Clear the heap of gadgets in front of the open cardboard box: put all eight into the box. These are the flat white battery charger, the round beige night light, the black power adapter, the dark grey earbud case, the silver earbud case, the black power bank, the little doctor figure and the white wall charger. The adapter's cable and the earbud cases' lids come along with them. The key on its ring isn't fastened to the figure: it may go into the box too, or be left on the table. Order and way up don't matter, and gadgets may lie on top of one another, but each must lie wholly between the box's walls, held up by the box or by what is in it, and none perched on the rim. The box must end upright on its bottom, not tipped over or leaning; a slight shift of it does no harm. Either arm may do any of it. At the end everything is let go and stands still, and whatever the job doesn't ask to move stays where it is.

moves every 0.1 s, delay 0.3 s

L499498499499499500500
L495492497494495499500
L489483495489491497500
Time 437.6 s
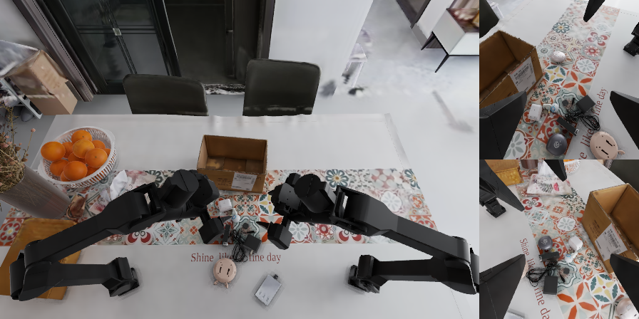C558 R517667315429564529539500592087 L489667319567565534544501410086

L484476492485487495500
L480473490483484495500
L477472487482483495500
L475474487482483495500
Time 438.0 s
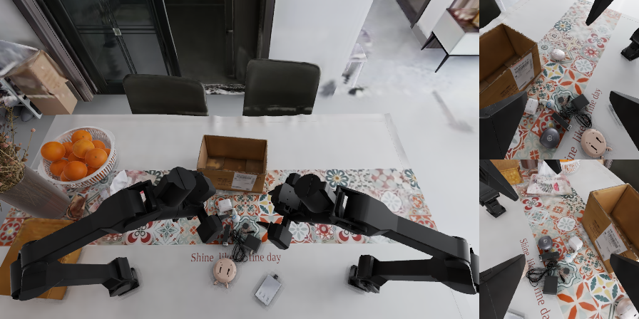C558 R517667315429564529538500592087 L486662317565568533554489416086

L476478488484484495500
L480482490488487496500
L487489494492491498500
L494495497497497499500
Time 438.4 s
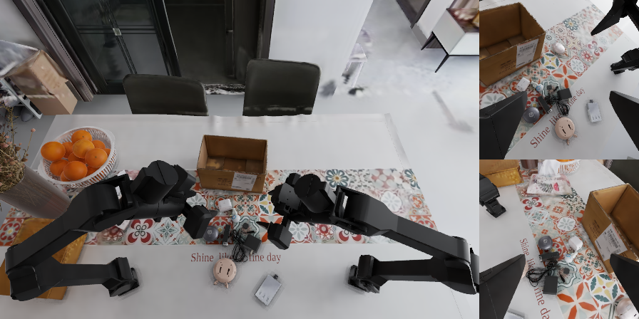C558 R517667315429564529538500592087 L477651312562572531570467437086

L499499499
L500500500
hold
hold
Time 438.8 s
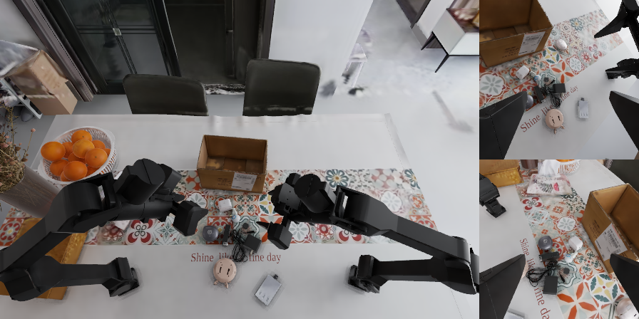C558 R517667315429564529538500592087 L473649310561573531574462444086

R501508507498503498500
R504529527492512492500
R512559550484524485500
R526582566478534480500
R544593569474540478500
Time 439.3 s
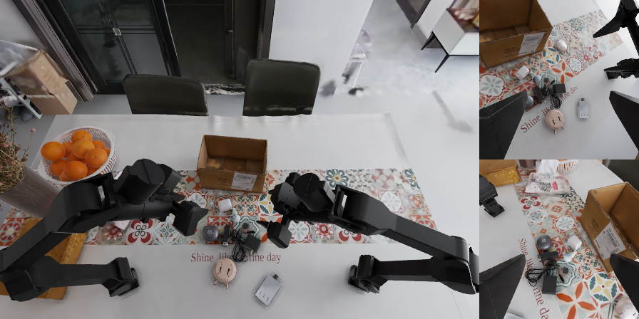C558 R517671320434568531544502590087 L473648310561573531574462444086

R558593561473541478500
R564585545475539481500
R557567528480532485500
R538541514488520491500
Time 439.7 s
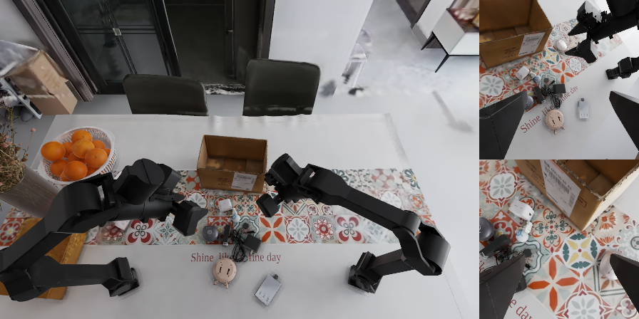C558 R533706345475593527584507553087 L473648310561573531574462444086

R516516505495508496500
R503502501
hold
hold
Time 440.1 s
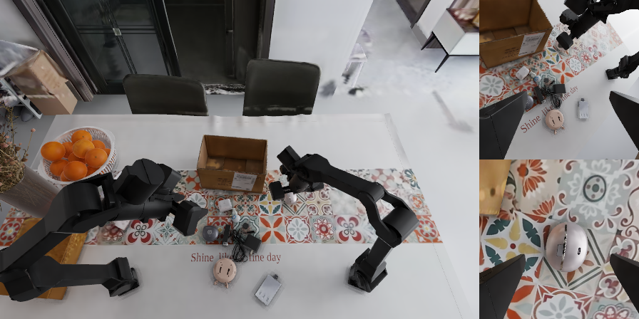C558 R550725352496599513597501524087 L473648310561573531574462444086

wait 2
R499506501501502500489
R498512502501504500489
R499516501500505500500
R499515501499504500500
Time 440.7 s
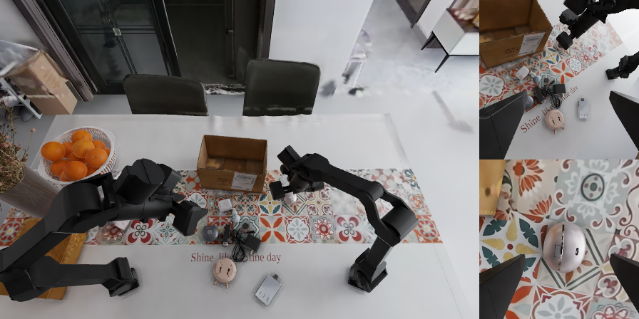C558 R550725352496599513597501524078 L473648310561573531574462444086

R499515501500504500500
R499514501500504500500
R499509500500503500500
R500506500
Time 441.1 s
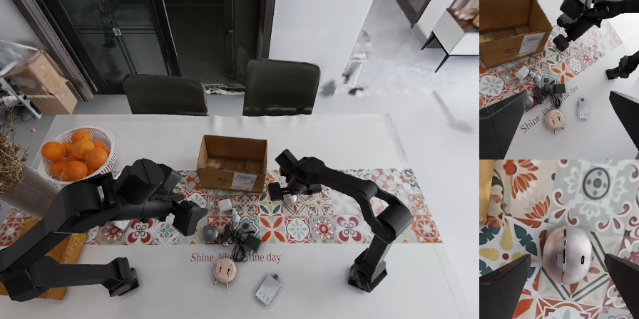C558 R549731353497599514598501518075 L473648310561573531574462444086

R500506501
R501505500499500500460
R501502500499500500460
R500500500500500500473
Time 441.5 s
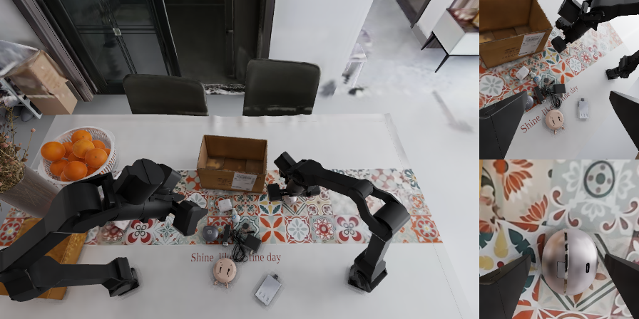C558 R549734353497599514599501515075 L473648310561573531574462444086

R500500500500500500485
R500500499500500500485
R500500499500500500485
R500495499
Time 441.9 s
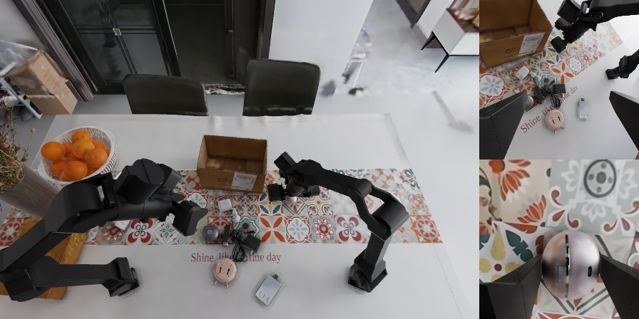C558 R549734353497599514599501515050 L473648310561573531574462444086

R501488500
R500484500
R500484500
R500484500
R500484500
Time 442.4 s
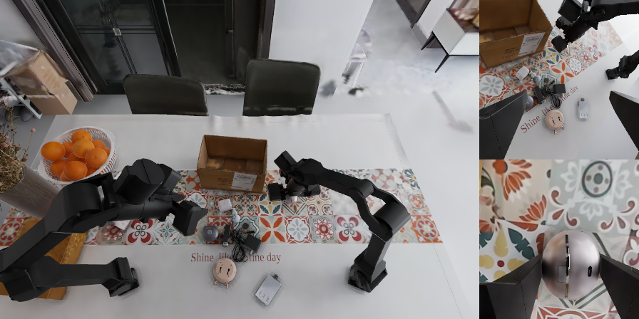C558 R549731353497599514599501515050 L473648310561573531574462444086

R500486500
R500492500
R500498500
hold
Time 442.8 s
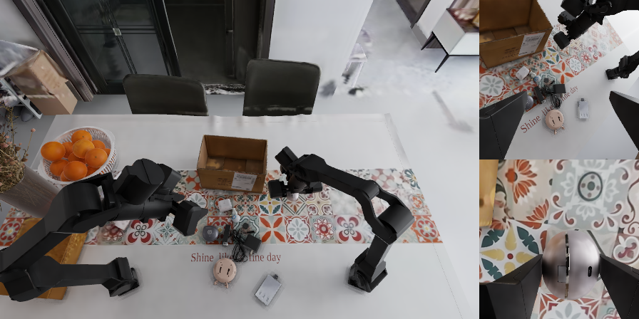C558 R549725353497599514599501515050 L473648310561573531574462444086

hold
R500481504501498504490
R503441509504493511490
R507408509509489516490
R510419503509490513490
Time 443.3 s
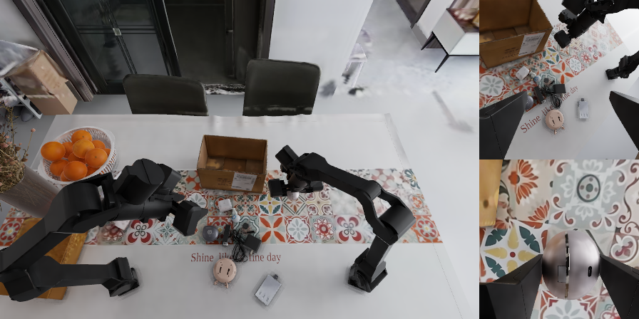C558 R549723354496599514599502515050 L473648310561573531574462444086

R506461499504496506490
R501493499
hold
hold
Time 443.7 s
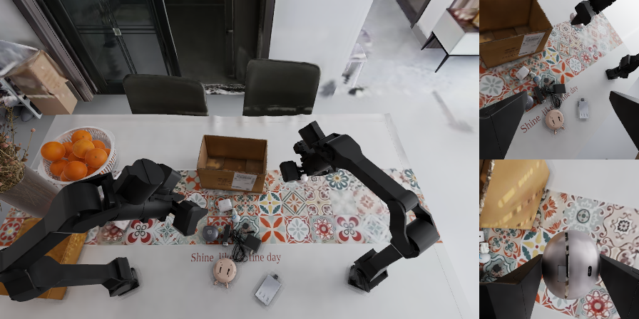C558 R552695356477595521595516527050 L473648310561573531574462444086

hold
R490497506502500502490
R464490520507500507490
R431482532511501514490
R406475535513501520490
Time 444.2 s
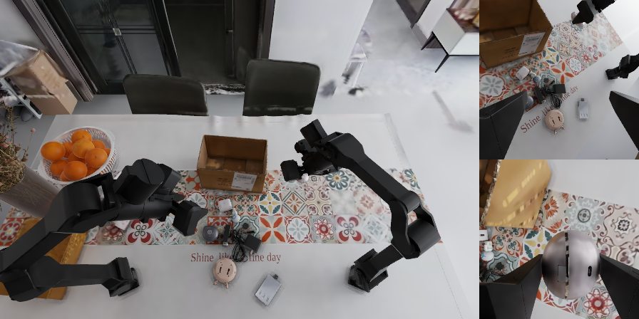C558 R550695357477595521595517527050 L473648310561573531574462444086

R397473527512501522490
R408476516508500520490
R439484506504500514490
R475493502502500506490
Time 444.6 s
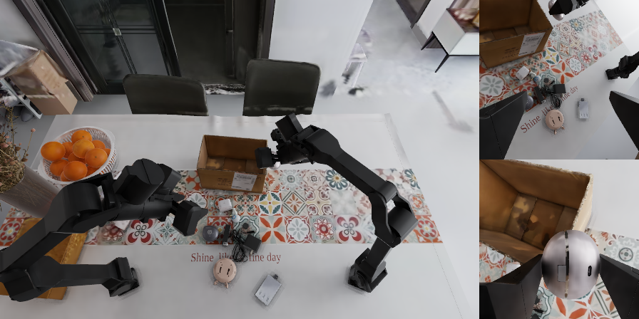C558 R517687369456582536589534530050 L473648310561573531574462444086

R495499500
hold
hold
hold
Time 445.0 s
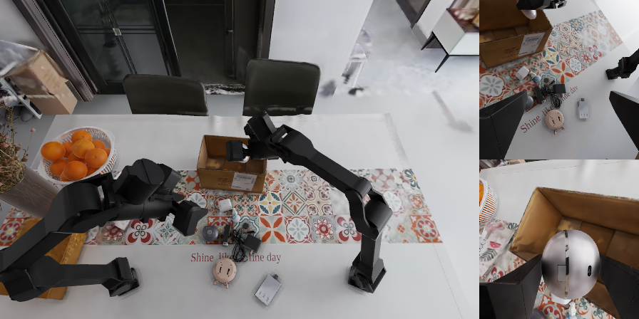C558 R501684371447575539585543531050 L473648310561573531574462444086

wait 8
R497503502498500501490
R487514505495501502490
R476528508490503503490
R467544510485505503490
R463554510482505503490
R464560508481506503490
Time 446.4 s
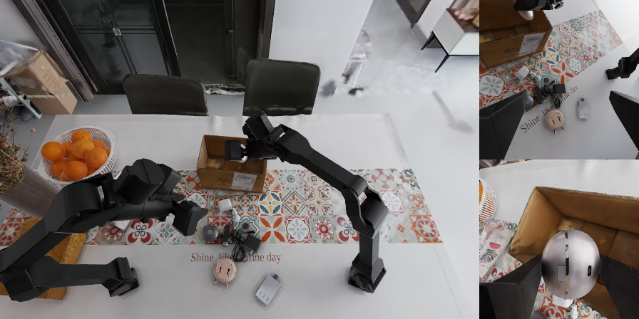C558 R497689373447577536584546527050 L473648310561573531574462444086

R467562505481506503490
R472557502483506502490
R479548500487505501490
R488530499492503501490
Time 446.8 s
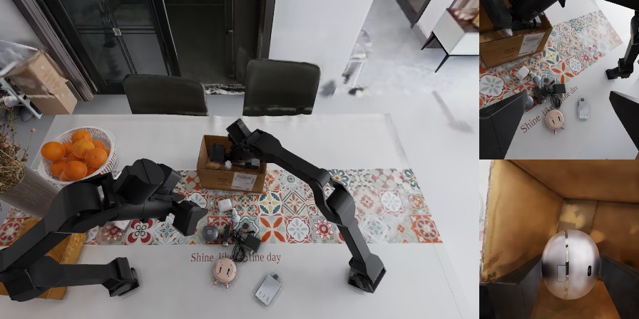C558 R483713375446582520584554507050 L473648310561573531574462444086

R496512500497501501490
R499502501
hold
hold
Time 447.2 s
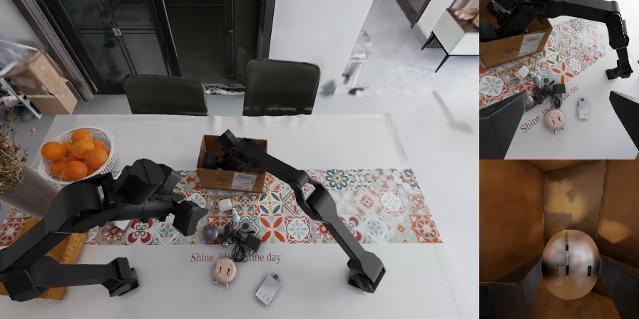C558 R478726374446583512584555496050 L473648310561573531574462444086

hold
hold
R500499500500500500521
R500498500500500500521
R500499500500500500517
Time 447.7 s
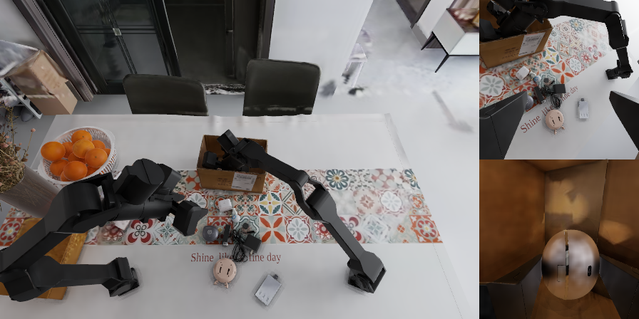C558 R478726375446583512584555496050 L473648310561573531574462444086

hold
hold
hold
hold
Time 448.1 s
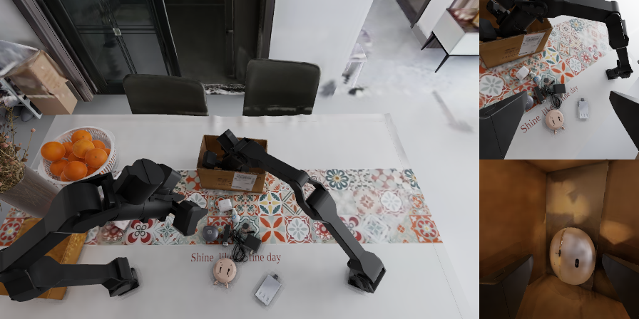C558 R478726375446583513583555496070 L473648310561573531574462444086

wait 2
R502491499
R508469496501499501500
R516440492504498502500
R525417487506497502500
R534408480506497502500
R540410474506497502500
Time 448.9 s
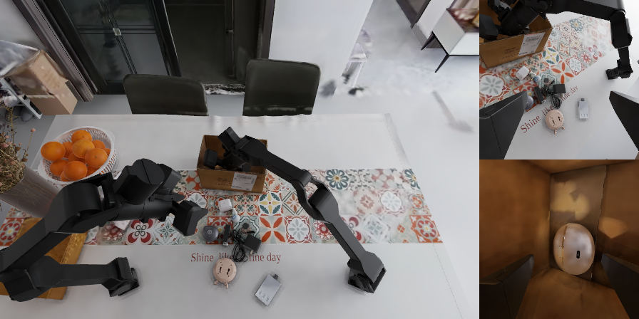C558 R480714373445582513583556498070 L473648310561573531574462444086

R540421472506497503500
R534439474505498502500
R523464482503499501500
R510485492
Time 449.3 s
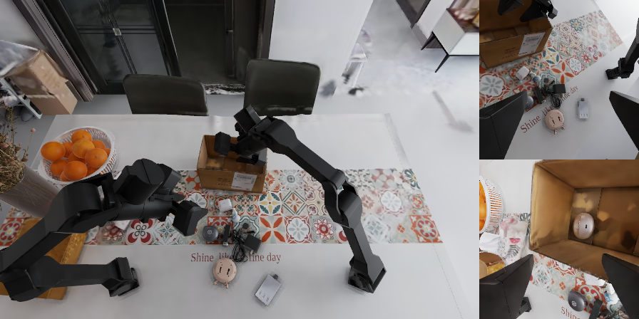C558 R494678365441579518581559506070 L473648310561573531574462444086

R502498499
hold
hold
hold
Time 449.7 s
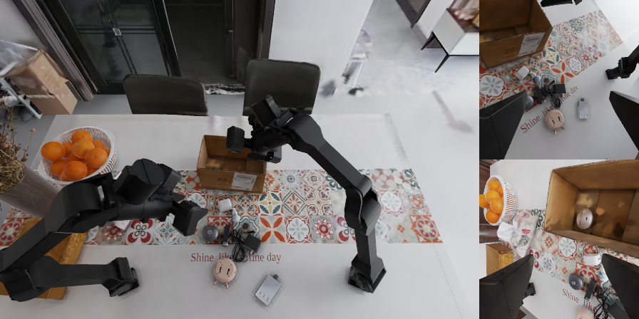C558 R500669360440578519580560509070 L473648310561573531574462444086

hold
R496514496498500496500
R486549482495500486500
R479590462492499474500
R484616445493498465500
R497616437498496462500
R509594443502495467500
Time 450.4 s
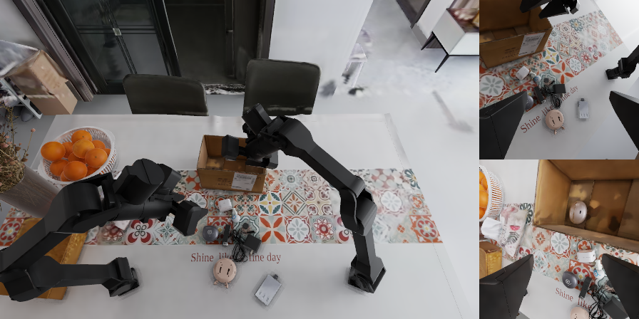C558 R495687353455588514589545507070 L473648310561573531574462444086

R512558463503496478500
R507522486502499491500
R501503498
hold
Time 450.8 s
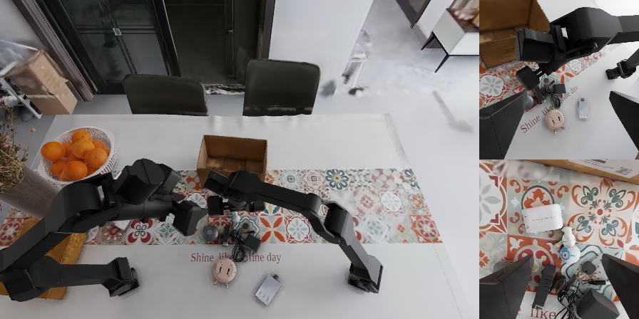C558 R498724330497599512599501514070 L473648310561573531574462444086

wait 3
R499502500500500501482
R498504501500500501482
R498510502500500500494
R499514502500500500508
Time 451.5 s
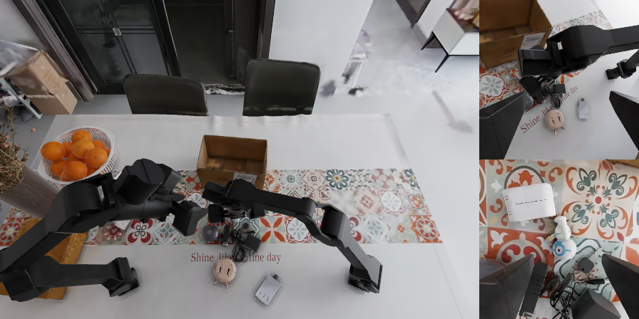C558 R498725330498599513599500514059 L473648310561573531574462444086

R500517502
R500516502
R500513502
R500510501
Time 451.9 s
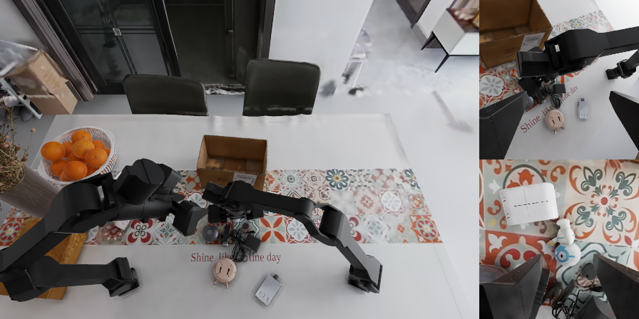C558 R497730331497599514599501513051 L473648310561573531574462444086

R499507501
R500505501500500499460
R501503501500500499460
R500501500500500500473
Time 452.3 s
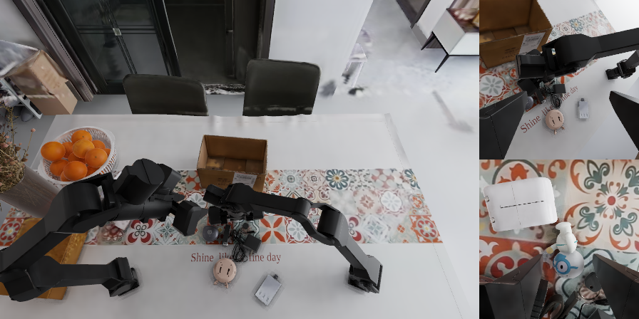C558 R497733331497599514599501513051 L473648310561573531574462444086

R501500500500500500485
R501502499500500500485
R500501500500500500485
R501495500
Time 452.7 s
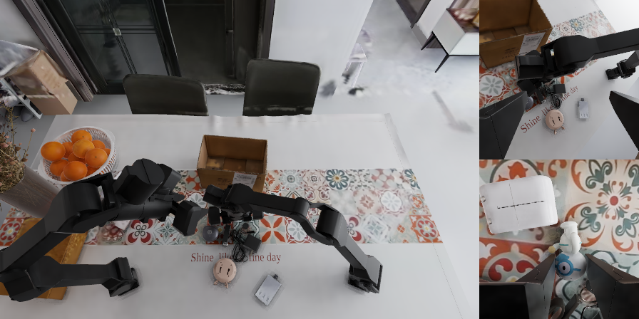C558 R497734331497599514599501513026 L473648310561573531574462444086

R500488500
R500485499
R500484500
R501484500
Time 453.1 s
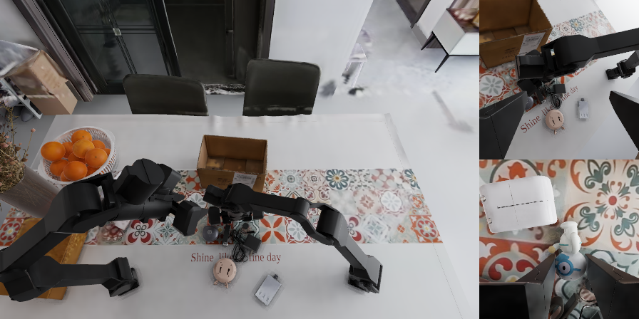C558 R497732331498599513599500513026 L473648310561573531574462444086

R501484500
R500486500
R500493501
R500498500
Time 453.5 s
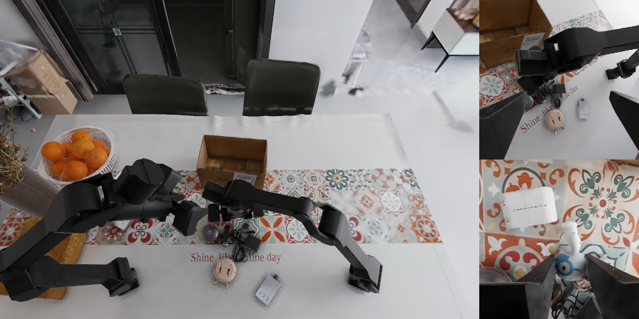C558 R497726331498599514599500513026 L473648310561573531574462444086

hold
hold
R497490505500498503490
R489466519500495512490
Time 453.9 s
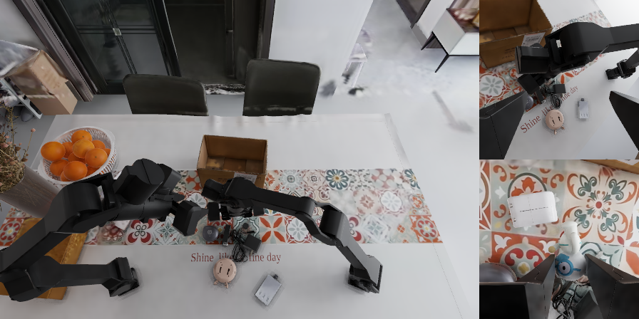C558 R497724331498599514599501513026 L473648310561573531574462444086

R483434537502492522490
R485408548506488529490
R495398547510486529490
R504409537512487525490
R507438523510492516490
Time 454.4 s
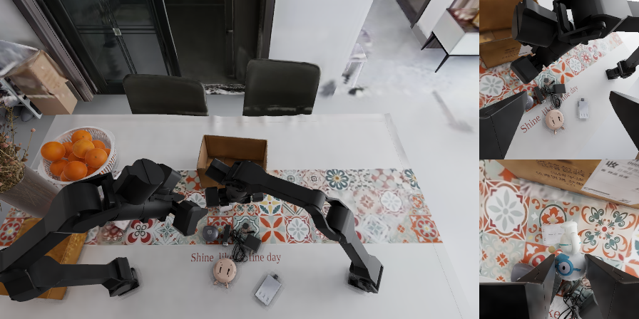C558 R491702344471595515594525523026 L473648310561573531574462444086

R503475509504497506490
R500496501
hold
hold
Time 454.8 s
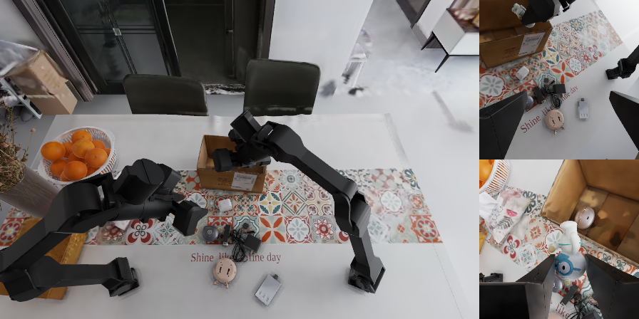C558 R492676355447582520581544538026 L473648310561573531574462444086

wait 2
R496510508499503500490
R488535528498512498490
R483568550496523497490
R484594562495530496490
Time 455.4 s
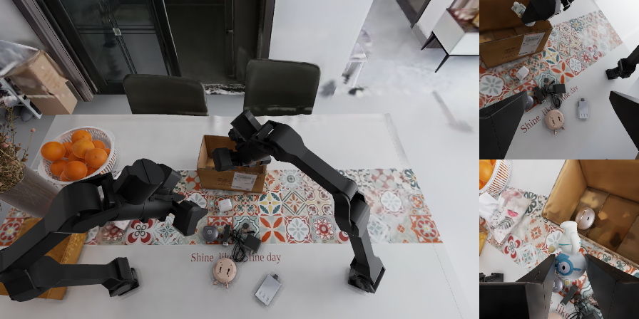C558 R492677356447582520582544537026 L473648310561573531574462444086

R490602560496531497490
R496590548498527498490
R500560530499518499490
R501525511500508500490
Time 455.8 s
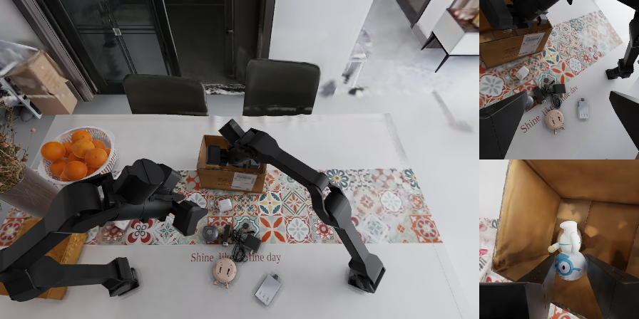C558 R486711377461586533592540503026 L473648310561573531574462444086

R500504502
hold
hold
hold
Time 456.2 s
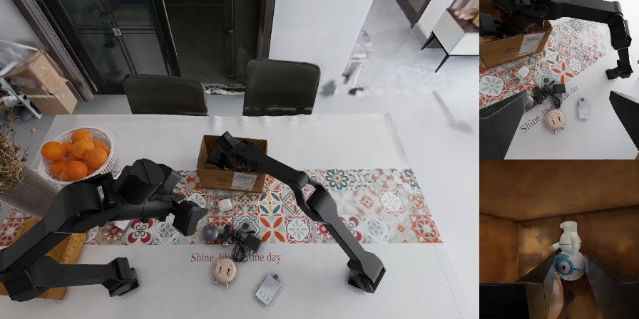C558 R487727384468587538591539488026 L473648310561573531574462444086

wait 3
R500499500500500500528
R500498500500500500528
R500498500500500500522
hold
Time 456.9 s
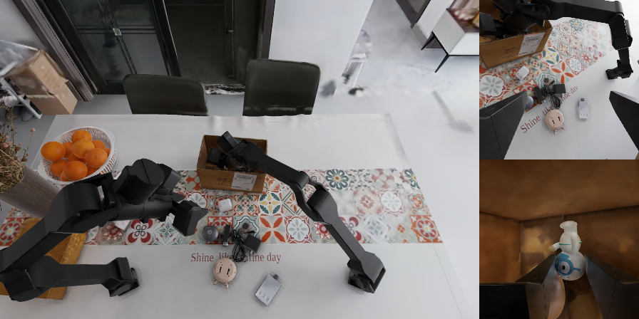C558 R487726384468587538591539488031 L473648310561573531574462444086

hold
hold
hold
R499495498500498500500
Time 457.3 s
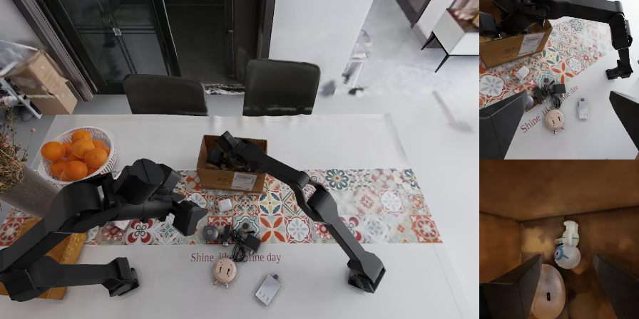C558 R487726384468587538591539488053 L473648310561573531574462444086

R498480492501493502500
R498460483503487504500
R500445474506481506500
R502438466508477507500
R506437462509476507500
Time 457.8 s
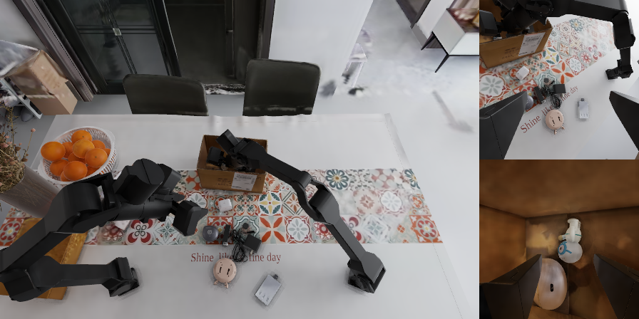C558 R487718381463585537591542496053 L473648310561573531574462444086

R510440460509477507500
R511449461509479507500
R511462469508483506500
R507477480506489503500
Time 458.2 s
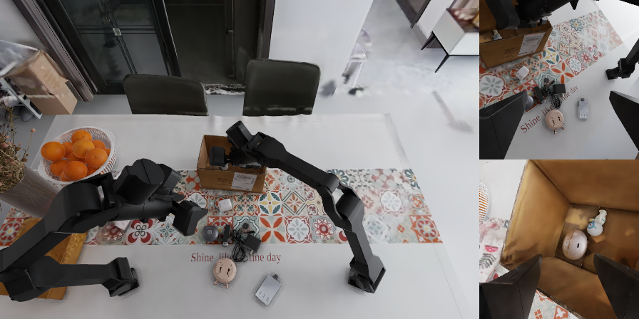C558 R488693367443576530582550529053 L473648310561573531574462444086

R503492492503496501500
R501499498
R500503500
hold
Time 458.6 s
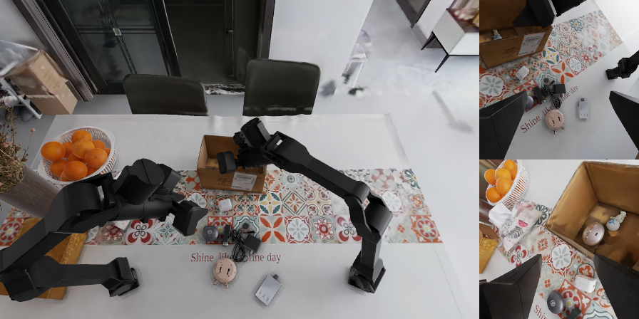C558 R491681358433570526572551547053 L473648310561573531574462444086

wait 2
R500508493500498497500
R500528473500492489500
R503552448500485480500
R511569427501478472500
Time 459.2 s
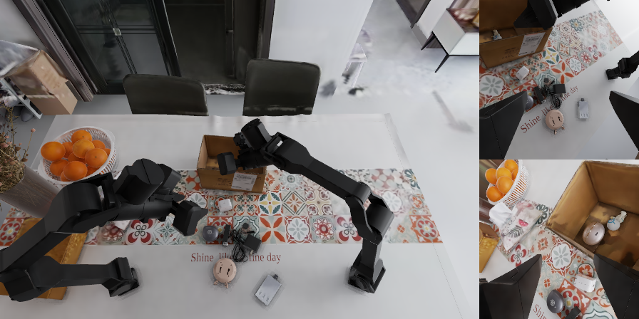C558 R491682358434570526572551547053 L473648310561573531574462444086

R524575418503474468500
R536571418504471467500
R544561429504472469500
R543544446503476475500
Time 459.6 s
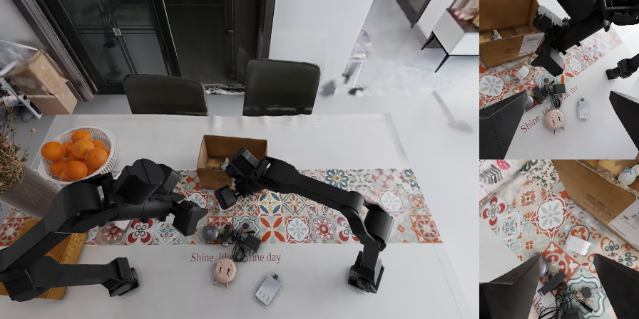C558 R496706331456589511569525568053 L473648310561573531574462444086

R530526468502484484500
R513510488501493494500
R502502498
R500500500
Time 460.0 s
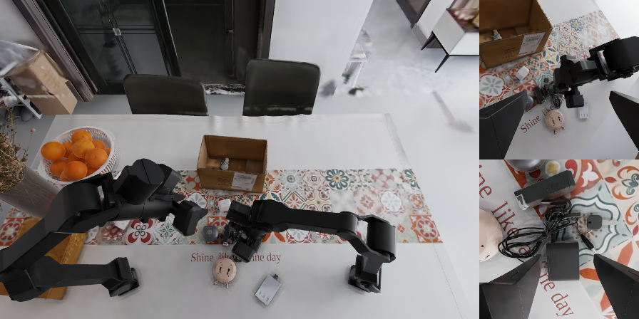C558 R512724309487599505546502589053 L473648310561573531574462444086

hold
hold
R499505501
R498511501
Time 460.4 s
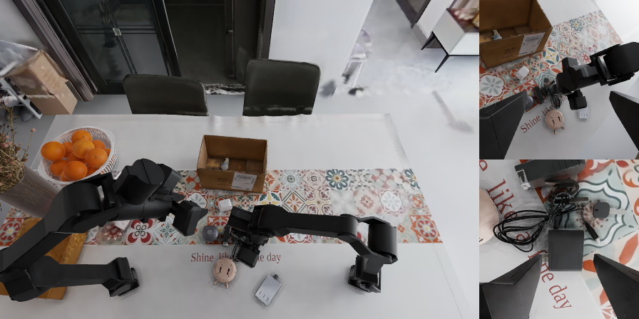C558 R512724308487599506546501589053 L473648310561573531574462444086

R497515501
R497515501500501500500
R497514501
R498510500
R499506500
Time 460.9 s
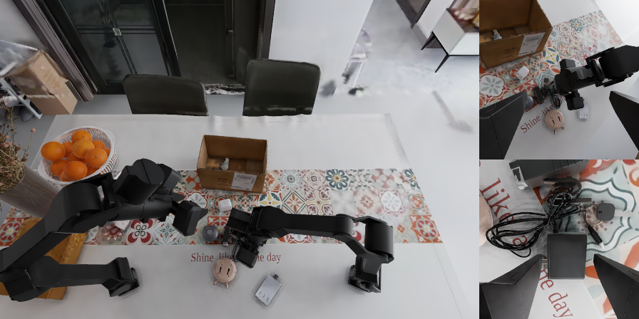C558 R511729309487599506546501589053 L473648310561573531574462444086

R500506500
R501505500500500499468
R500502500500500499468
R500501500500500500481
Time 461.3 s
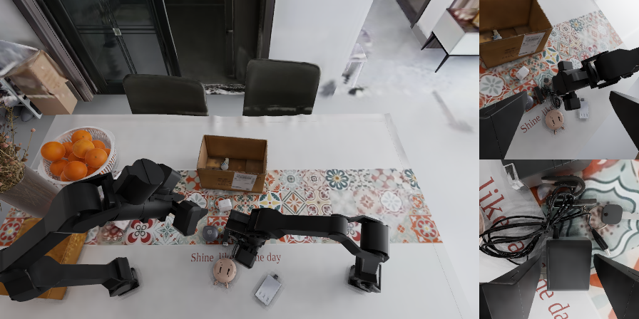C558 R511732309487599506546501589053 L473648310561573531574462444086

R501501500500501500484
R501502500500501500484
R500501500500500500484
R501495499
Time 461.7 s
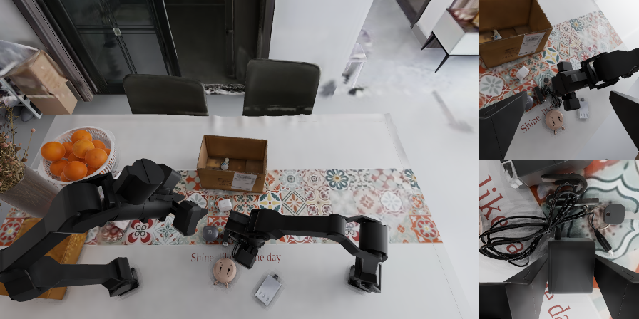C558 R511732309487599506546501589038 L473648310561573531574462444086

R501489500
R500484500
R499483501
R499484501
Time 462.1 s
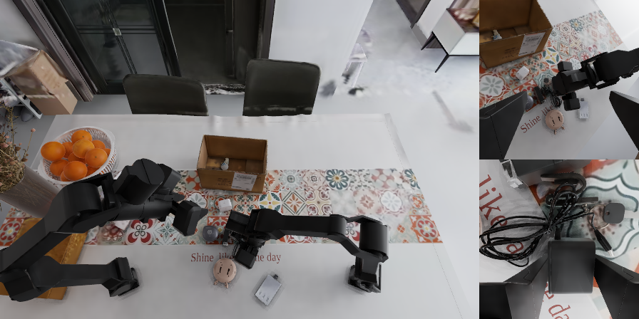C558 R511731308488599506547501589038 L473648310561573531574462444086

R499483500
R499485500
R499491500
R500497500
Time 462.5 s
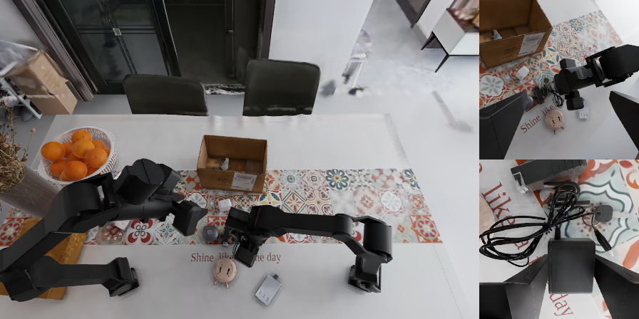C558 R511725309488599506547501588038 L473648310561573531574462444086

hold
hold
hold
hold
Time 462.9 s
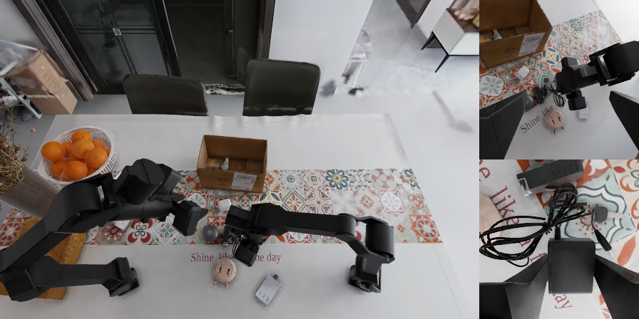C558 R511723309487599506547501588038 L473648310561573531574462444086

hold
R494495505500503503490
R479483520498511510490
R461464542497521521490
R452444562496528530490
R454428577495531535490
R464415586495530538490
R479411586496527537490
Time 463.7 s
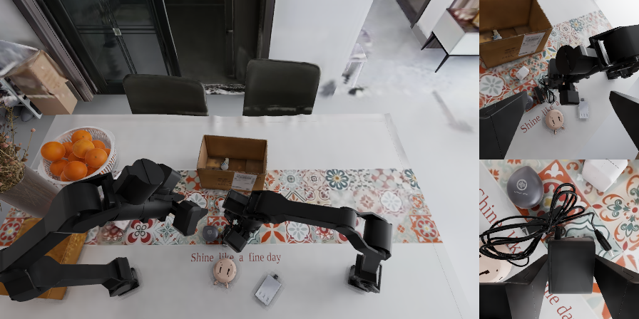C558 R498711323465593509565517574038 L473648310561573531574462444086

R493415576498522533490
R502431559499516526490
R504456535500509517490
R502482514500504507490
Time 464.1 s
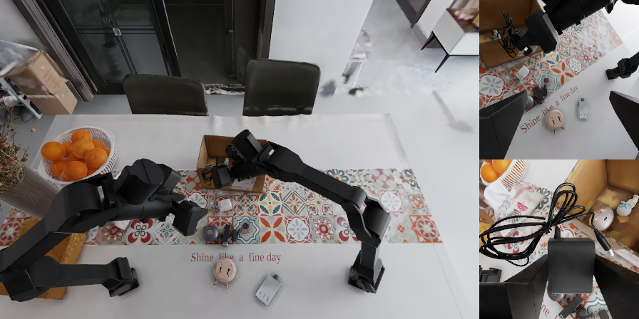C558 R487677358431567526571555544038 L473648310561573531574462444086

R500497502
hold
hold
hold
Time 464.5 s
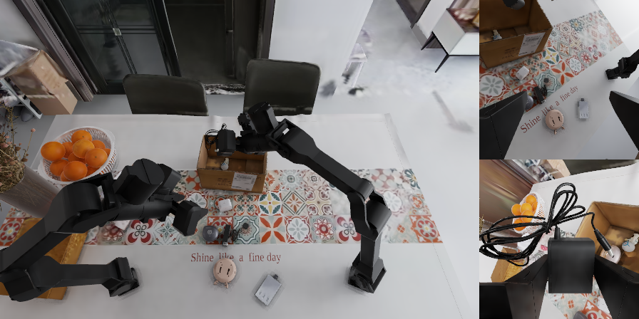C558 R488667367425557532566565538038 L473648310561573531574462444086

hold
R499508503498500499490
R496529509492503495490
R494556514484506489490
R495579516479510485490
R499592515477512482490
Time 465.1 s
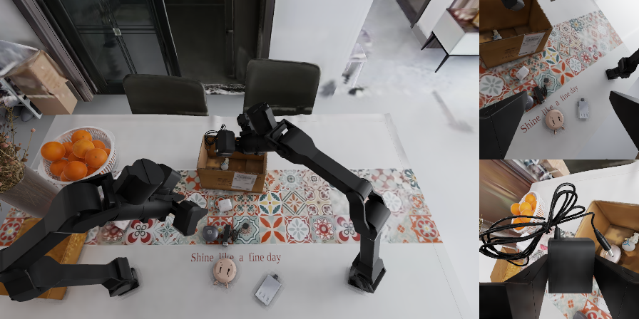C558 R487670368426560531567565535038 L473648310561573531574462444086

R503594511477512482490
R508587505479511482490
R510569501483510486490
R507543499490506491490
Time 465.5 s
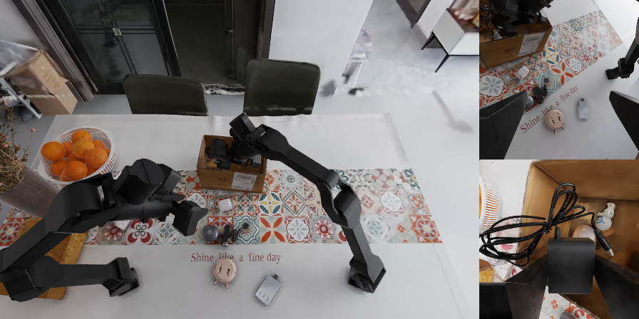C558 R487706373448583519585552505038 L473648310561573531574462444086

R503517500496503496490
R501503500
R500499500
hold
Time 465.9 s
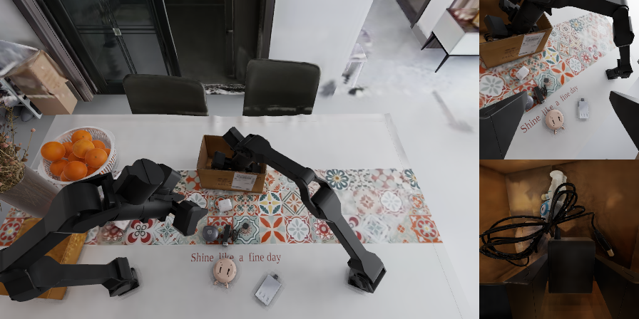C558 R490725372462592509591539489038 L473648310561573531574462444086

hold
R500499500500500500520
R500498501500500500520
R499498500500500500517
hold
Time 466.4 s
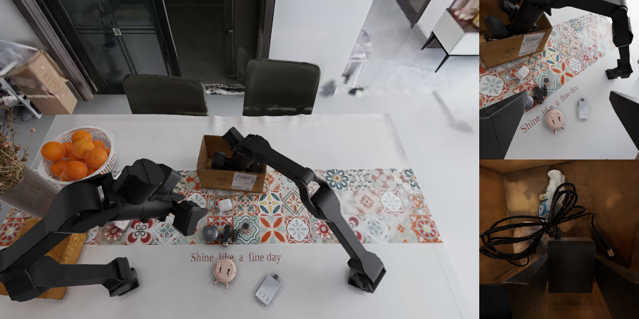C558 R491725373462592509591539489040 L473648310561573531574462444086

hold
hold
hold
R500489501503499501500
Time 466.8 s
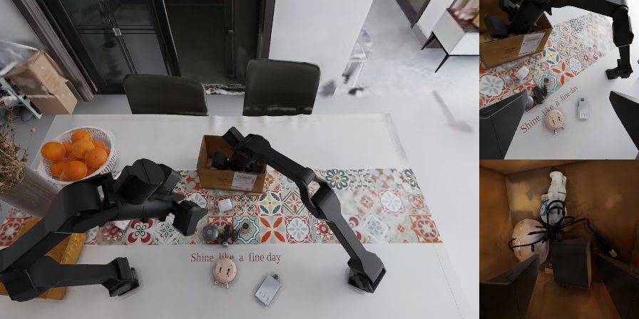C558 R490724373462592509591539489058 L473648310561573531574462444086

R499460502510498505500
R500427503517498509500
R502408500522498512500
R507413496521499511500
R507441495514500507500
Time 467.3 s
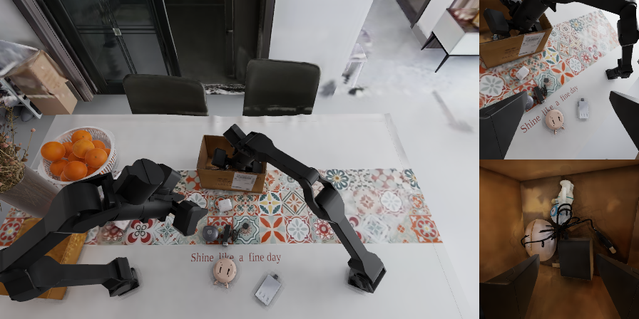C558 R490710374456588519589546495058 L473648310561573531574462444086

R504476497506500503500
R501496499
R500502500
hold
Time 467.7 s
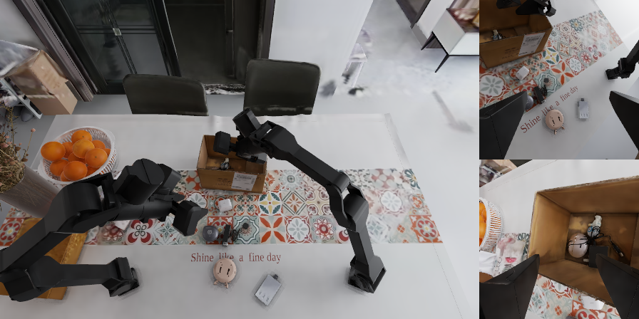C558 R492685373446576536583555507058 L473648310561573531574462444086

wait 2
R505493502501501501500
R518478505503504503500
R535458507507507505500
R552442507510510507500
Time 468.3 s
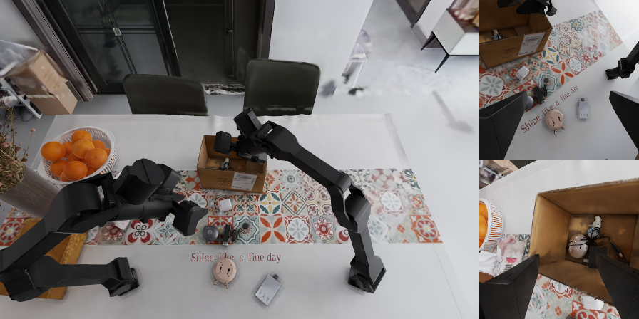C558 R492685373446576536583555507058 L473648310561573531574462444086

R564434504512512508500
R570435497513513508500
R570441491513513507500
R563452487512512506500
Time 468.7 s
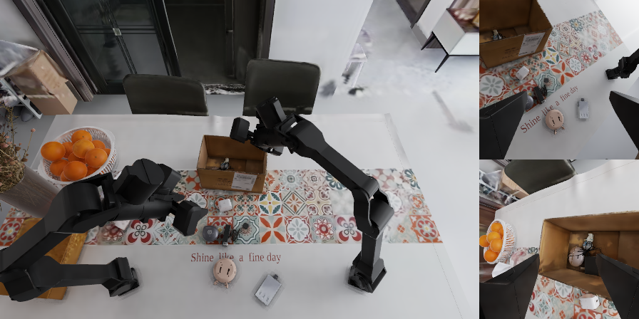C558 R510663376445566552578562504058 L473648310561573531574462444086

R549465487509509505500
R530479490506505503500
R512492496502502501500
R502500499
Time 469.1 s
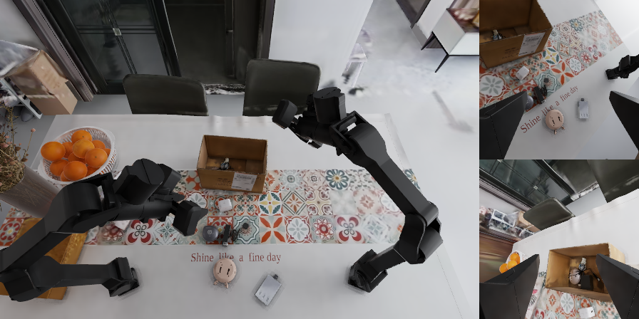C558 R535642373450550571573569503058 L473648310561573531574462444086

hold
hold
hold
hold
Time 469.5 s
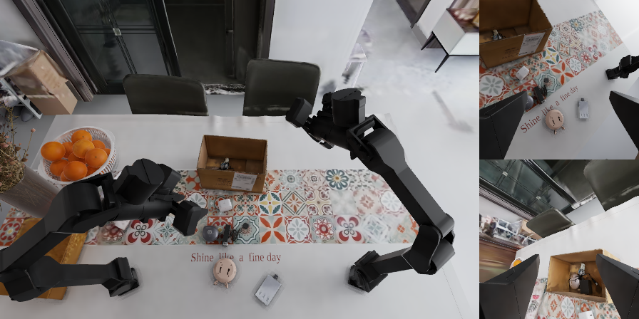C558 R538640372451548572572569503058 L473648310561573531574462444086

L505507502498499502500
L519527509494496506500
L535555515489493512500
L543583517485489518500
L541603514484487521500
L531615508485486523500
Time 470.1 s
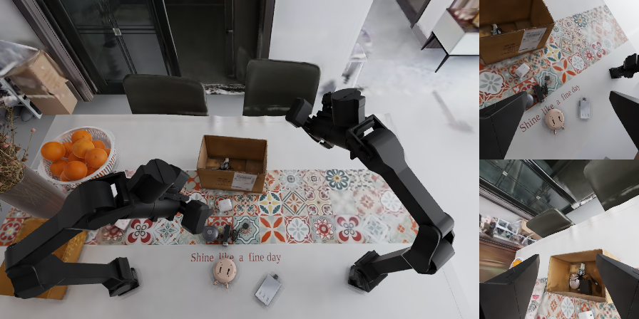C558 R538640372451549572572569503058 L480658313554579528579464450086

L516616501488486523500
L503604496491487521500
L494581494494490518500
L493550495496493511500
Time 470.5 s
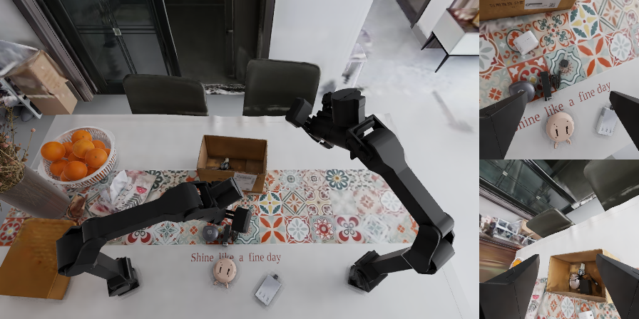C558 R538640372451549572572569503058 L492702317522596517595484473086

L497520497499497504500
L500504500
hold
hold
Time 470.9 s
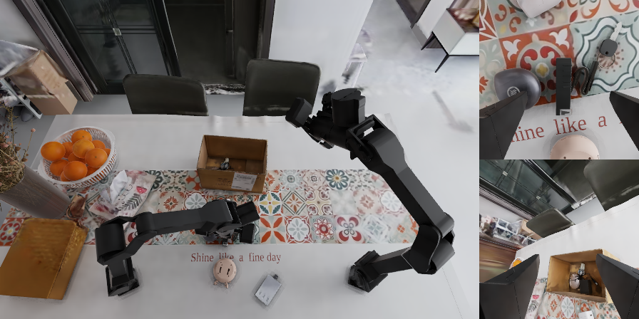C558 R538640372451549572572569503058 L490725315503599513599499483086

hold
L497503500500501501460
L495505500500501501460
L496504501500501501460
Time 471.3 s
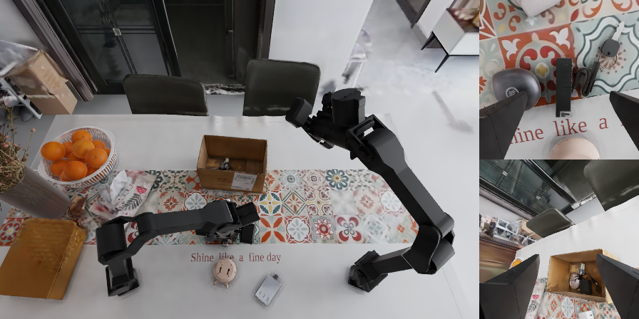C558 R538640372451549572572569503058 L490725315503599514599499483086

L499501500500500500479
L501505501
L500511502
L500510502
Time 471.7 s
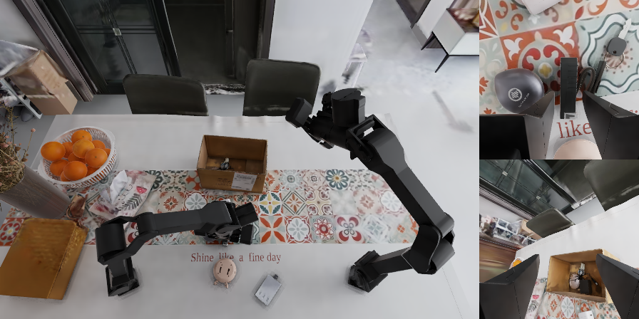C558 R538640372451549572572569503058 L489726315503599514598500482031

L500508501
L500506501
L501504501500500501470
L500502500499500501470
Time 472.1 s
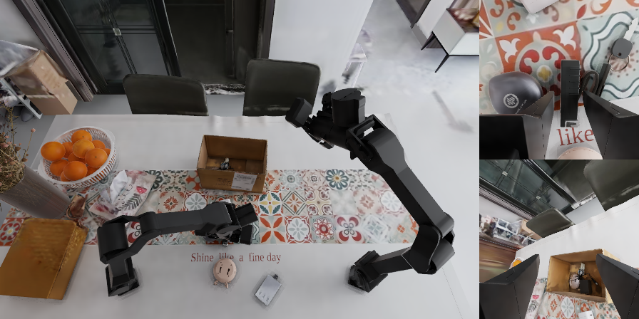C558 R538640372451549572572569503058 L489729315503599514599499483029

L500501500500500500484
L500500500500500500486
L499500500500500500486
L500500500500500500486
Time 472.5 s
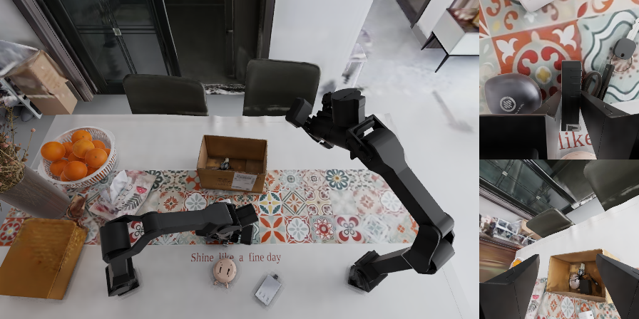C558 R538640372451549572572569503058 L489731315502599514599500483014

L499495500
L500488500
L500485500
L500484500
L500484500
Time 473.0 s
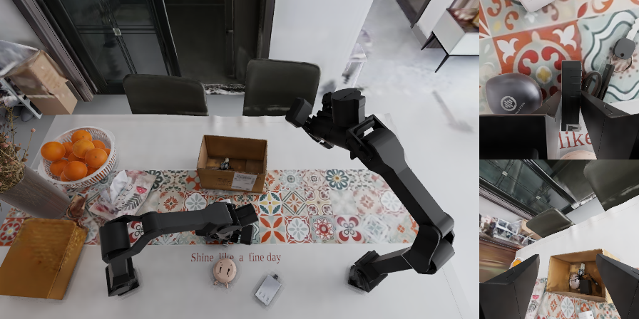C558 R538640372451549572572569503058 L489729315502599513599501483014

L500484500
L501486500
L500492500
L500497500
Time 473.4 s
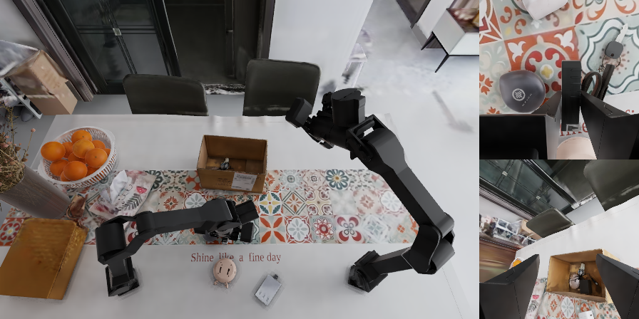C558 R538640372451549572572569503058 L489723315502599513599500483014

L500499500
hold
hold
hold
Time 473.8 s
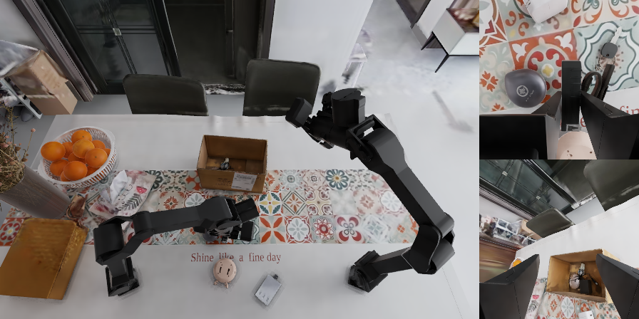C558 R538640372451549572572569503058 L489721315502599513599500483014

L506495505500501497490
L519482519500502489490
L534462538501504480490
L541441556505506472490
L537425568510509469490
L526416572515509470490
L514415566518509473490
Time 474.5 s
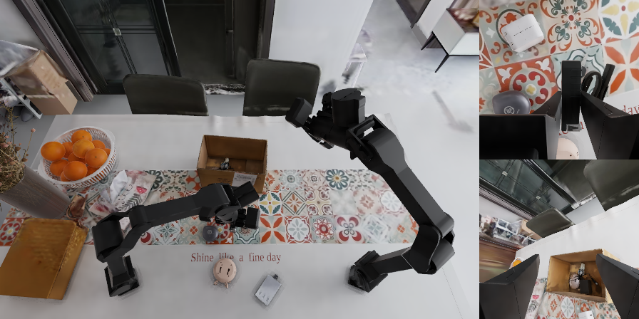C558 R538640372451549572572569503058 L500708329527595515595477478014

L504428552517508480490
L499453531512505488490
L499481512506502495490
L501498502
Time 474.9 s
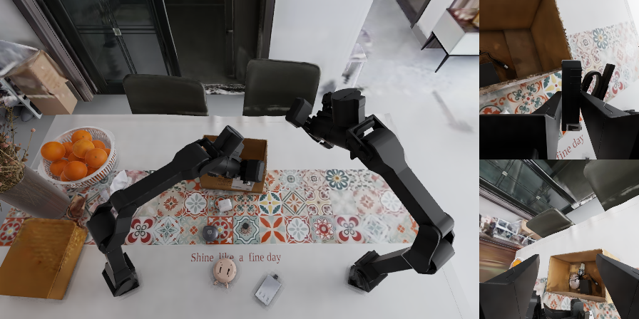C558 R538640372451549572572569503058 L508676356562573528577451459014

hold
hold
hold
hold
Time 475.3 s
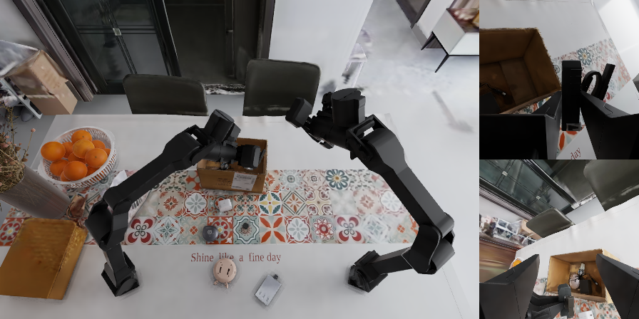C558 R538640372451549572572569503058 L508671359565569530574450455014

L501512507498498501490
L505539524494492503490
L507575543489485507490
L503602552487480509490
L497610548487479509490
L491597537489482507490
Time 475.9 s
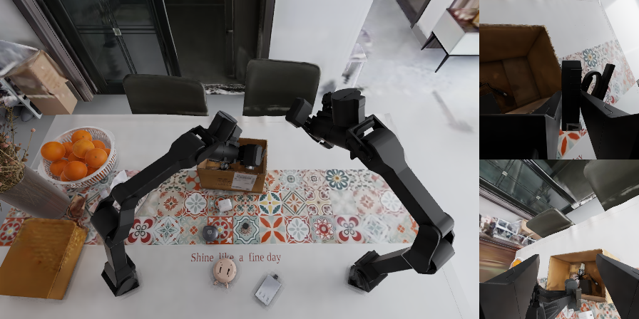C558 R538640372451549572572569503058 L510685367559574531580450466014

L491566521493488505490
L496527508497495502490
L500504502
L501498500
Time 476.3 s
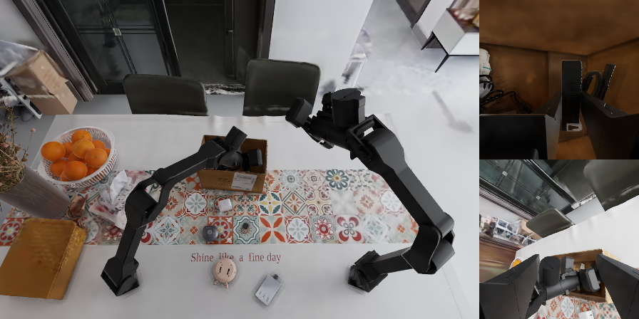C558 R538640372451549572572569503058 L506724382542585532590457496014

hold
hold
hold
hold
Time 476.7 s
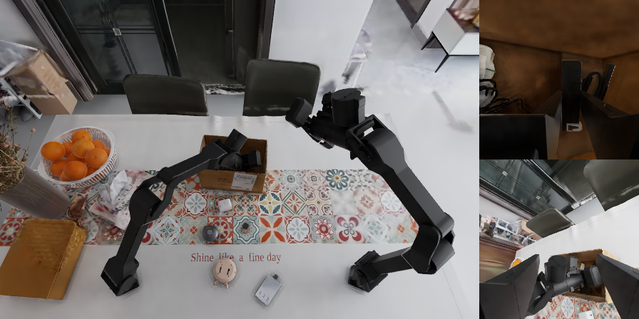C558 R538640372451549572572569503058 L506725382541585532590458496014

L500499501500500500540
L500499500500500500540
L500499501500500500540
L500501499500500500522
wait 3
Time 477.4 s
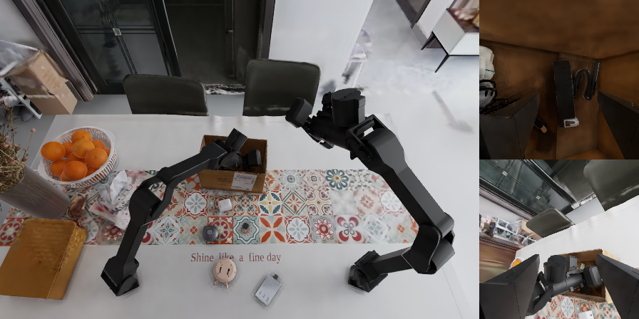C558 R538640372451549572572569503058 L507724382542585532590457496061

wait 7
L502486498501501499500
L505447491505501495500
L507401480509502491500
L503371466511503488500
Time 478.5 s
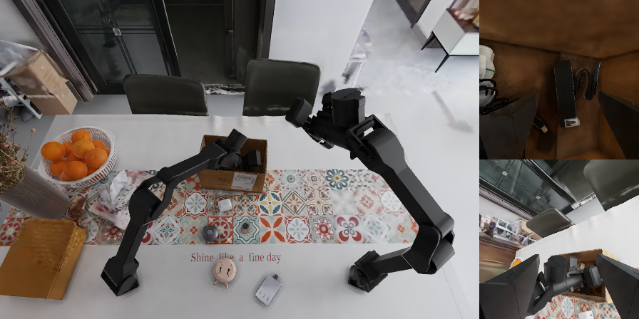C558 R538640372451549572572569503058 L506724382542585532590457496062

L493370455511503487500
L486392454509502488500
L487430466506501492500
L493472485502501497500
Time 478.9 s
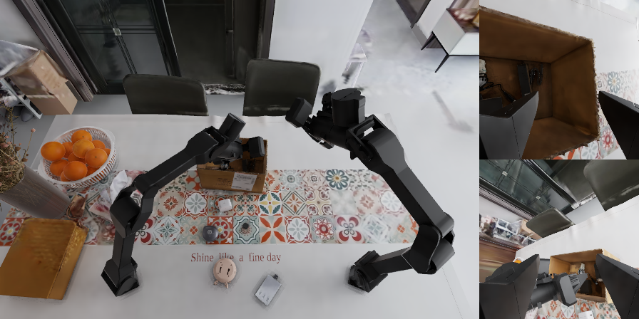C558 R538640372451549572572569503058 L508678371555572541583446485062

L498496497
L500501501
hold
hold
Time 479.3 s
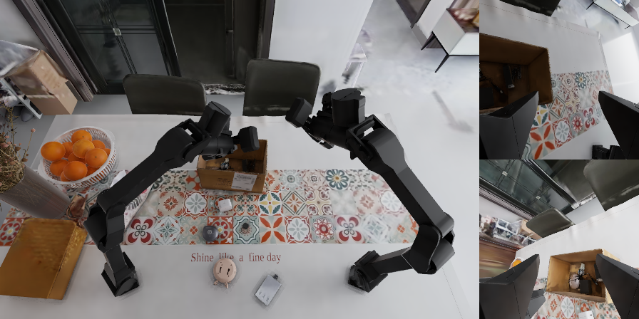C558 R538640372451549572572569503058 L505660363560566544579441482062

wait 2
L500503498500500501500
L501515492498501504500
L500531484496502508500
L498543477494503511500
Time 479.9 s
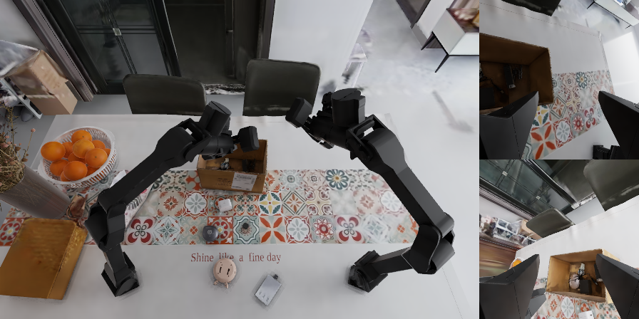C558 R538640372451549572572569503058 L505661363560567544579441482062

L494555470493504514500
L489562463492505517500
L482567457492506519500
L476567454492507520500
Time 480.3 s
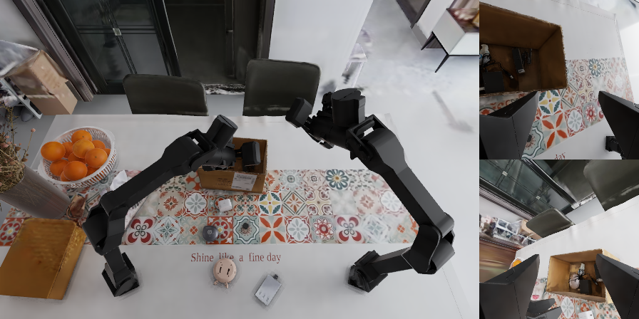C558 R538640372451549572572569503058 L504676354552578536585451482062

L469565452493508521500
L465561453493508520500
L462554456494508519500
L462545462496507517500
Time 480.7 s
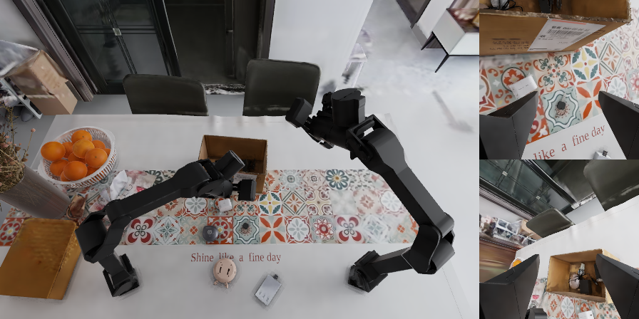C558 R538640372451549572572569503058 L494702335531592523594474477062

L465536469497506514500
L472527476497504511500
L483515486498503507500
L493505495500501503500
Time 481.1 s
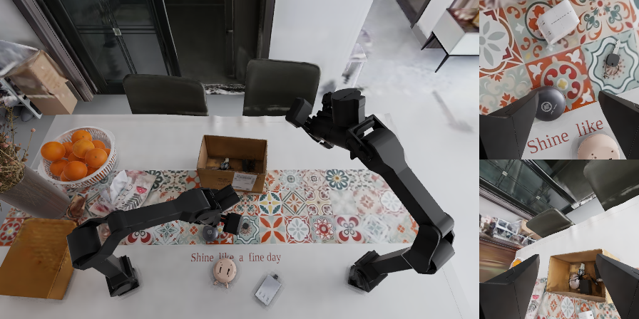C558 R538640372451549572572569503058 L479721319510598514595495469062

hold
hold
hold
hold
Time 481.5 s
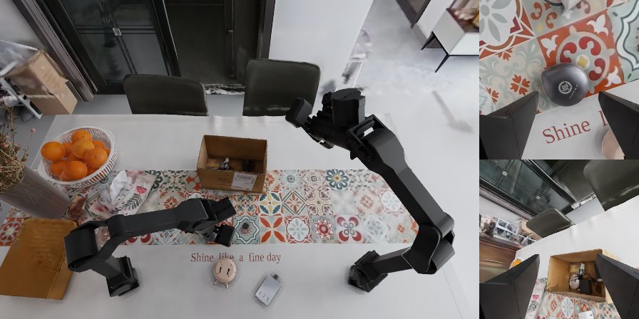C558 R538640372451549572572569503058 L475724316505599513594500466062

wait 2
L500502500500500500516
L499505500500500500516
L500511500500500500506
L501514501
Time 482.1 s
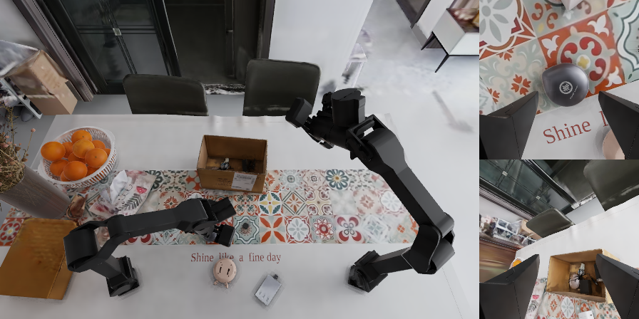C558 R538640372451549572572569503058 L475724316505599513594500466073

L501515502
L501515502
L501514502
L501509501
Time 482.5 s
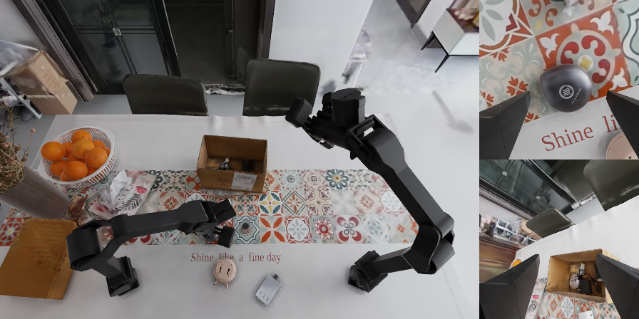C558 R538640372451549572572569503058 L475729316505599513594500467079

L500507500
L500506501
L499505500500500500460
L499502500500500500460
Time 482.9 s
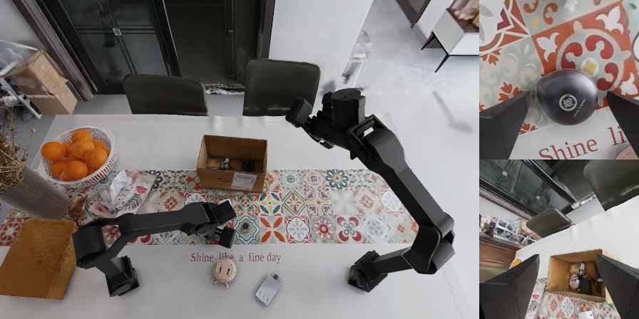C558 R538640372451549572572569503058 L475733317505599513594500467079

L500500500500500500472
L500500500500500500482
L500500500500500500482
L500500500499500500482
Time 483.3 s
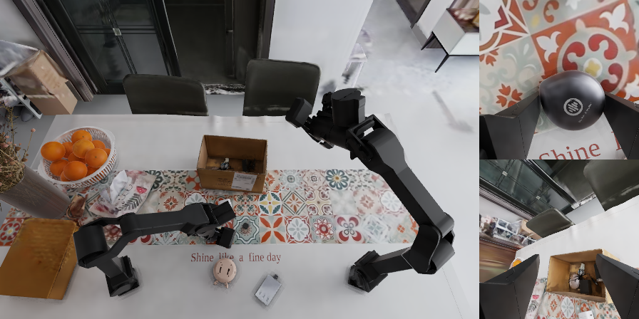C558 R538640372451549572572569503058 L475734317505599513594500467055

L501494500
L500488501
L500485500
L500484500
L500484500
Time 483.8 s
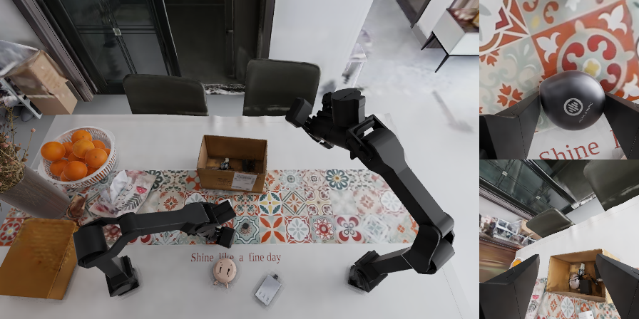C558 R538640372451549572572569503058 L475732317505599513594499467055

L500484500
L500486500
L500493500
hold
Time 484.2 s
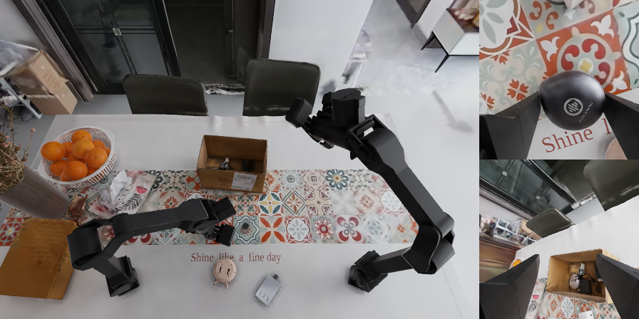C558 R538640372451549572572569503058 L475726317505599513594499467055

hold
hold
L506493508501499497490
L521473531504496488490
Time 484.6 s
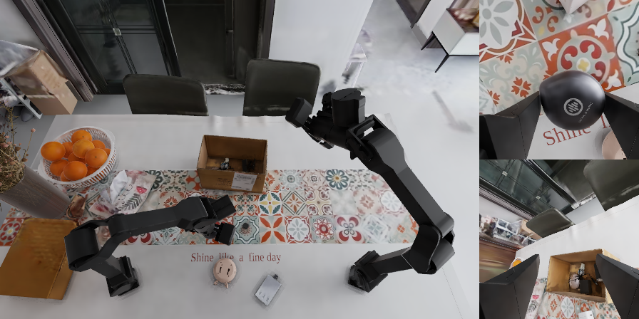C558 R538640372451549572572569503058 L475724317505599513594499467055

L532446562509493477490
L530422583514491471490
L517411588517491471490
L503416576517493477490
L496442549513495486490
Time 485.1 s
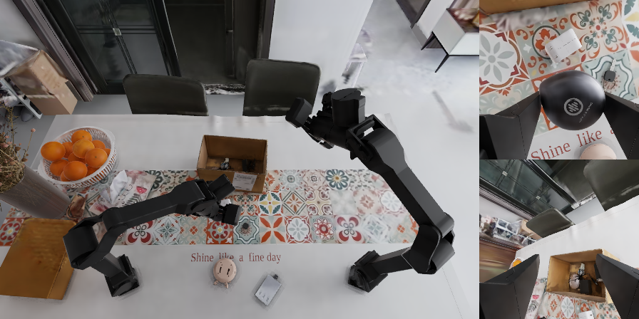C558 R538640372451549572572569503058 L485706338529593525594478474055

L497474520506498494490
L500496504
hold
hold
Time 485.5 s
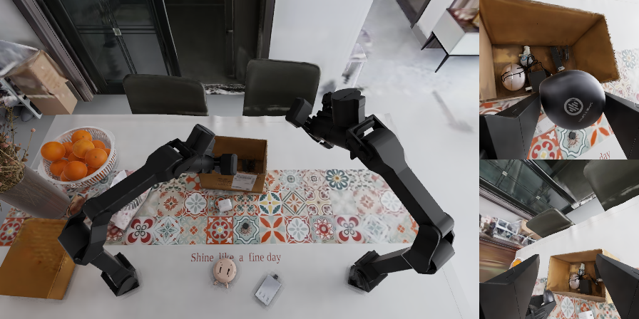C558 R538640372451549572572569503058 L486683360546578543589462475055

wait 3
L502504504500500501490
L506513515500498505490
L511525527500495509490
L515537538501493513490
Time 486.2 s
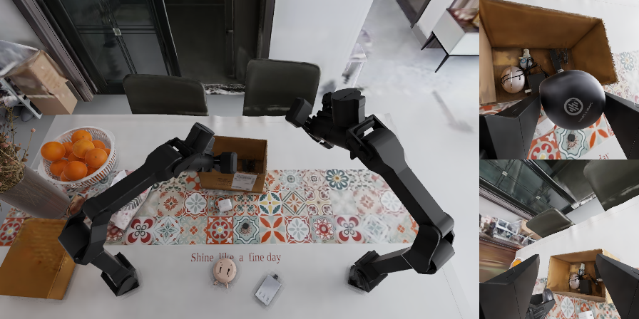C558 R538640372451549572572569503058 L486683360546578542589461475055

L517549542502493515490
L516557542502493517490
L513559539502493517490
L510555532502494515490
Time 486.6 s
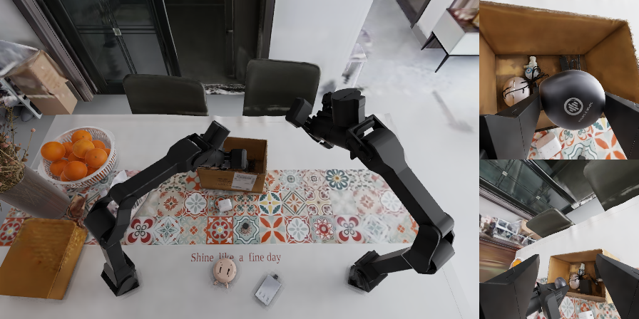C558 R538640372451549572572569503058 L492697373530584546595477481055

L506546522502496512490
L503529513501498507490
L501511506501499503490
L501501502
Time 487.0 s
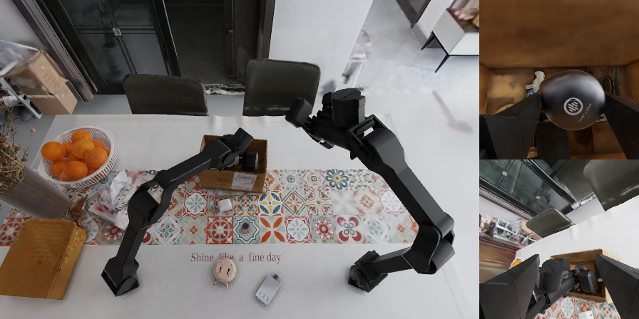C558 R538640372451549572572569503058 L496720386508587549599498488055

hold
hold
hold
hold
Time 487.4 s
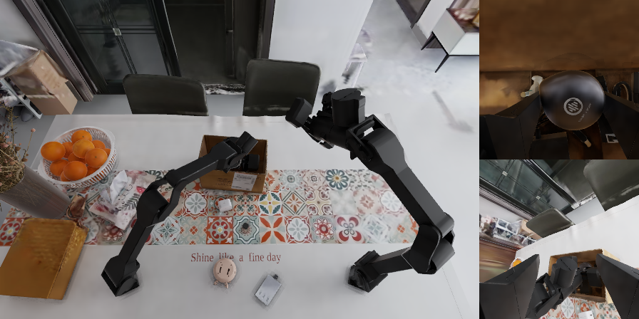C558 R538640372451549572572569503058 L497723387505586550599500489055

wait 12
L499500500500500500518
L500498500500500500519
L500499499499500500516
hold
hold
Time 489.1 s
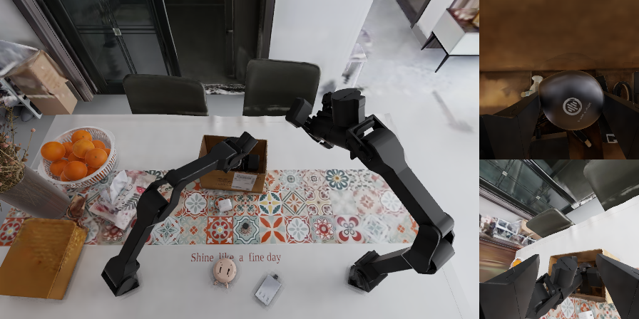C558 R538640372451549572572569503058 L497723387505587550599501489075

hold
hold
L503490495500500497500
L509463481498501490500
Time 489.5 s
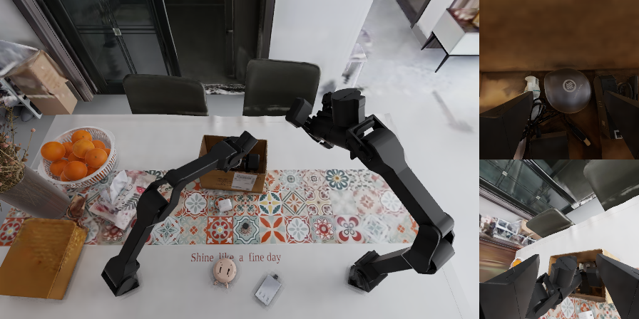C558 R538640372451549572572569503058 L497722387505587550599501488073

L515433463495501482500
L515412447493502476500
L509409438491503475500
L502423441491503479500
L498451459494502487500
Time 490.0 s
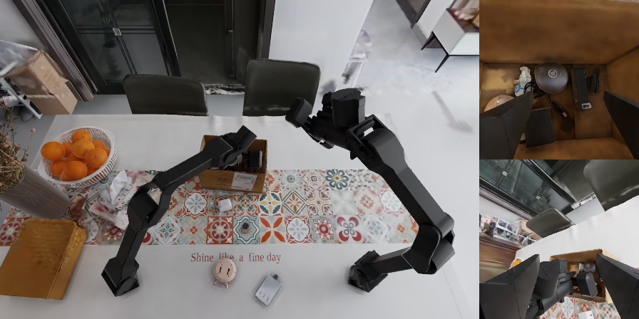C558 R538640372451549572572569503058 L501700375524586545597479489073

L498480482497501495500
L499497496
hold
hold
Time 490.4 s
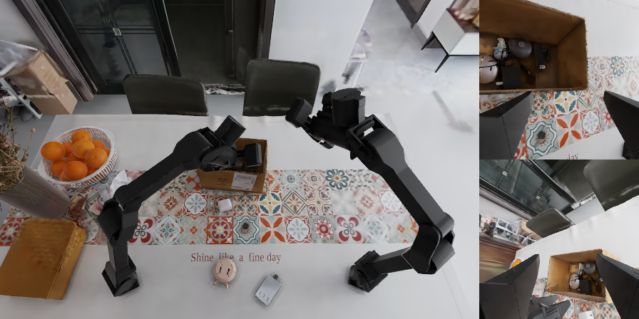C558 R538640372451549572572569503058 L502677358543583537590458489073

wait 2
L500507498499499501500
L499526492497494506500
L497550483494489511500
L491566475493485516500
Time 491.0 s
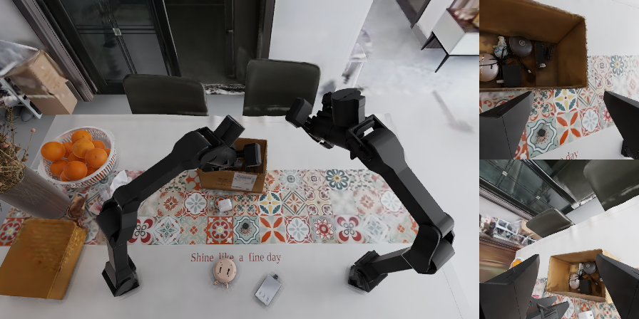C558 R538640372451549572572569503058 L502678358542583536591459490073

L484574470495483520500
L477570468498483521500
L474559470502485519500
L476545477503489515500
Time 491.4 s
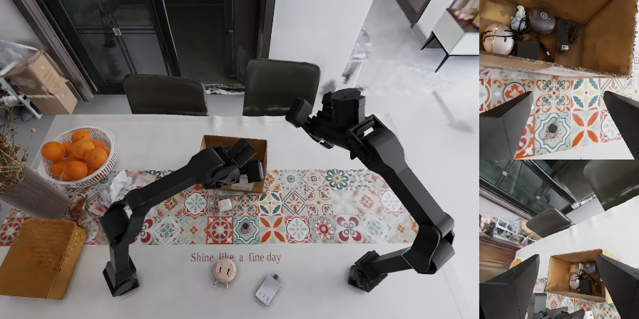C558 R538640372451549572572569503058 L498701349517592535597479509073

L484527486503494509500
L493510494502498503500
L498502499
hold
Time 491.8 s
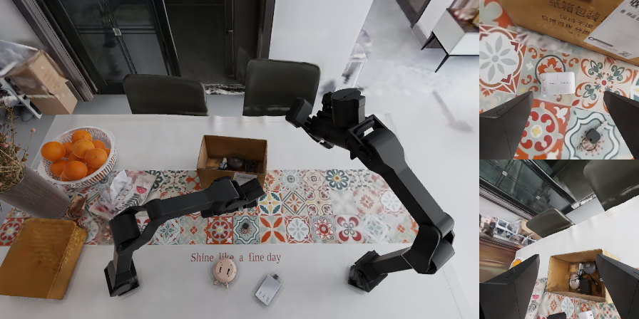C558 R538640372451549572572569503058 L489720339491592539597500524073

hold
hold
hold
L499505503500499500494
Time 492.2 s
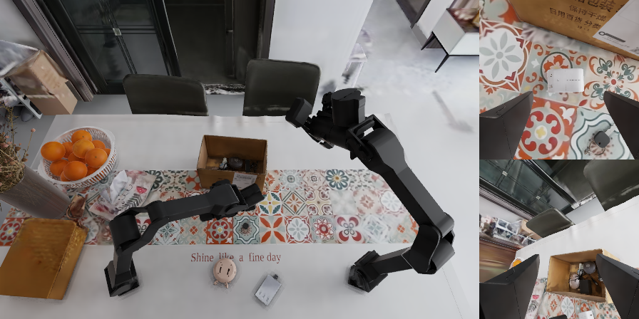C558 R538640372451549572572569503058 L488720339491591540597499524073

L499511505500499500494
L498513506
L498515506499499501500
L498514506
L498514506
L498513506500499500500
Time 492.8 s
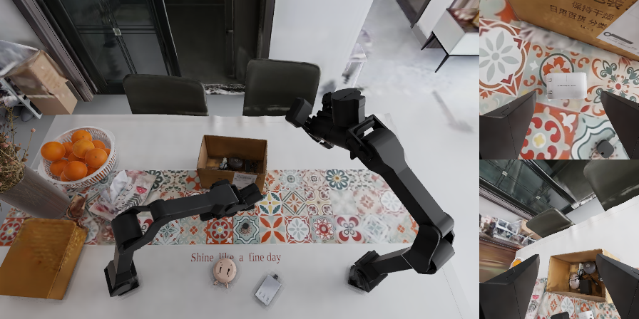C558 R538640372451549572572569503058 L488725341490591540597500525067

L499508504
L500506502
L500506502
L500504502500500500460
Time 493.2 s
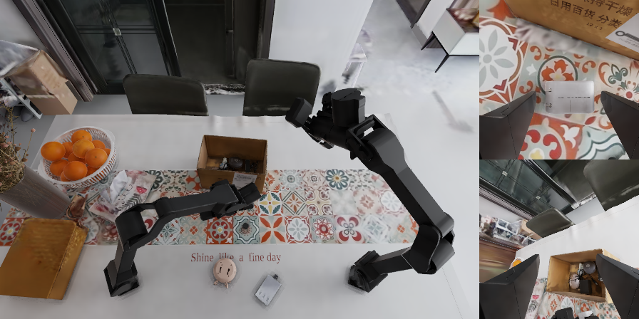C558 R538640372451549572572569503058 L487730343489591539596500527067

L500502500500500500460
L500500500500500500473
L500500500500500500485
L500501500500500500485
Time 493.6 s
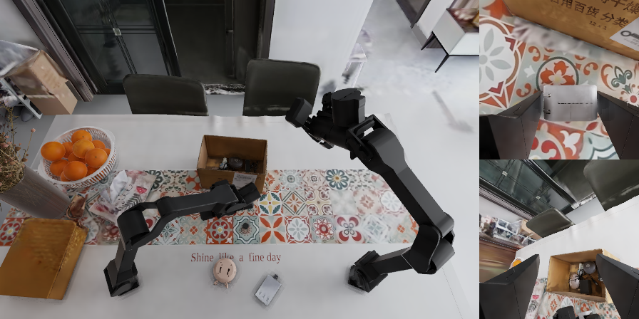C558 R538640372451549572572569503058 L487731344489591539596500527041

L500501500500500500485
L499495500
L499488499
L500484500
L500483501
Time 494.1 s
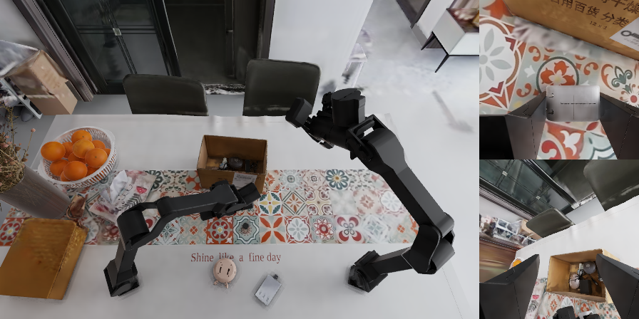C558 R538640372451549572572569503058 L487731344489591539596500527041

L500484501
L501484500
L500486500
L500492500
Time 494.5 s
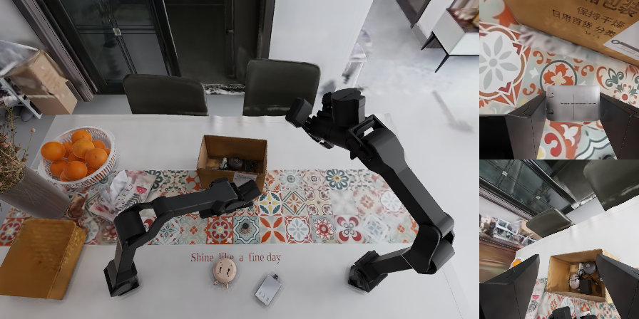C558 R538640372451549572572569503058 L487725343489591539596500527041

L500497500
hold
hold
L507490504500502496490
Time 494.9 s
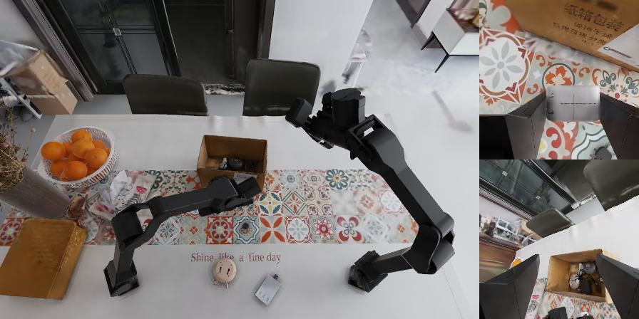C558 R538640372451549572572569503058 L487721343489591539596500527041

L524467511499507487490
L541437518500514476490
L545414521504520471490
L537412516507520473490
L521436510507514482490
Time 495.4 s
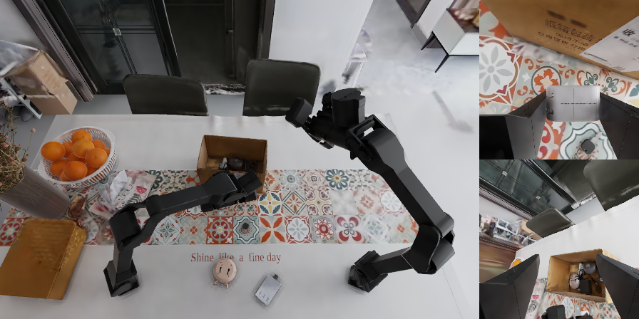C558 R538640372451549572572569503058 L495710347507592538597485518041

L508471504503506492490
L502495501
hold
hold
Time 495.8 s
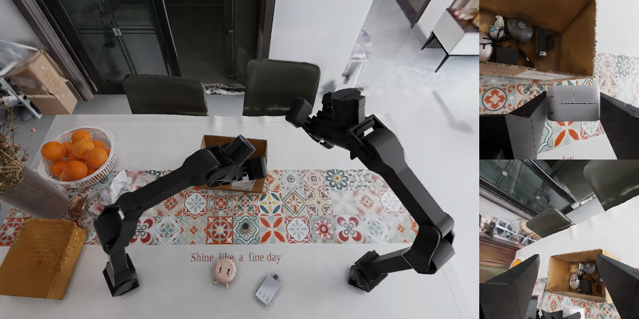C558 R538640372451549572572569503058 L506684352540583540591458497041

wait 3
L506498513501502497490
L518497541504508492490
L523496566507511488490
L517496559507510490490
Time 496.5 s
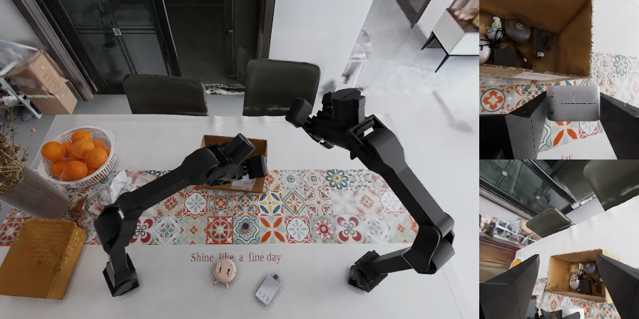C558 R538640372451549572572569503058 L507684353540583539590457497041

L507497528504505495490
L502498505
hold
hold
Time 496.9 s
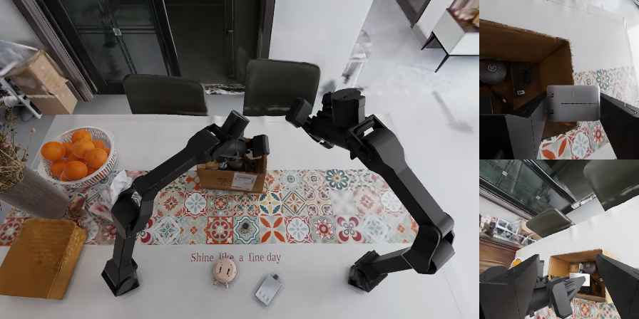C558 R538640372451549572572569503058 L513684374555574539583447483041

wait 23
L500513500496502502490
L499545499487506508490
L495579496476510513490
L489595490470512514490
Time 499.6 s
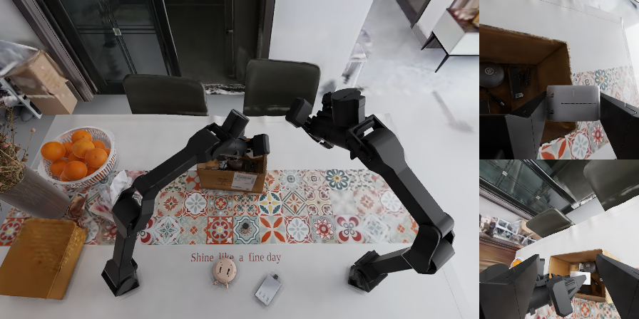C558 R538640372451549572572569503058 L513685374555574538583447483041

L486584485470510510490
L490553488479507505490
L496521494491503502490
L500503498
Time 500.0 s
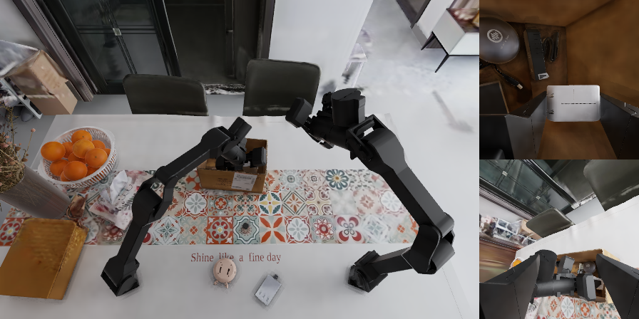C558 R538640372451549572572569503058 L509718370544590500589456489041

hold
hold
hold
L499500499500500500525
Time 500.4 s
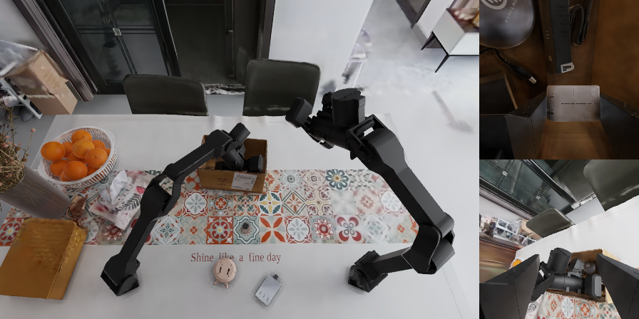C558 R538640372451549572572569503058 L508723368543590492589456490041

L500499500500500500525
L500500500500500500520
hold
hold
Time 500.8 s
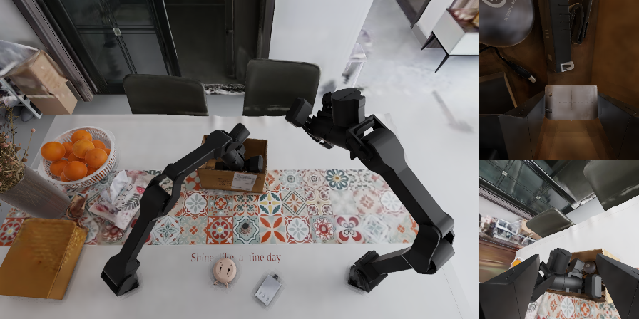C558 R538640372451549572572569503058 L508722368543590492589456490067

hold
hold
L502487503504499500500
L507453507514496499500
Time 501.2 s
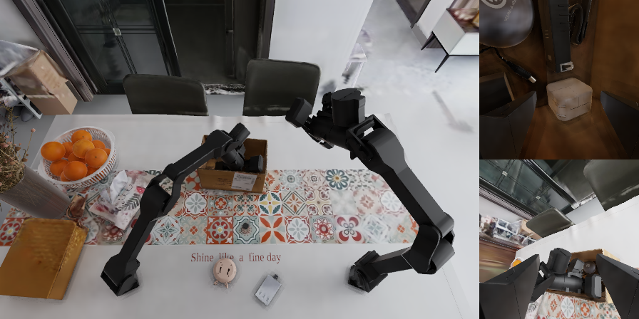C558 R538640372451549572572569503058 L508723368543590492589456490066

L509414509525491496500
L506388507531488493500
L501391501528488491500
L496424498519491493500
L497468499508496496500
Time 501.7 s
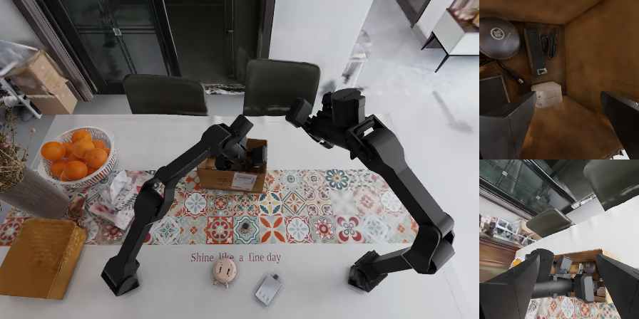C558 R538640372451549572572569503058 L512694371546586522589456486066

L499495500
L499503501
hold
hold
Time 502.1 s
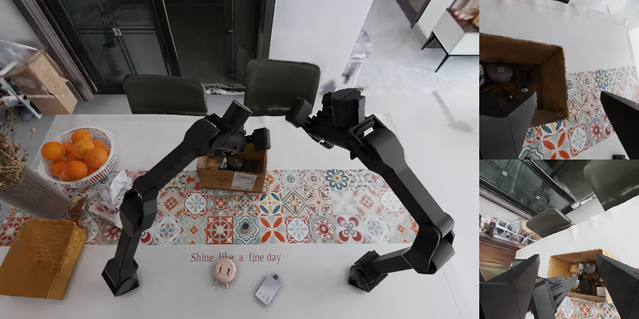C558 R538640372451549572572569503058 L511675371549578540587453485066

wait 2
L505504494499501501500
L518515477497504504500
L532531453494508507500
L543546429492513511500
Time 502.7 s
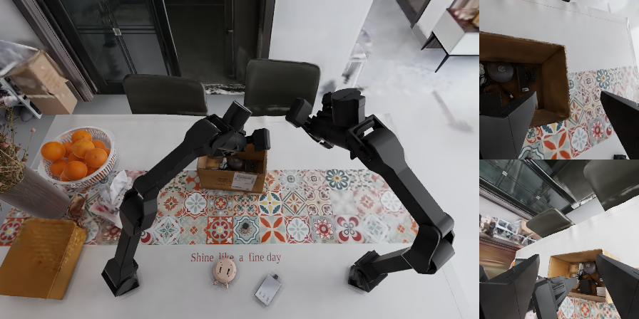C558 R538640372451549572572569503058 L511675371549578539587453485066

L543557409491515514500
L538562393492518517500
L526563383494519519500
L512562381497519519500
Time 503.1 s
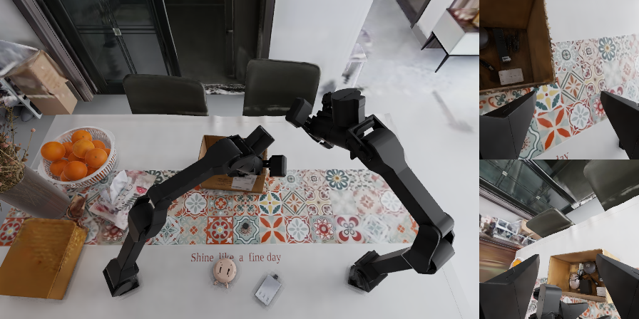C558 R538640372451549572572569503058 L526691344543587524589463474066

L496558388499518519500
L485550400501517517500
L480540418502515514500
L480530439503512511500
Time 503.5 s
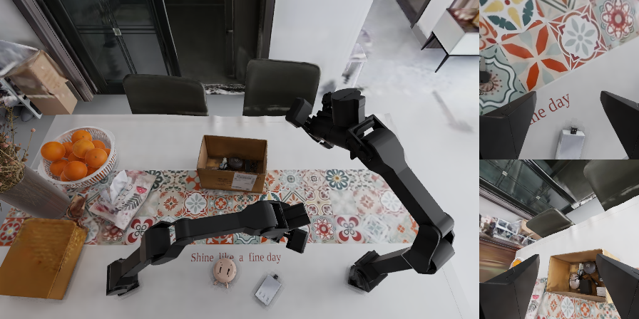C558 R538640372451549572572569503058 L532715297523597510586484452066

L486518465502507506500
L493507488501502503500
L498501500
hold
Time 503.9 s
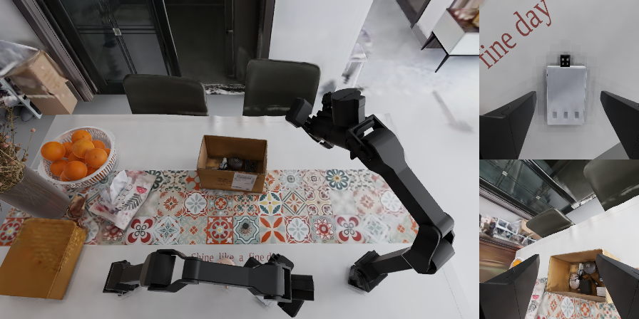C558 R538640372451549572572569503058 L524728271509599510578499437066

hold
hold
hold
L501507501
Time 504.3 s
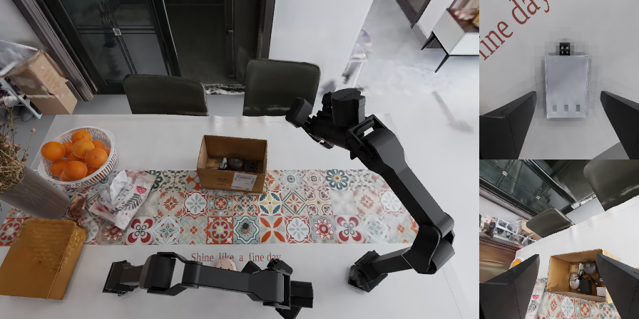C558 R538640372451549572572569503058 L523728271509599510578500437066

L501513502
L500515502
L500513501
L501509501
L501507500
L500504500500500500461
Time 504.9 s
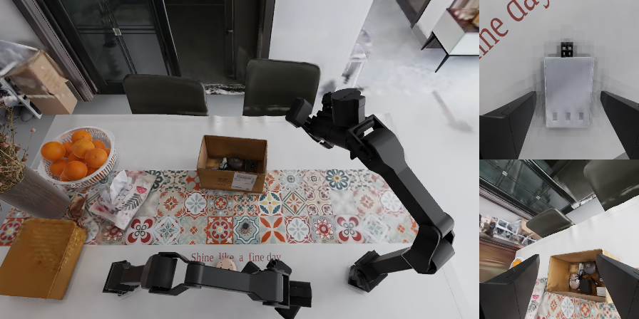C558 R538640372451549572572569503058 L524732272509599511578500438066

L500501500500501500461
L500500501500500500476
L500500500500500500483
L500500500500500500483
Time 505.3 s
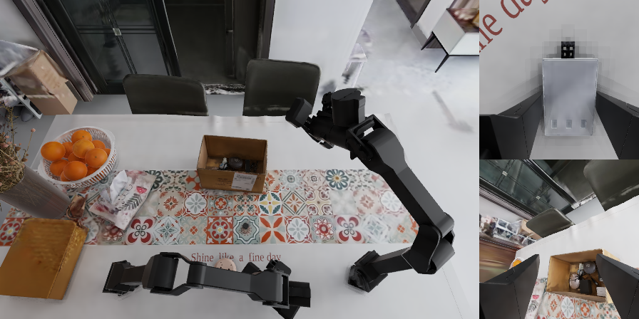C558 R538640372451549572572569503058 L524734272509599511578500438045

L500500500500500500483
L500494500
L499488500
L500484500
L500484500
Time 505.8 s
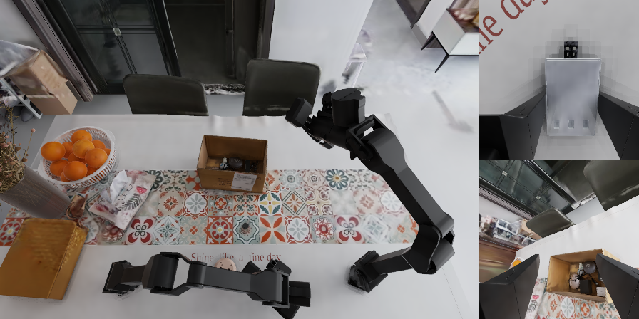C558 R538640372451549572572569503058 L524734272509599511578500437045

L500484500
L499485500
L500486500
L500492500
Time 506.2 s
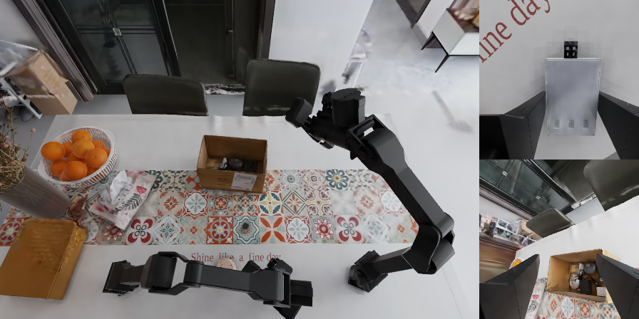C558 R538640372451549572572569503058 L524728272509599511578500437045

L500497500
hold
hold
L503498507501499499490
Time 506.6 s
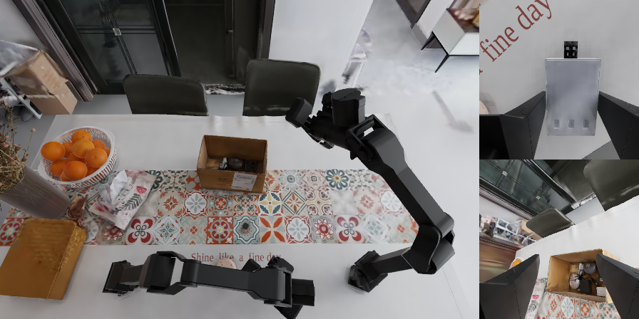C558 R538640372451549572572569503058 L524724272509599511578500437045

L509489526502496495490
L516477553503492491490
L518466580505488488490
L513456600508485486490
L502450613511483486490
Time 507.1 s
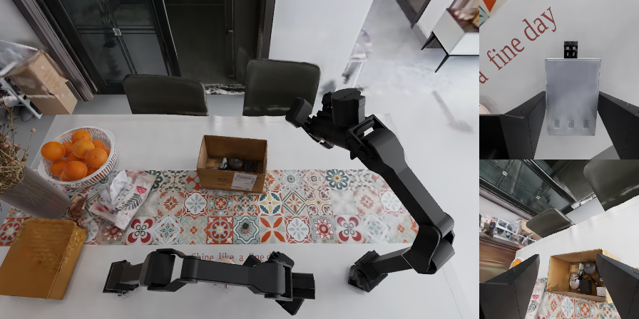C558 R538640372451549572572569503058 L527721281514598513581496442045

L488445620513481487490
L474444618514481488490
L464447606514482490490
L460454588512484492490
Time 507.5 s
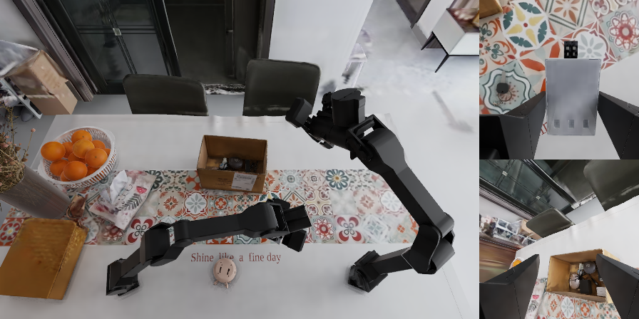C558 R538640372451549572572569503058 L529702325527591531591487460045

L464463565510487495490
L476477538506492497490
L491491514502497499490
L499498502
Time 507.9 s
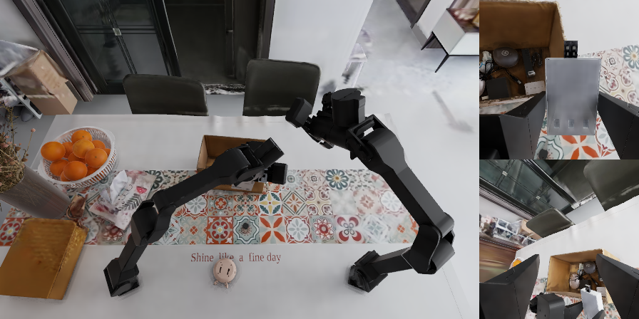C558 R538640372451549572572569503058 L515684362528581552596481479045

hold
hold
hold
hold
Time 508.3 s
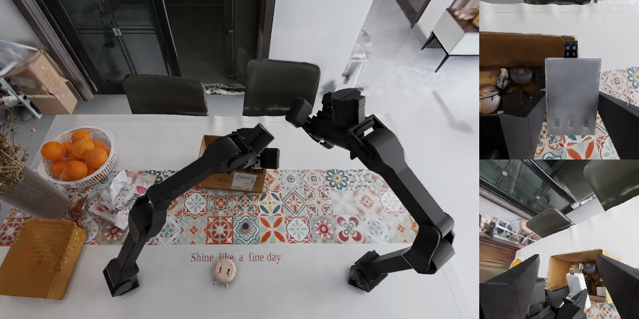C558 R538640372451549572572569503058 L513681366527580554596480481045

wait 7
L492526512494500504490
L469582534478500512490
L444625545463498515490
L446608532466497510490
L473550511484498503490
L497508500
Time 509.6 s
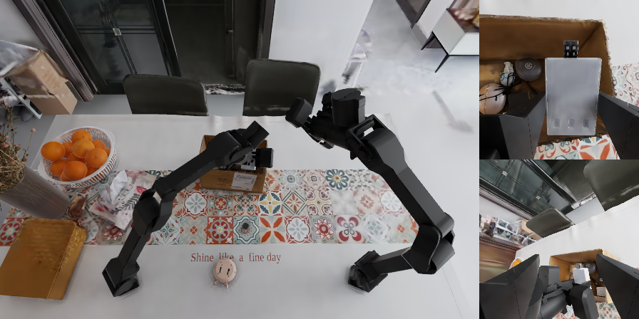C558 R538640372451549572572569503058 L501709376515594530598488487045

L503497499
hold
hold
hold
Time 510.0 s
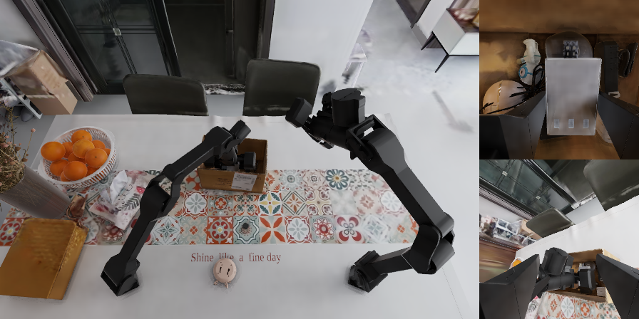C558 R538640372451549572572569503058 L494721379513598517599489490045

hold
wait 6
L500499500500500500540
L500498500500500500540
L499499500500500500534
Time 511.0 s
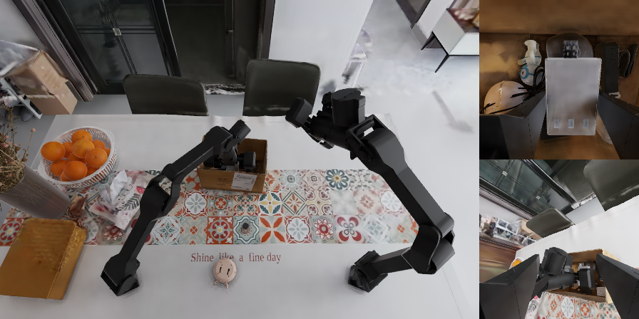C558 R538640372451549572572569503058 L494721379513598517599489490045

L500499500500500500512
L499501500
hold
hold
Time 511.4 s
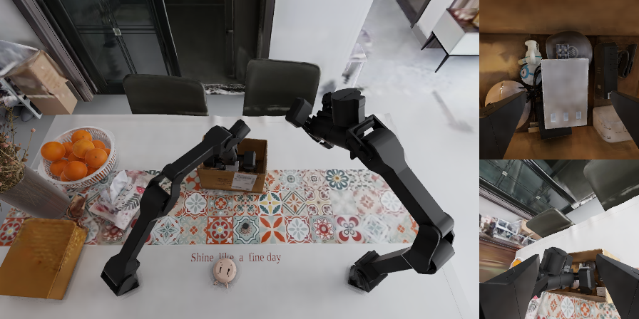C558 R538640372451549572572569503058 L494720379513598517599489490087

hold
hold
hold
L501495498502500501500
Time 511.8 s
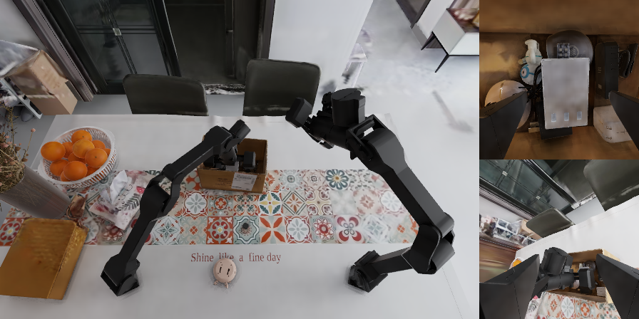C558 R538640372451549572572569503058 L494721379513598517599489490086

L504481495507501501500
L506465489513503502500
L506451484519503502500
L503443480522502501500
L499443477522501500500
L496449477520501499500
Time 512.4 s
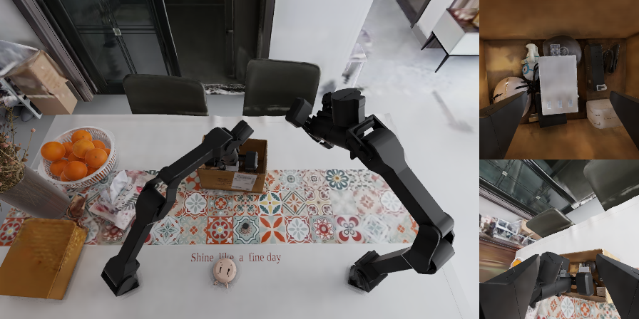C558 R538640372451549572572569503058 L496708375511594532599493485086

L494460480516500499500
L496475487510500499500
L498490495504500499500
hold
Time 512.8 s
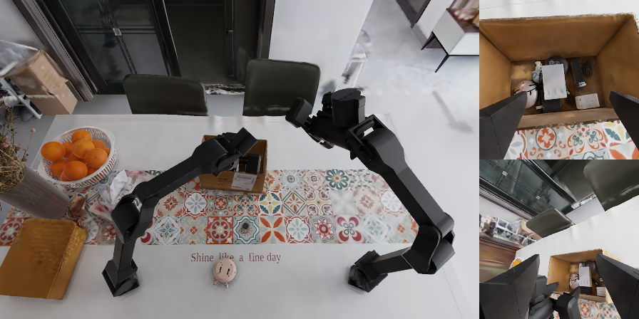C558 R538640372451549572572569503058 L495687367513581557598497482086

hold
hold
hold
hold
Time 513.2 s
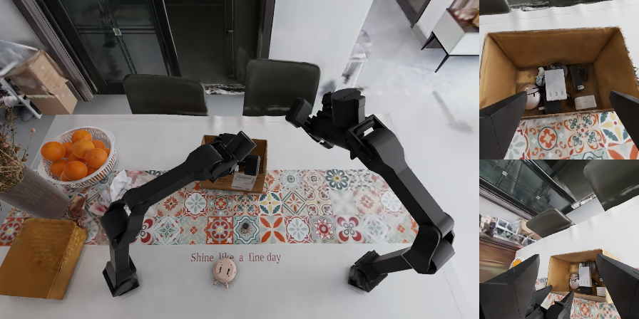C558 R538640372451549572572569503058 L495685366513579560598497482086

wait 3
L504505491498501500500
L515519466493503499500
L525536432487505498500
L525551402481506499500
L514558384477506502500
L497559378477505505500
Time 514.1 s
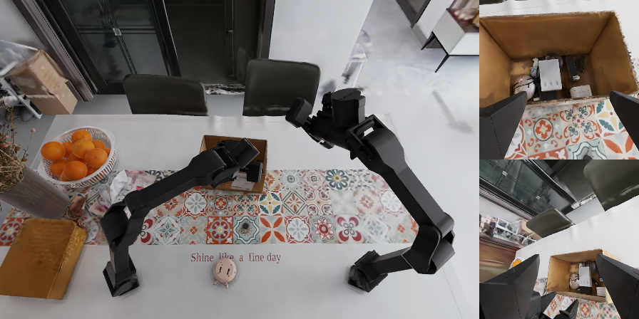C558 R538640372451549572572569503058 L499692353516583553598494479086

L479554383479503508500
L466546400483501510500
L464534427488500509500
L474520457493500506500
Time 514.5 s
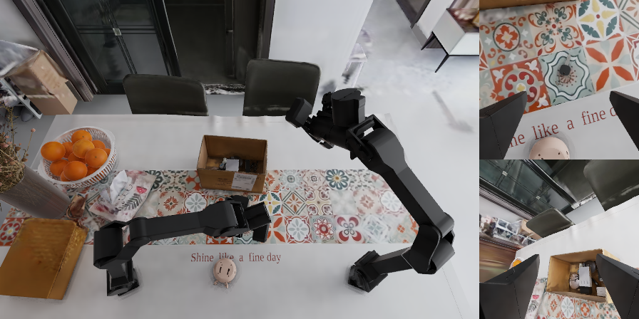C558 R538640372451549572572569503058 L499714305513596524597494475086

L489508484498500503500
L498501498
hold
hold
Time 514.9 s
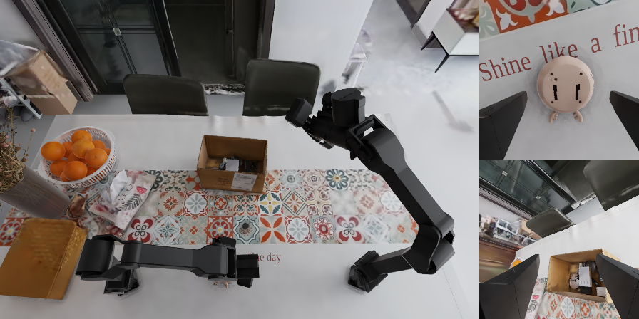C558 R538640372451549572572569503058 L488723285504599513597500476086

hold
L500506501
L501512502
L501515502500499500500
L500516502
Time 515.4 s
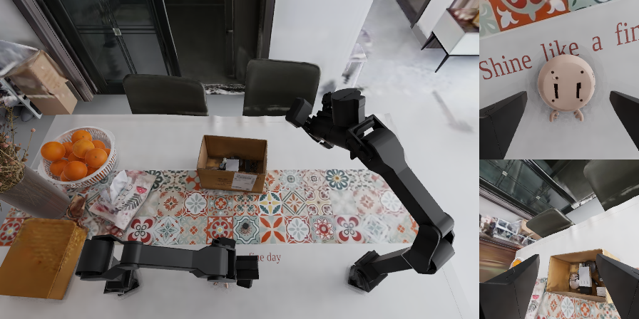C558 R538640372451549572572569503058 L488723285504599514597500476086

L500515502
L500515502
L501511501
L501507500
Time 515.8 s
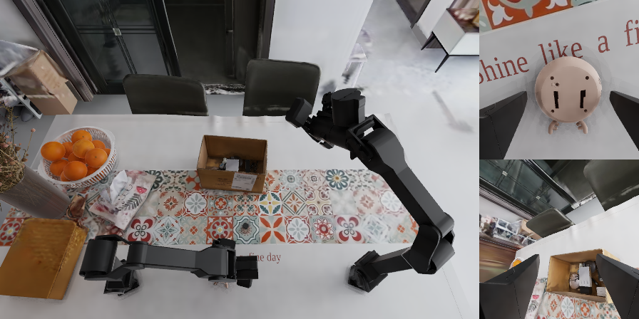C558 R538640372451549572572569503058 L488730286504599514597500477086

L500506501
L500504501500499500469
L500502501500499500469
L500500500500500500482
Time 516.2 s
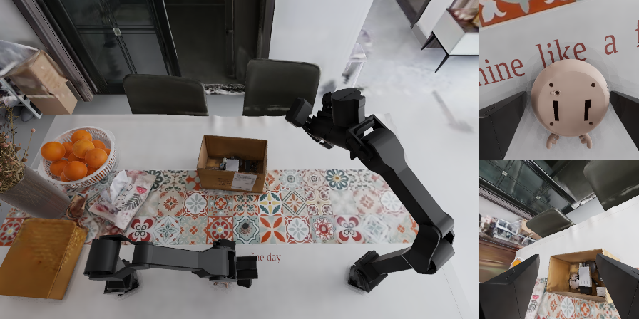C558 R538640372451549572572569503058 L488733286504599514597500477086

L500500500500500500484
L500500500500500500484
L500500500500500500484
L500494500
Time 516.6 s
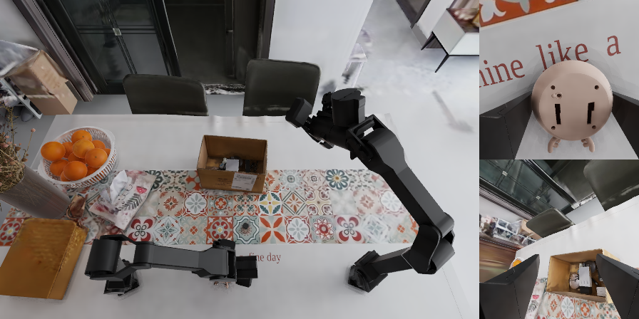C558 R538640372451549572572569503058 L488733287503599514597500477071

L500488500
L500485500
L500485500
L500485500
L500484500
L500486500
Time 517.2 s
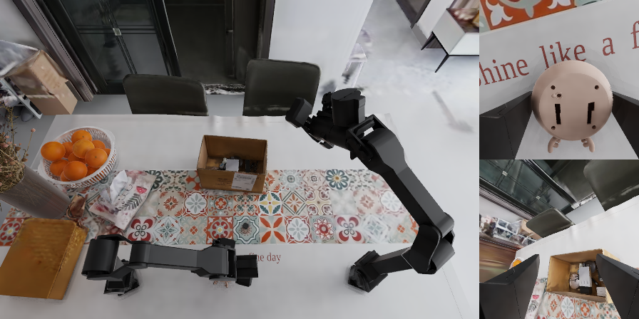C558 R538640372451549572572569503058 L488729287503599514597500477071

L501492500
L500498500
hold
hold
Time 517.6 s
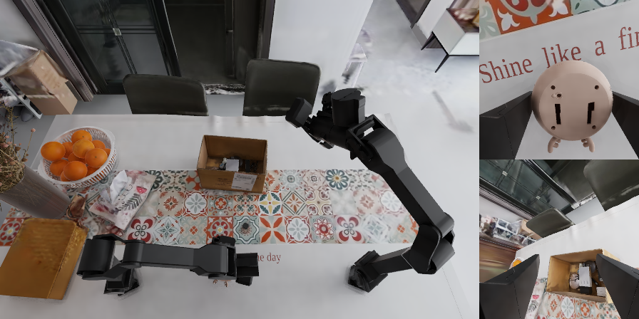C558 R538640372451549572572569503058 L488724287503599514597500477071

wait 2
L505497505500500498490
L517489520503498495490
L531479542506496491490
L540467565510494487490
L540456584515493485490
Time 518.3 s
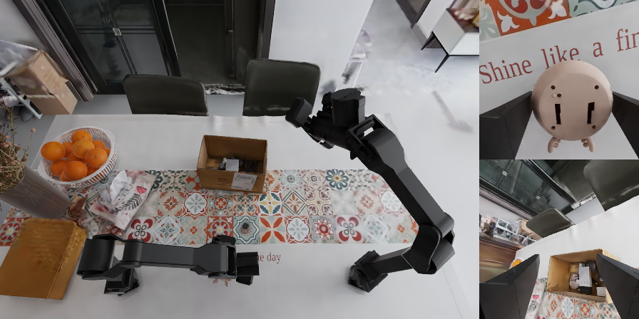C558 R538640372451549572572569503058 L491722289506599514598497478071

L533448599518491485490
L520443608520489487490
L504440610521488489490
L490441602521488492490
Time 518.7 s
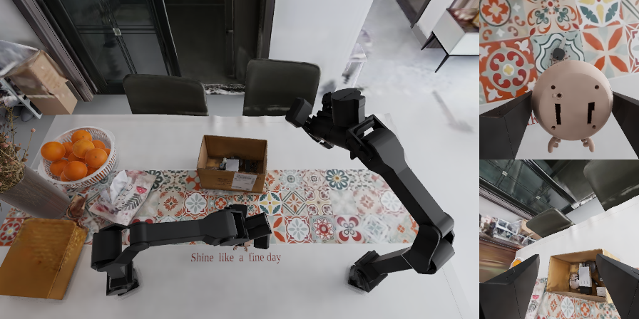C558 R538640372451549572572569503058 L507707320522592533597482485071

L481447588519488495490
L480459566515490497490
L485476539509494499490
L494491515503498500490
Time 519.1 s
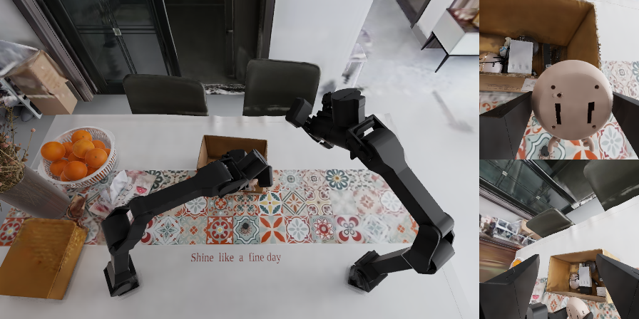C558 R538640372451549572572569503058 L505684362525575561596473494071

L499499502
L500500500
hold
hold
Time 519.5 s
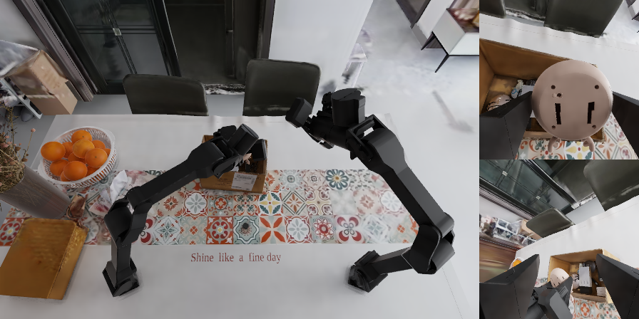C558 R538640372451549572572569503058 L502679372522570568596472497071

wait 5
L500509503498502502490
L499531511491505509490
L495558519481510516490
L488577521474513518490
L483579516472513515490
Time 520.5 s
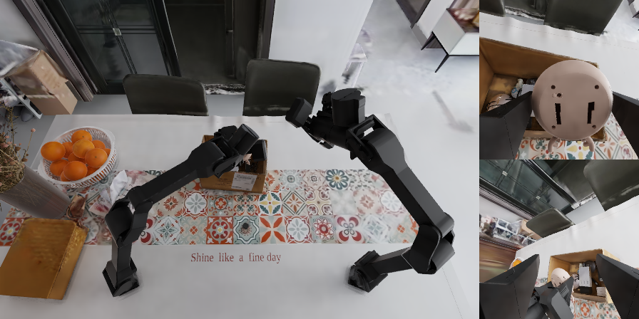C558 R538640372451549572572569503058 L502683374521574564597476496071

L482567509475510512490
L487543504483507507490
L495517501493503502490
L499503500
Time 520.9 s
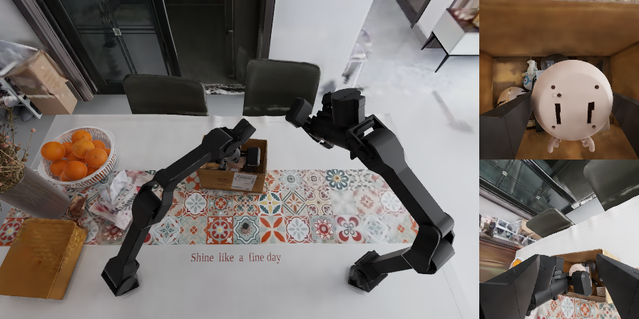C558 R538640372451549572572569503058 L495713380510595529599494485071

hold
hold
hold
hold
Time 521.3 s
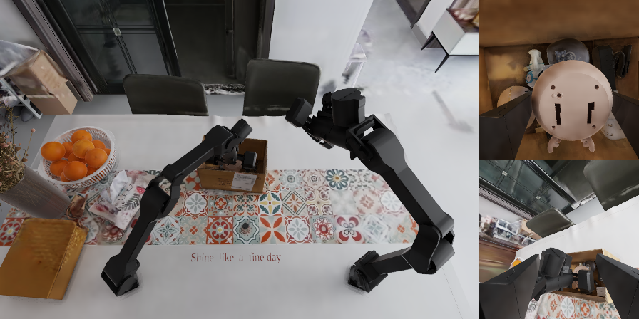C558 R538640372451549572572569503058 L494717380509597523598495483071

L500499500500500500515
L500498500500500500515
L500498500500500500513
hold
hold
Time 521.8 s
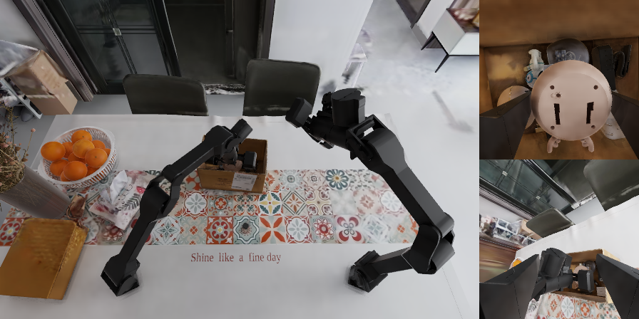C558 R538640372451549572572569503058 L494717380509597523598495483088

hold
L501489501502500498500
L505461500508500493500
L506427499515500487500
L504403494520500483500
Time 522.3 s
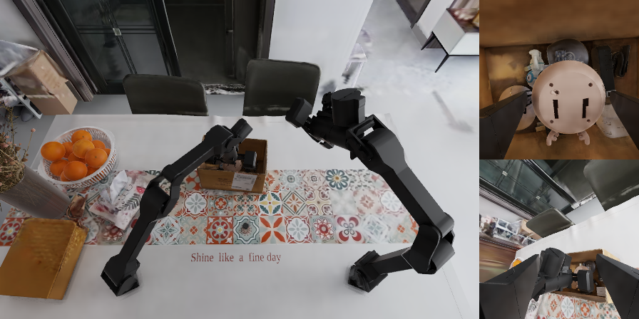C558 R538640372451549572572569503058 L494716380510597523598494483086

L498398488521500482500
L494413485518500484500
L494443488512500489500
L497477494505500496500
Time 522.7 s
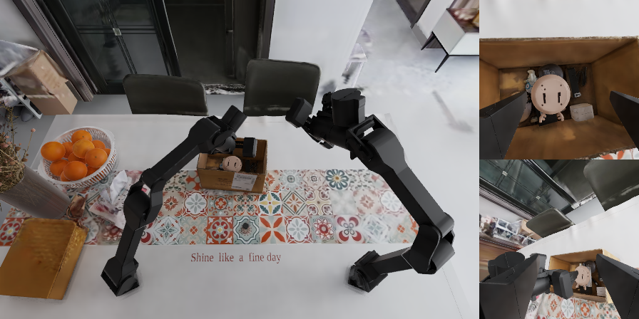C558 R538640372451549572572569503058 L496681378529584546595478479086

L499497499
hold
hold
hold
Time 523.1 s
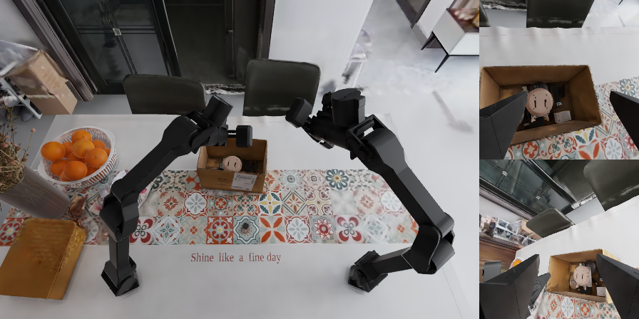C558 R538640372451549572572569503058 L494667375537576554593472477086

hold
hold
hold
hold
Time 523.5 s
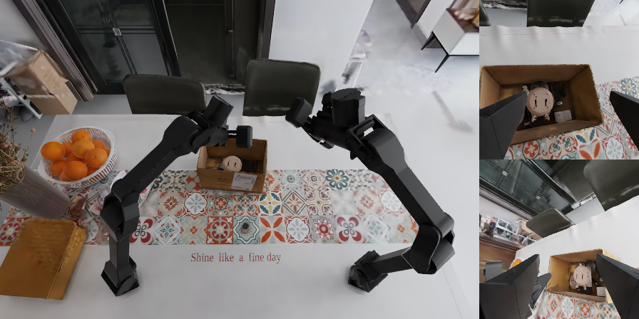C558 R538640372451549572572569503058 L494667375537576554593472477086

hold
hold
hold
hold
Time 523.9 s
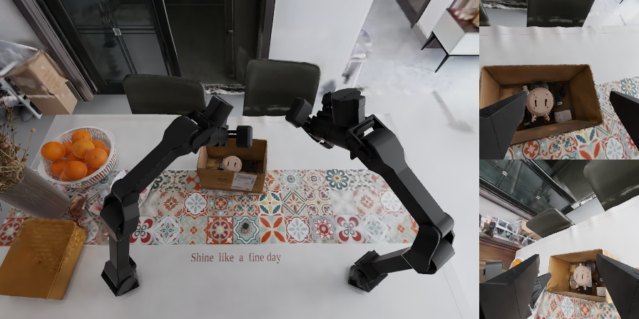C558 R538640372451549572572569503058 L494667375537576554593472477086

hold
hold
hold
hold
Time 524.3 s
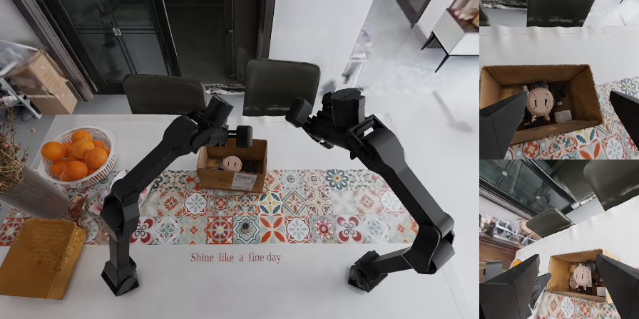C558 R538640372451549572572569503058 L494667375537576554593472477086

done
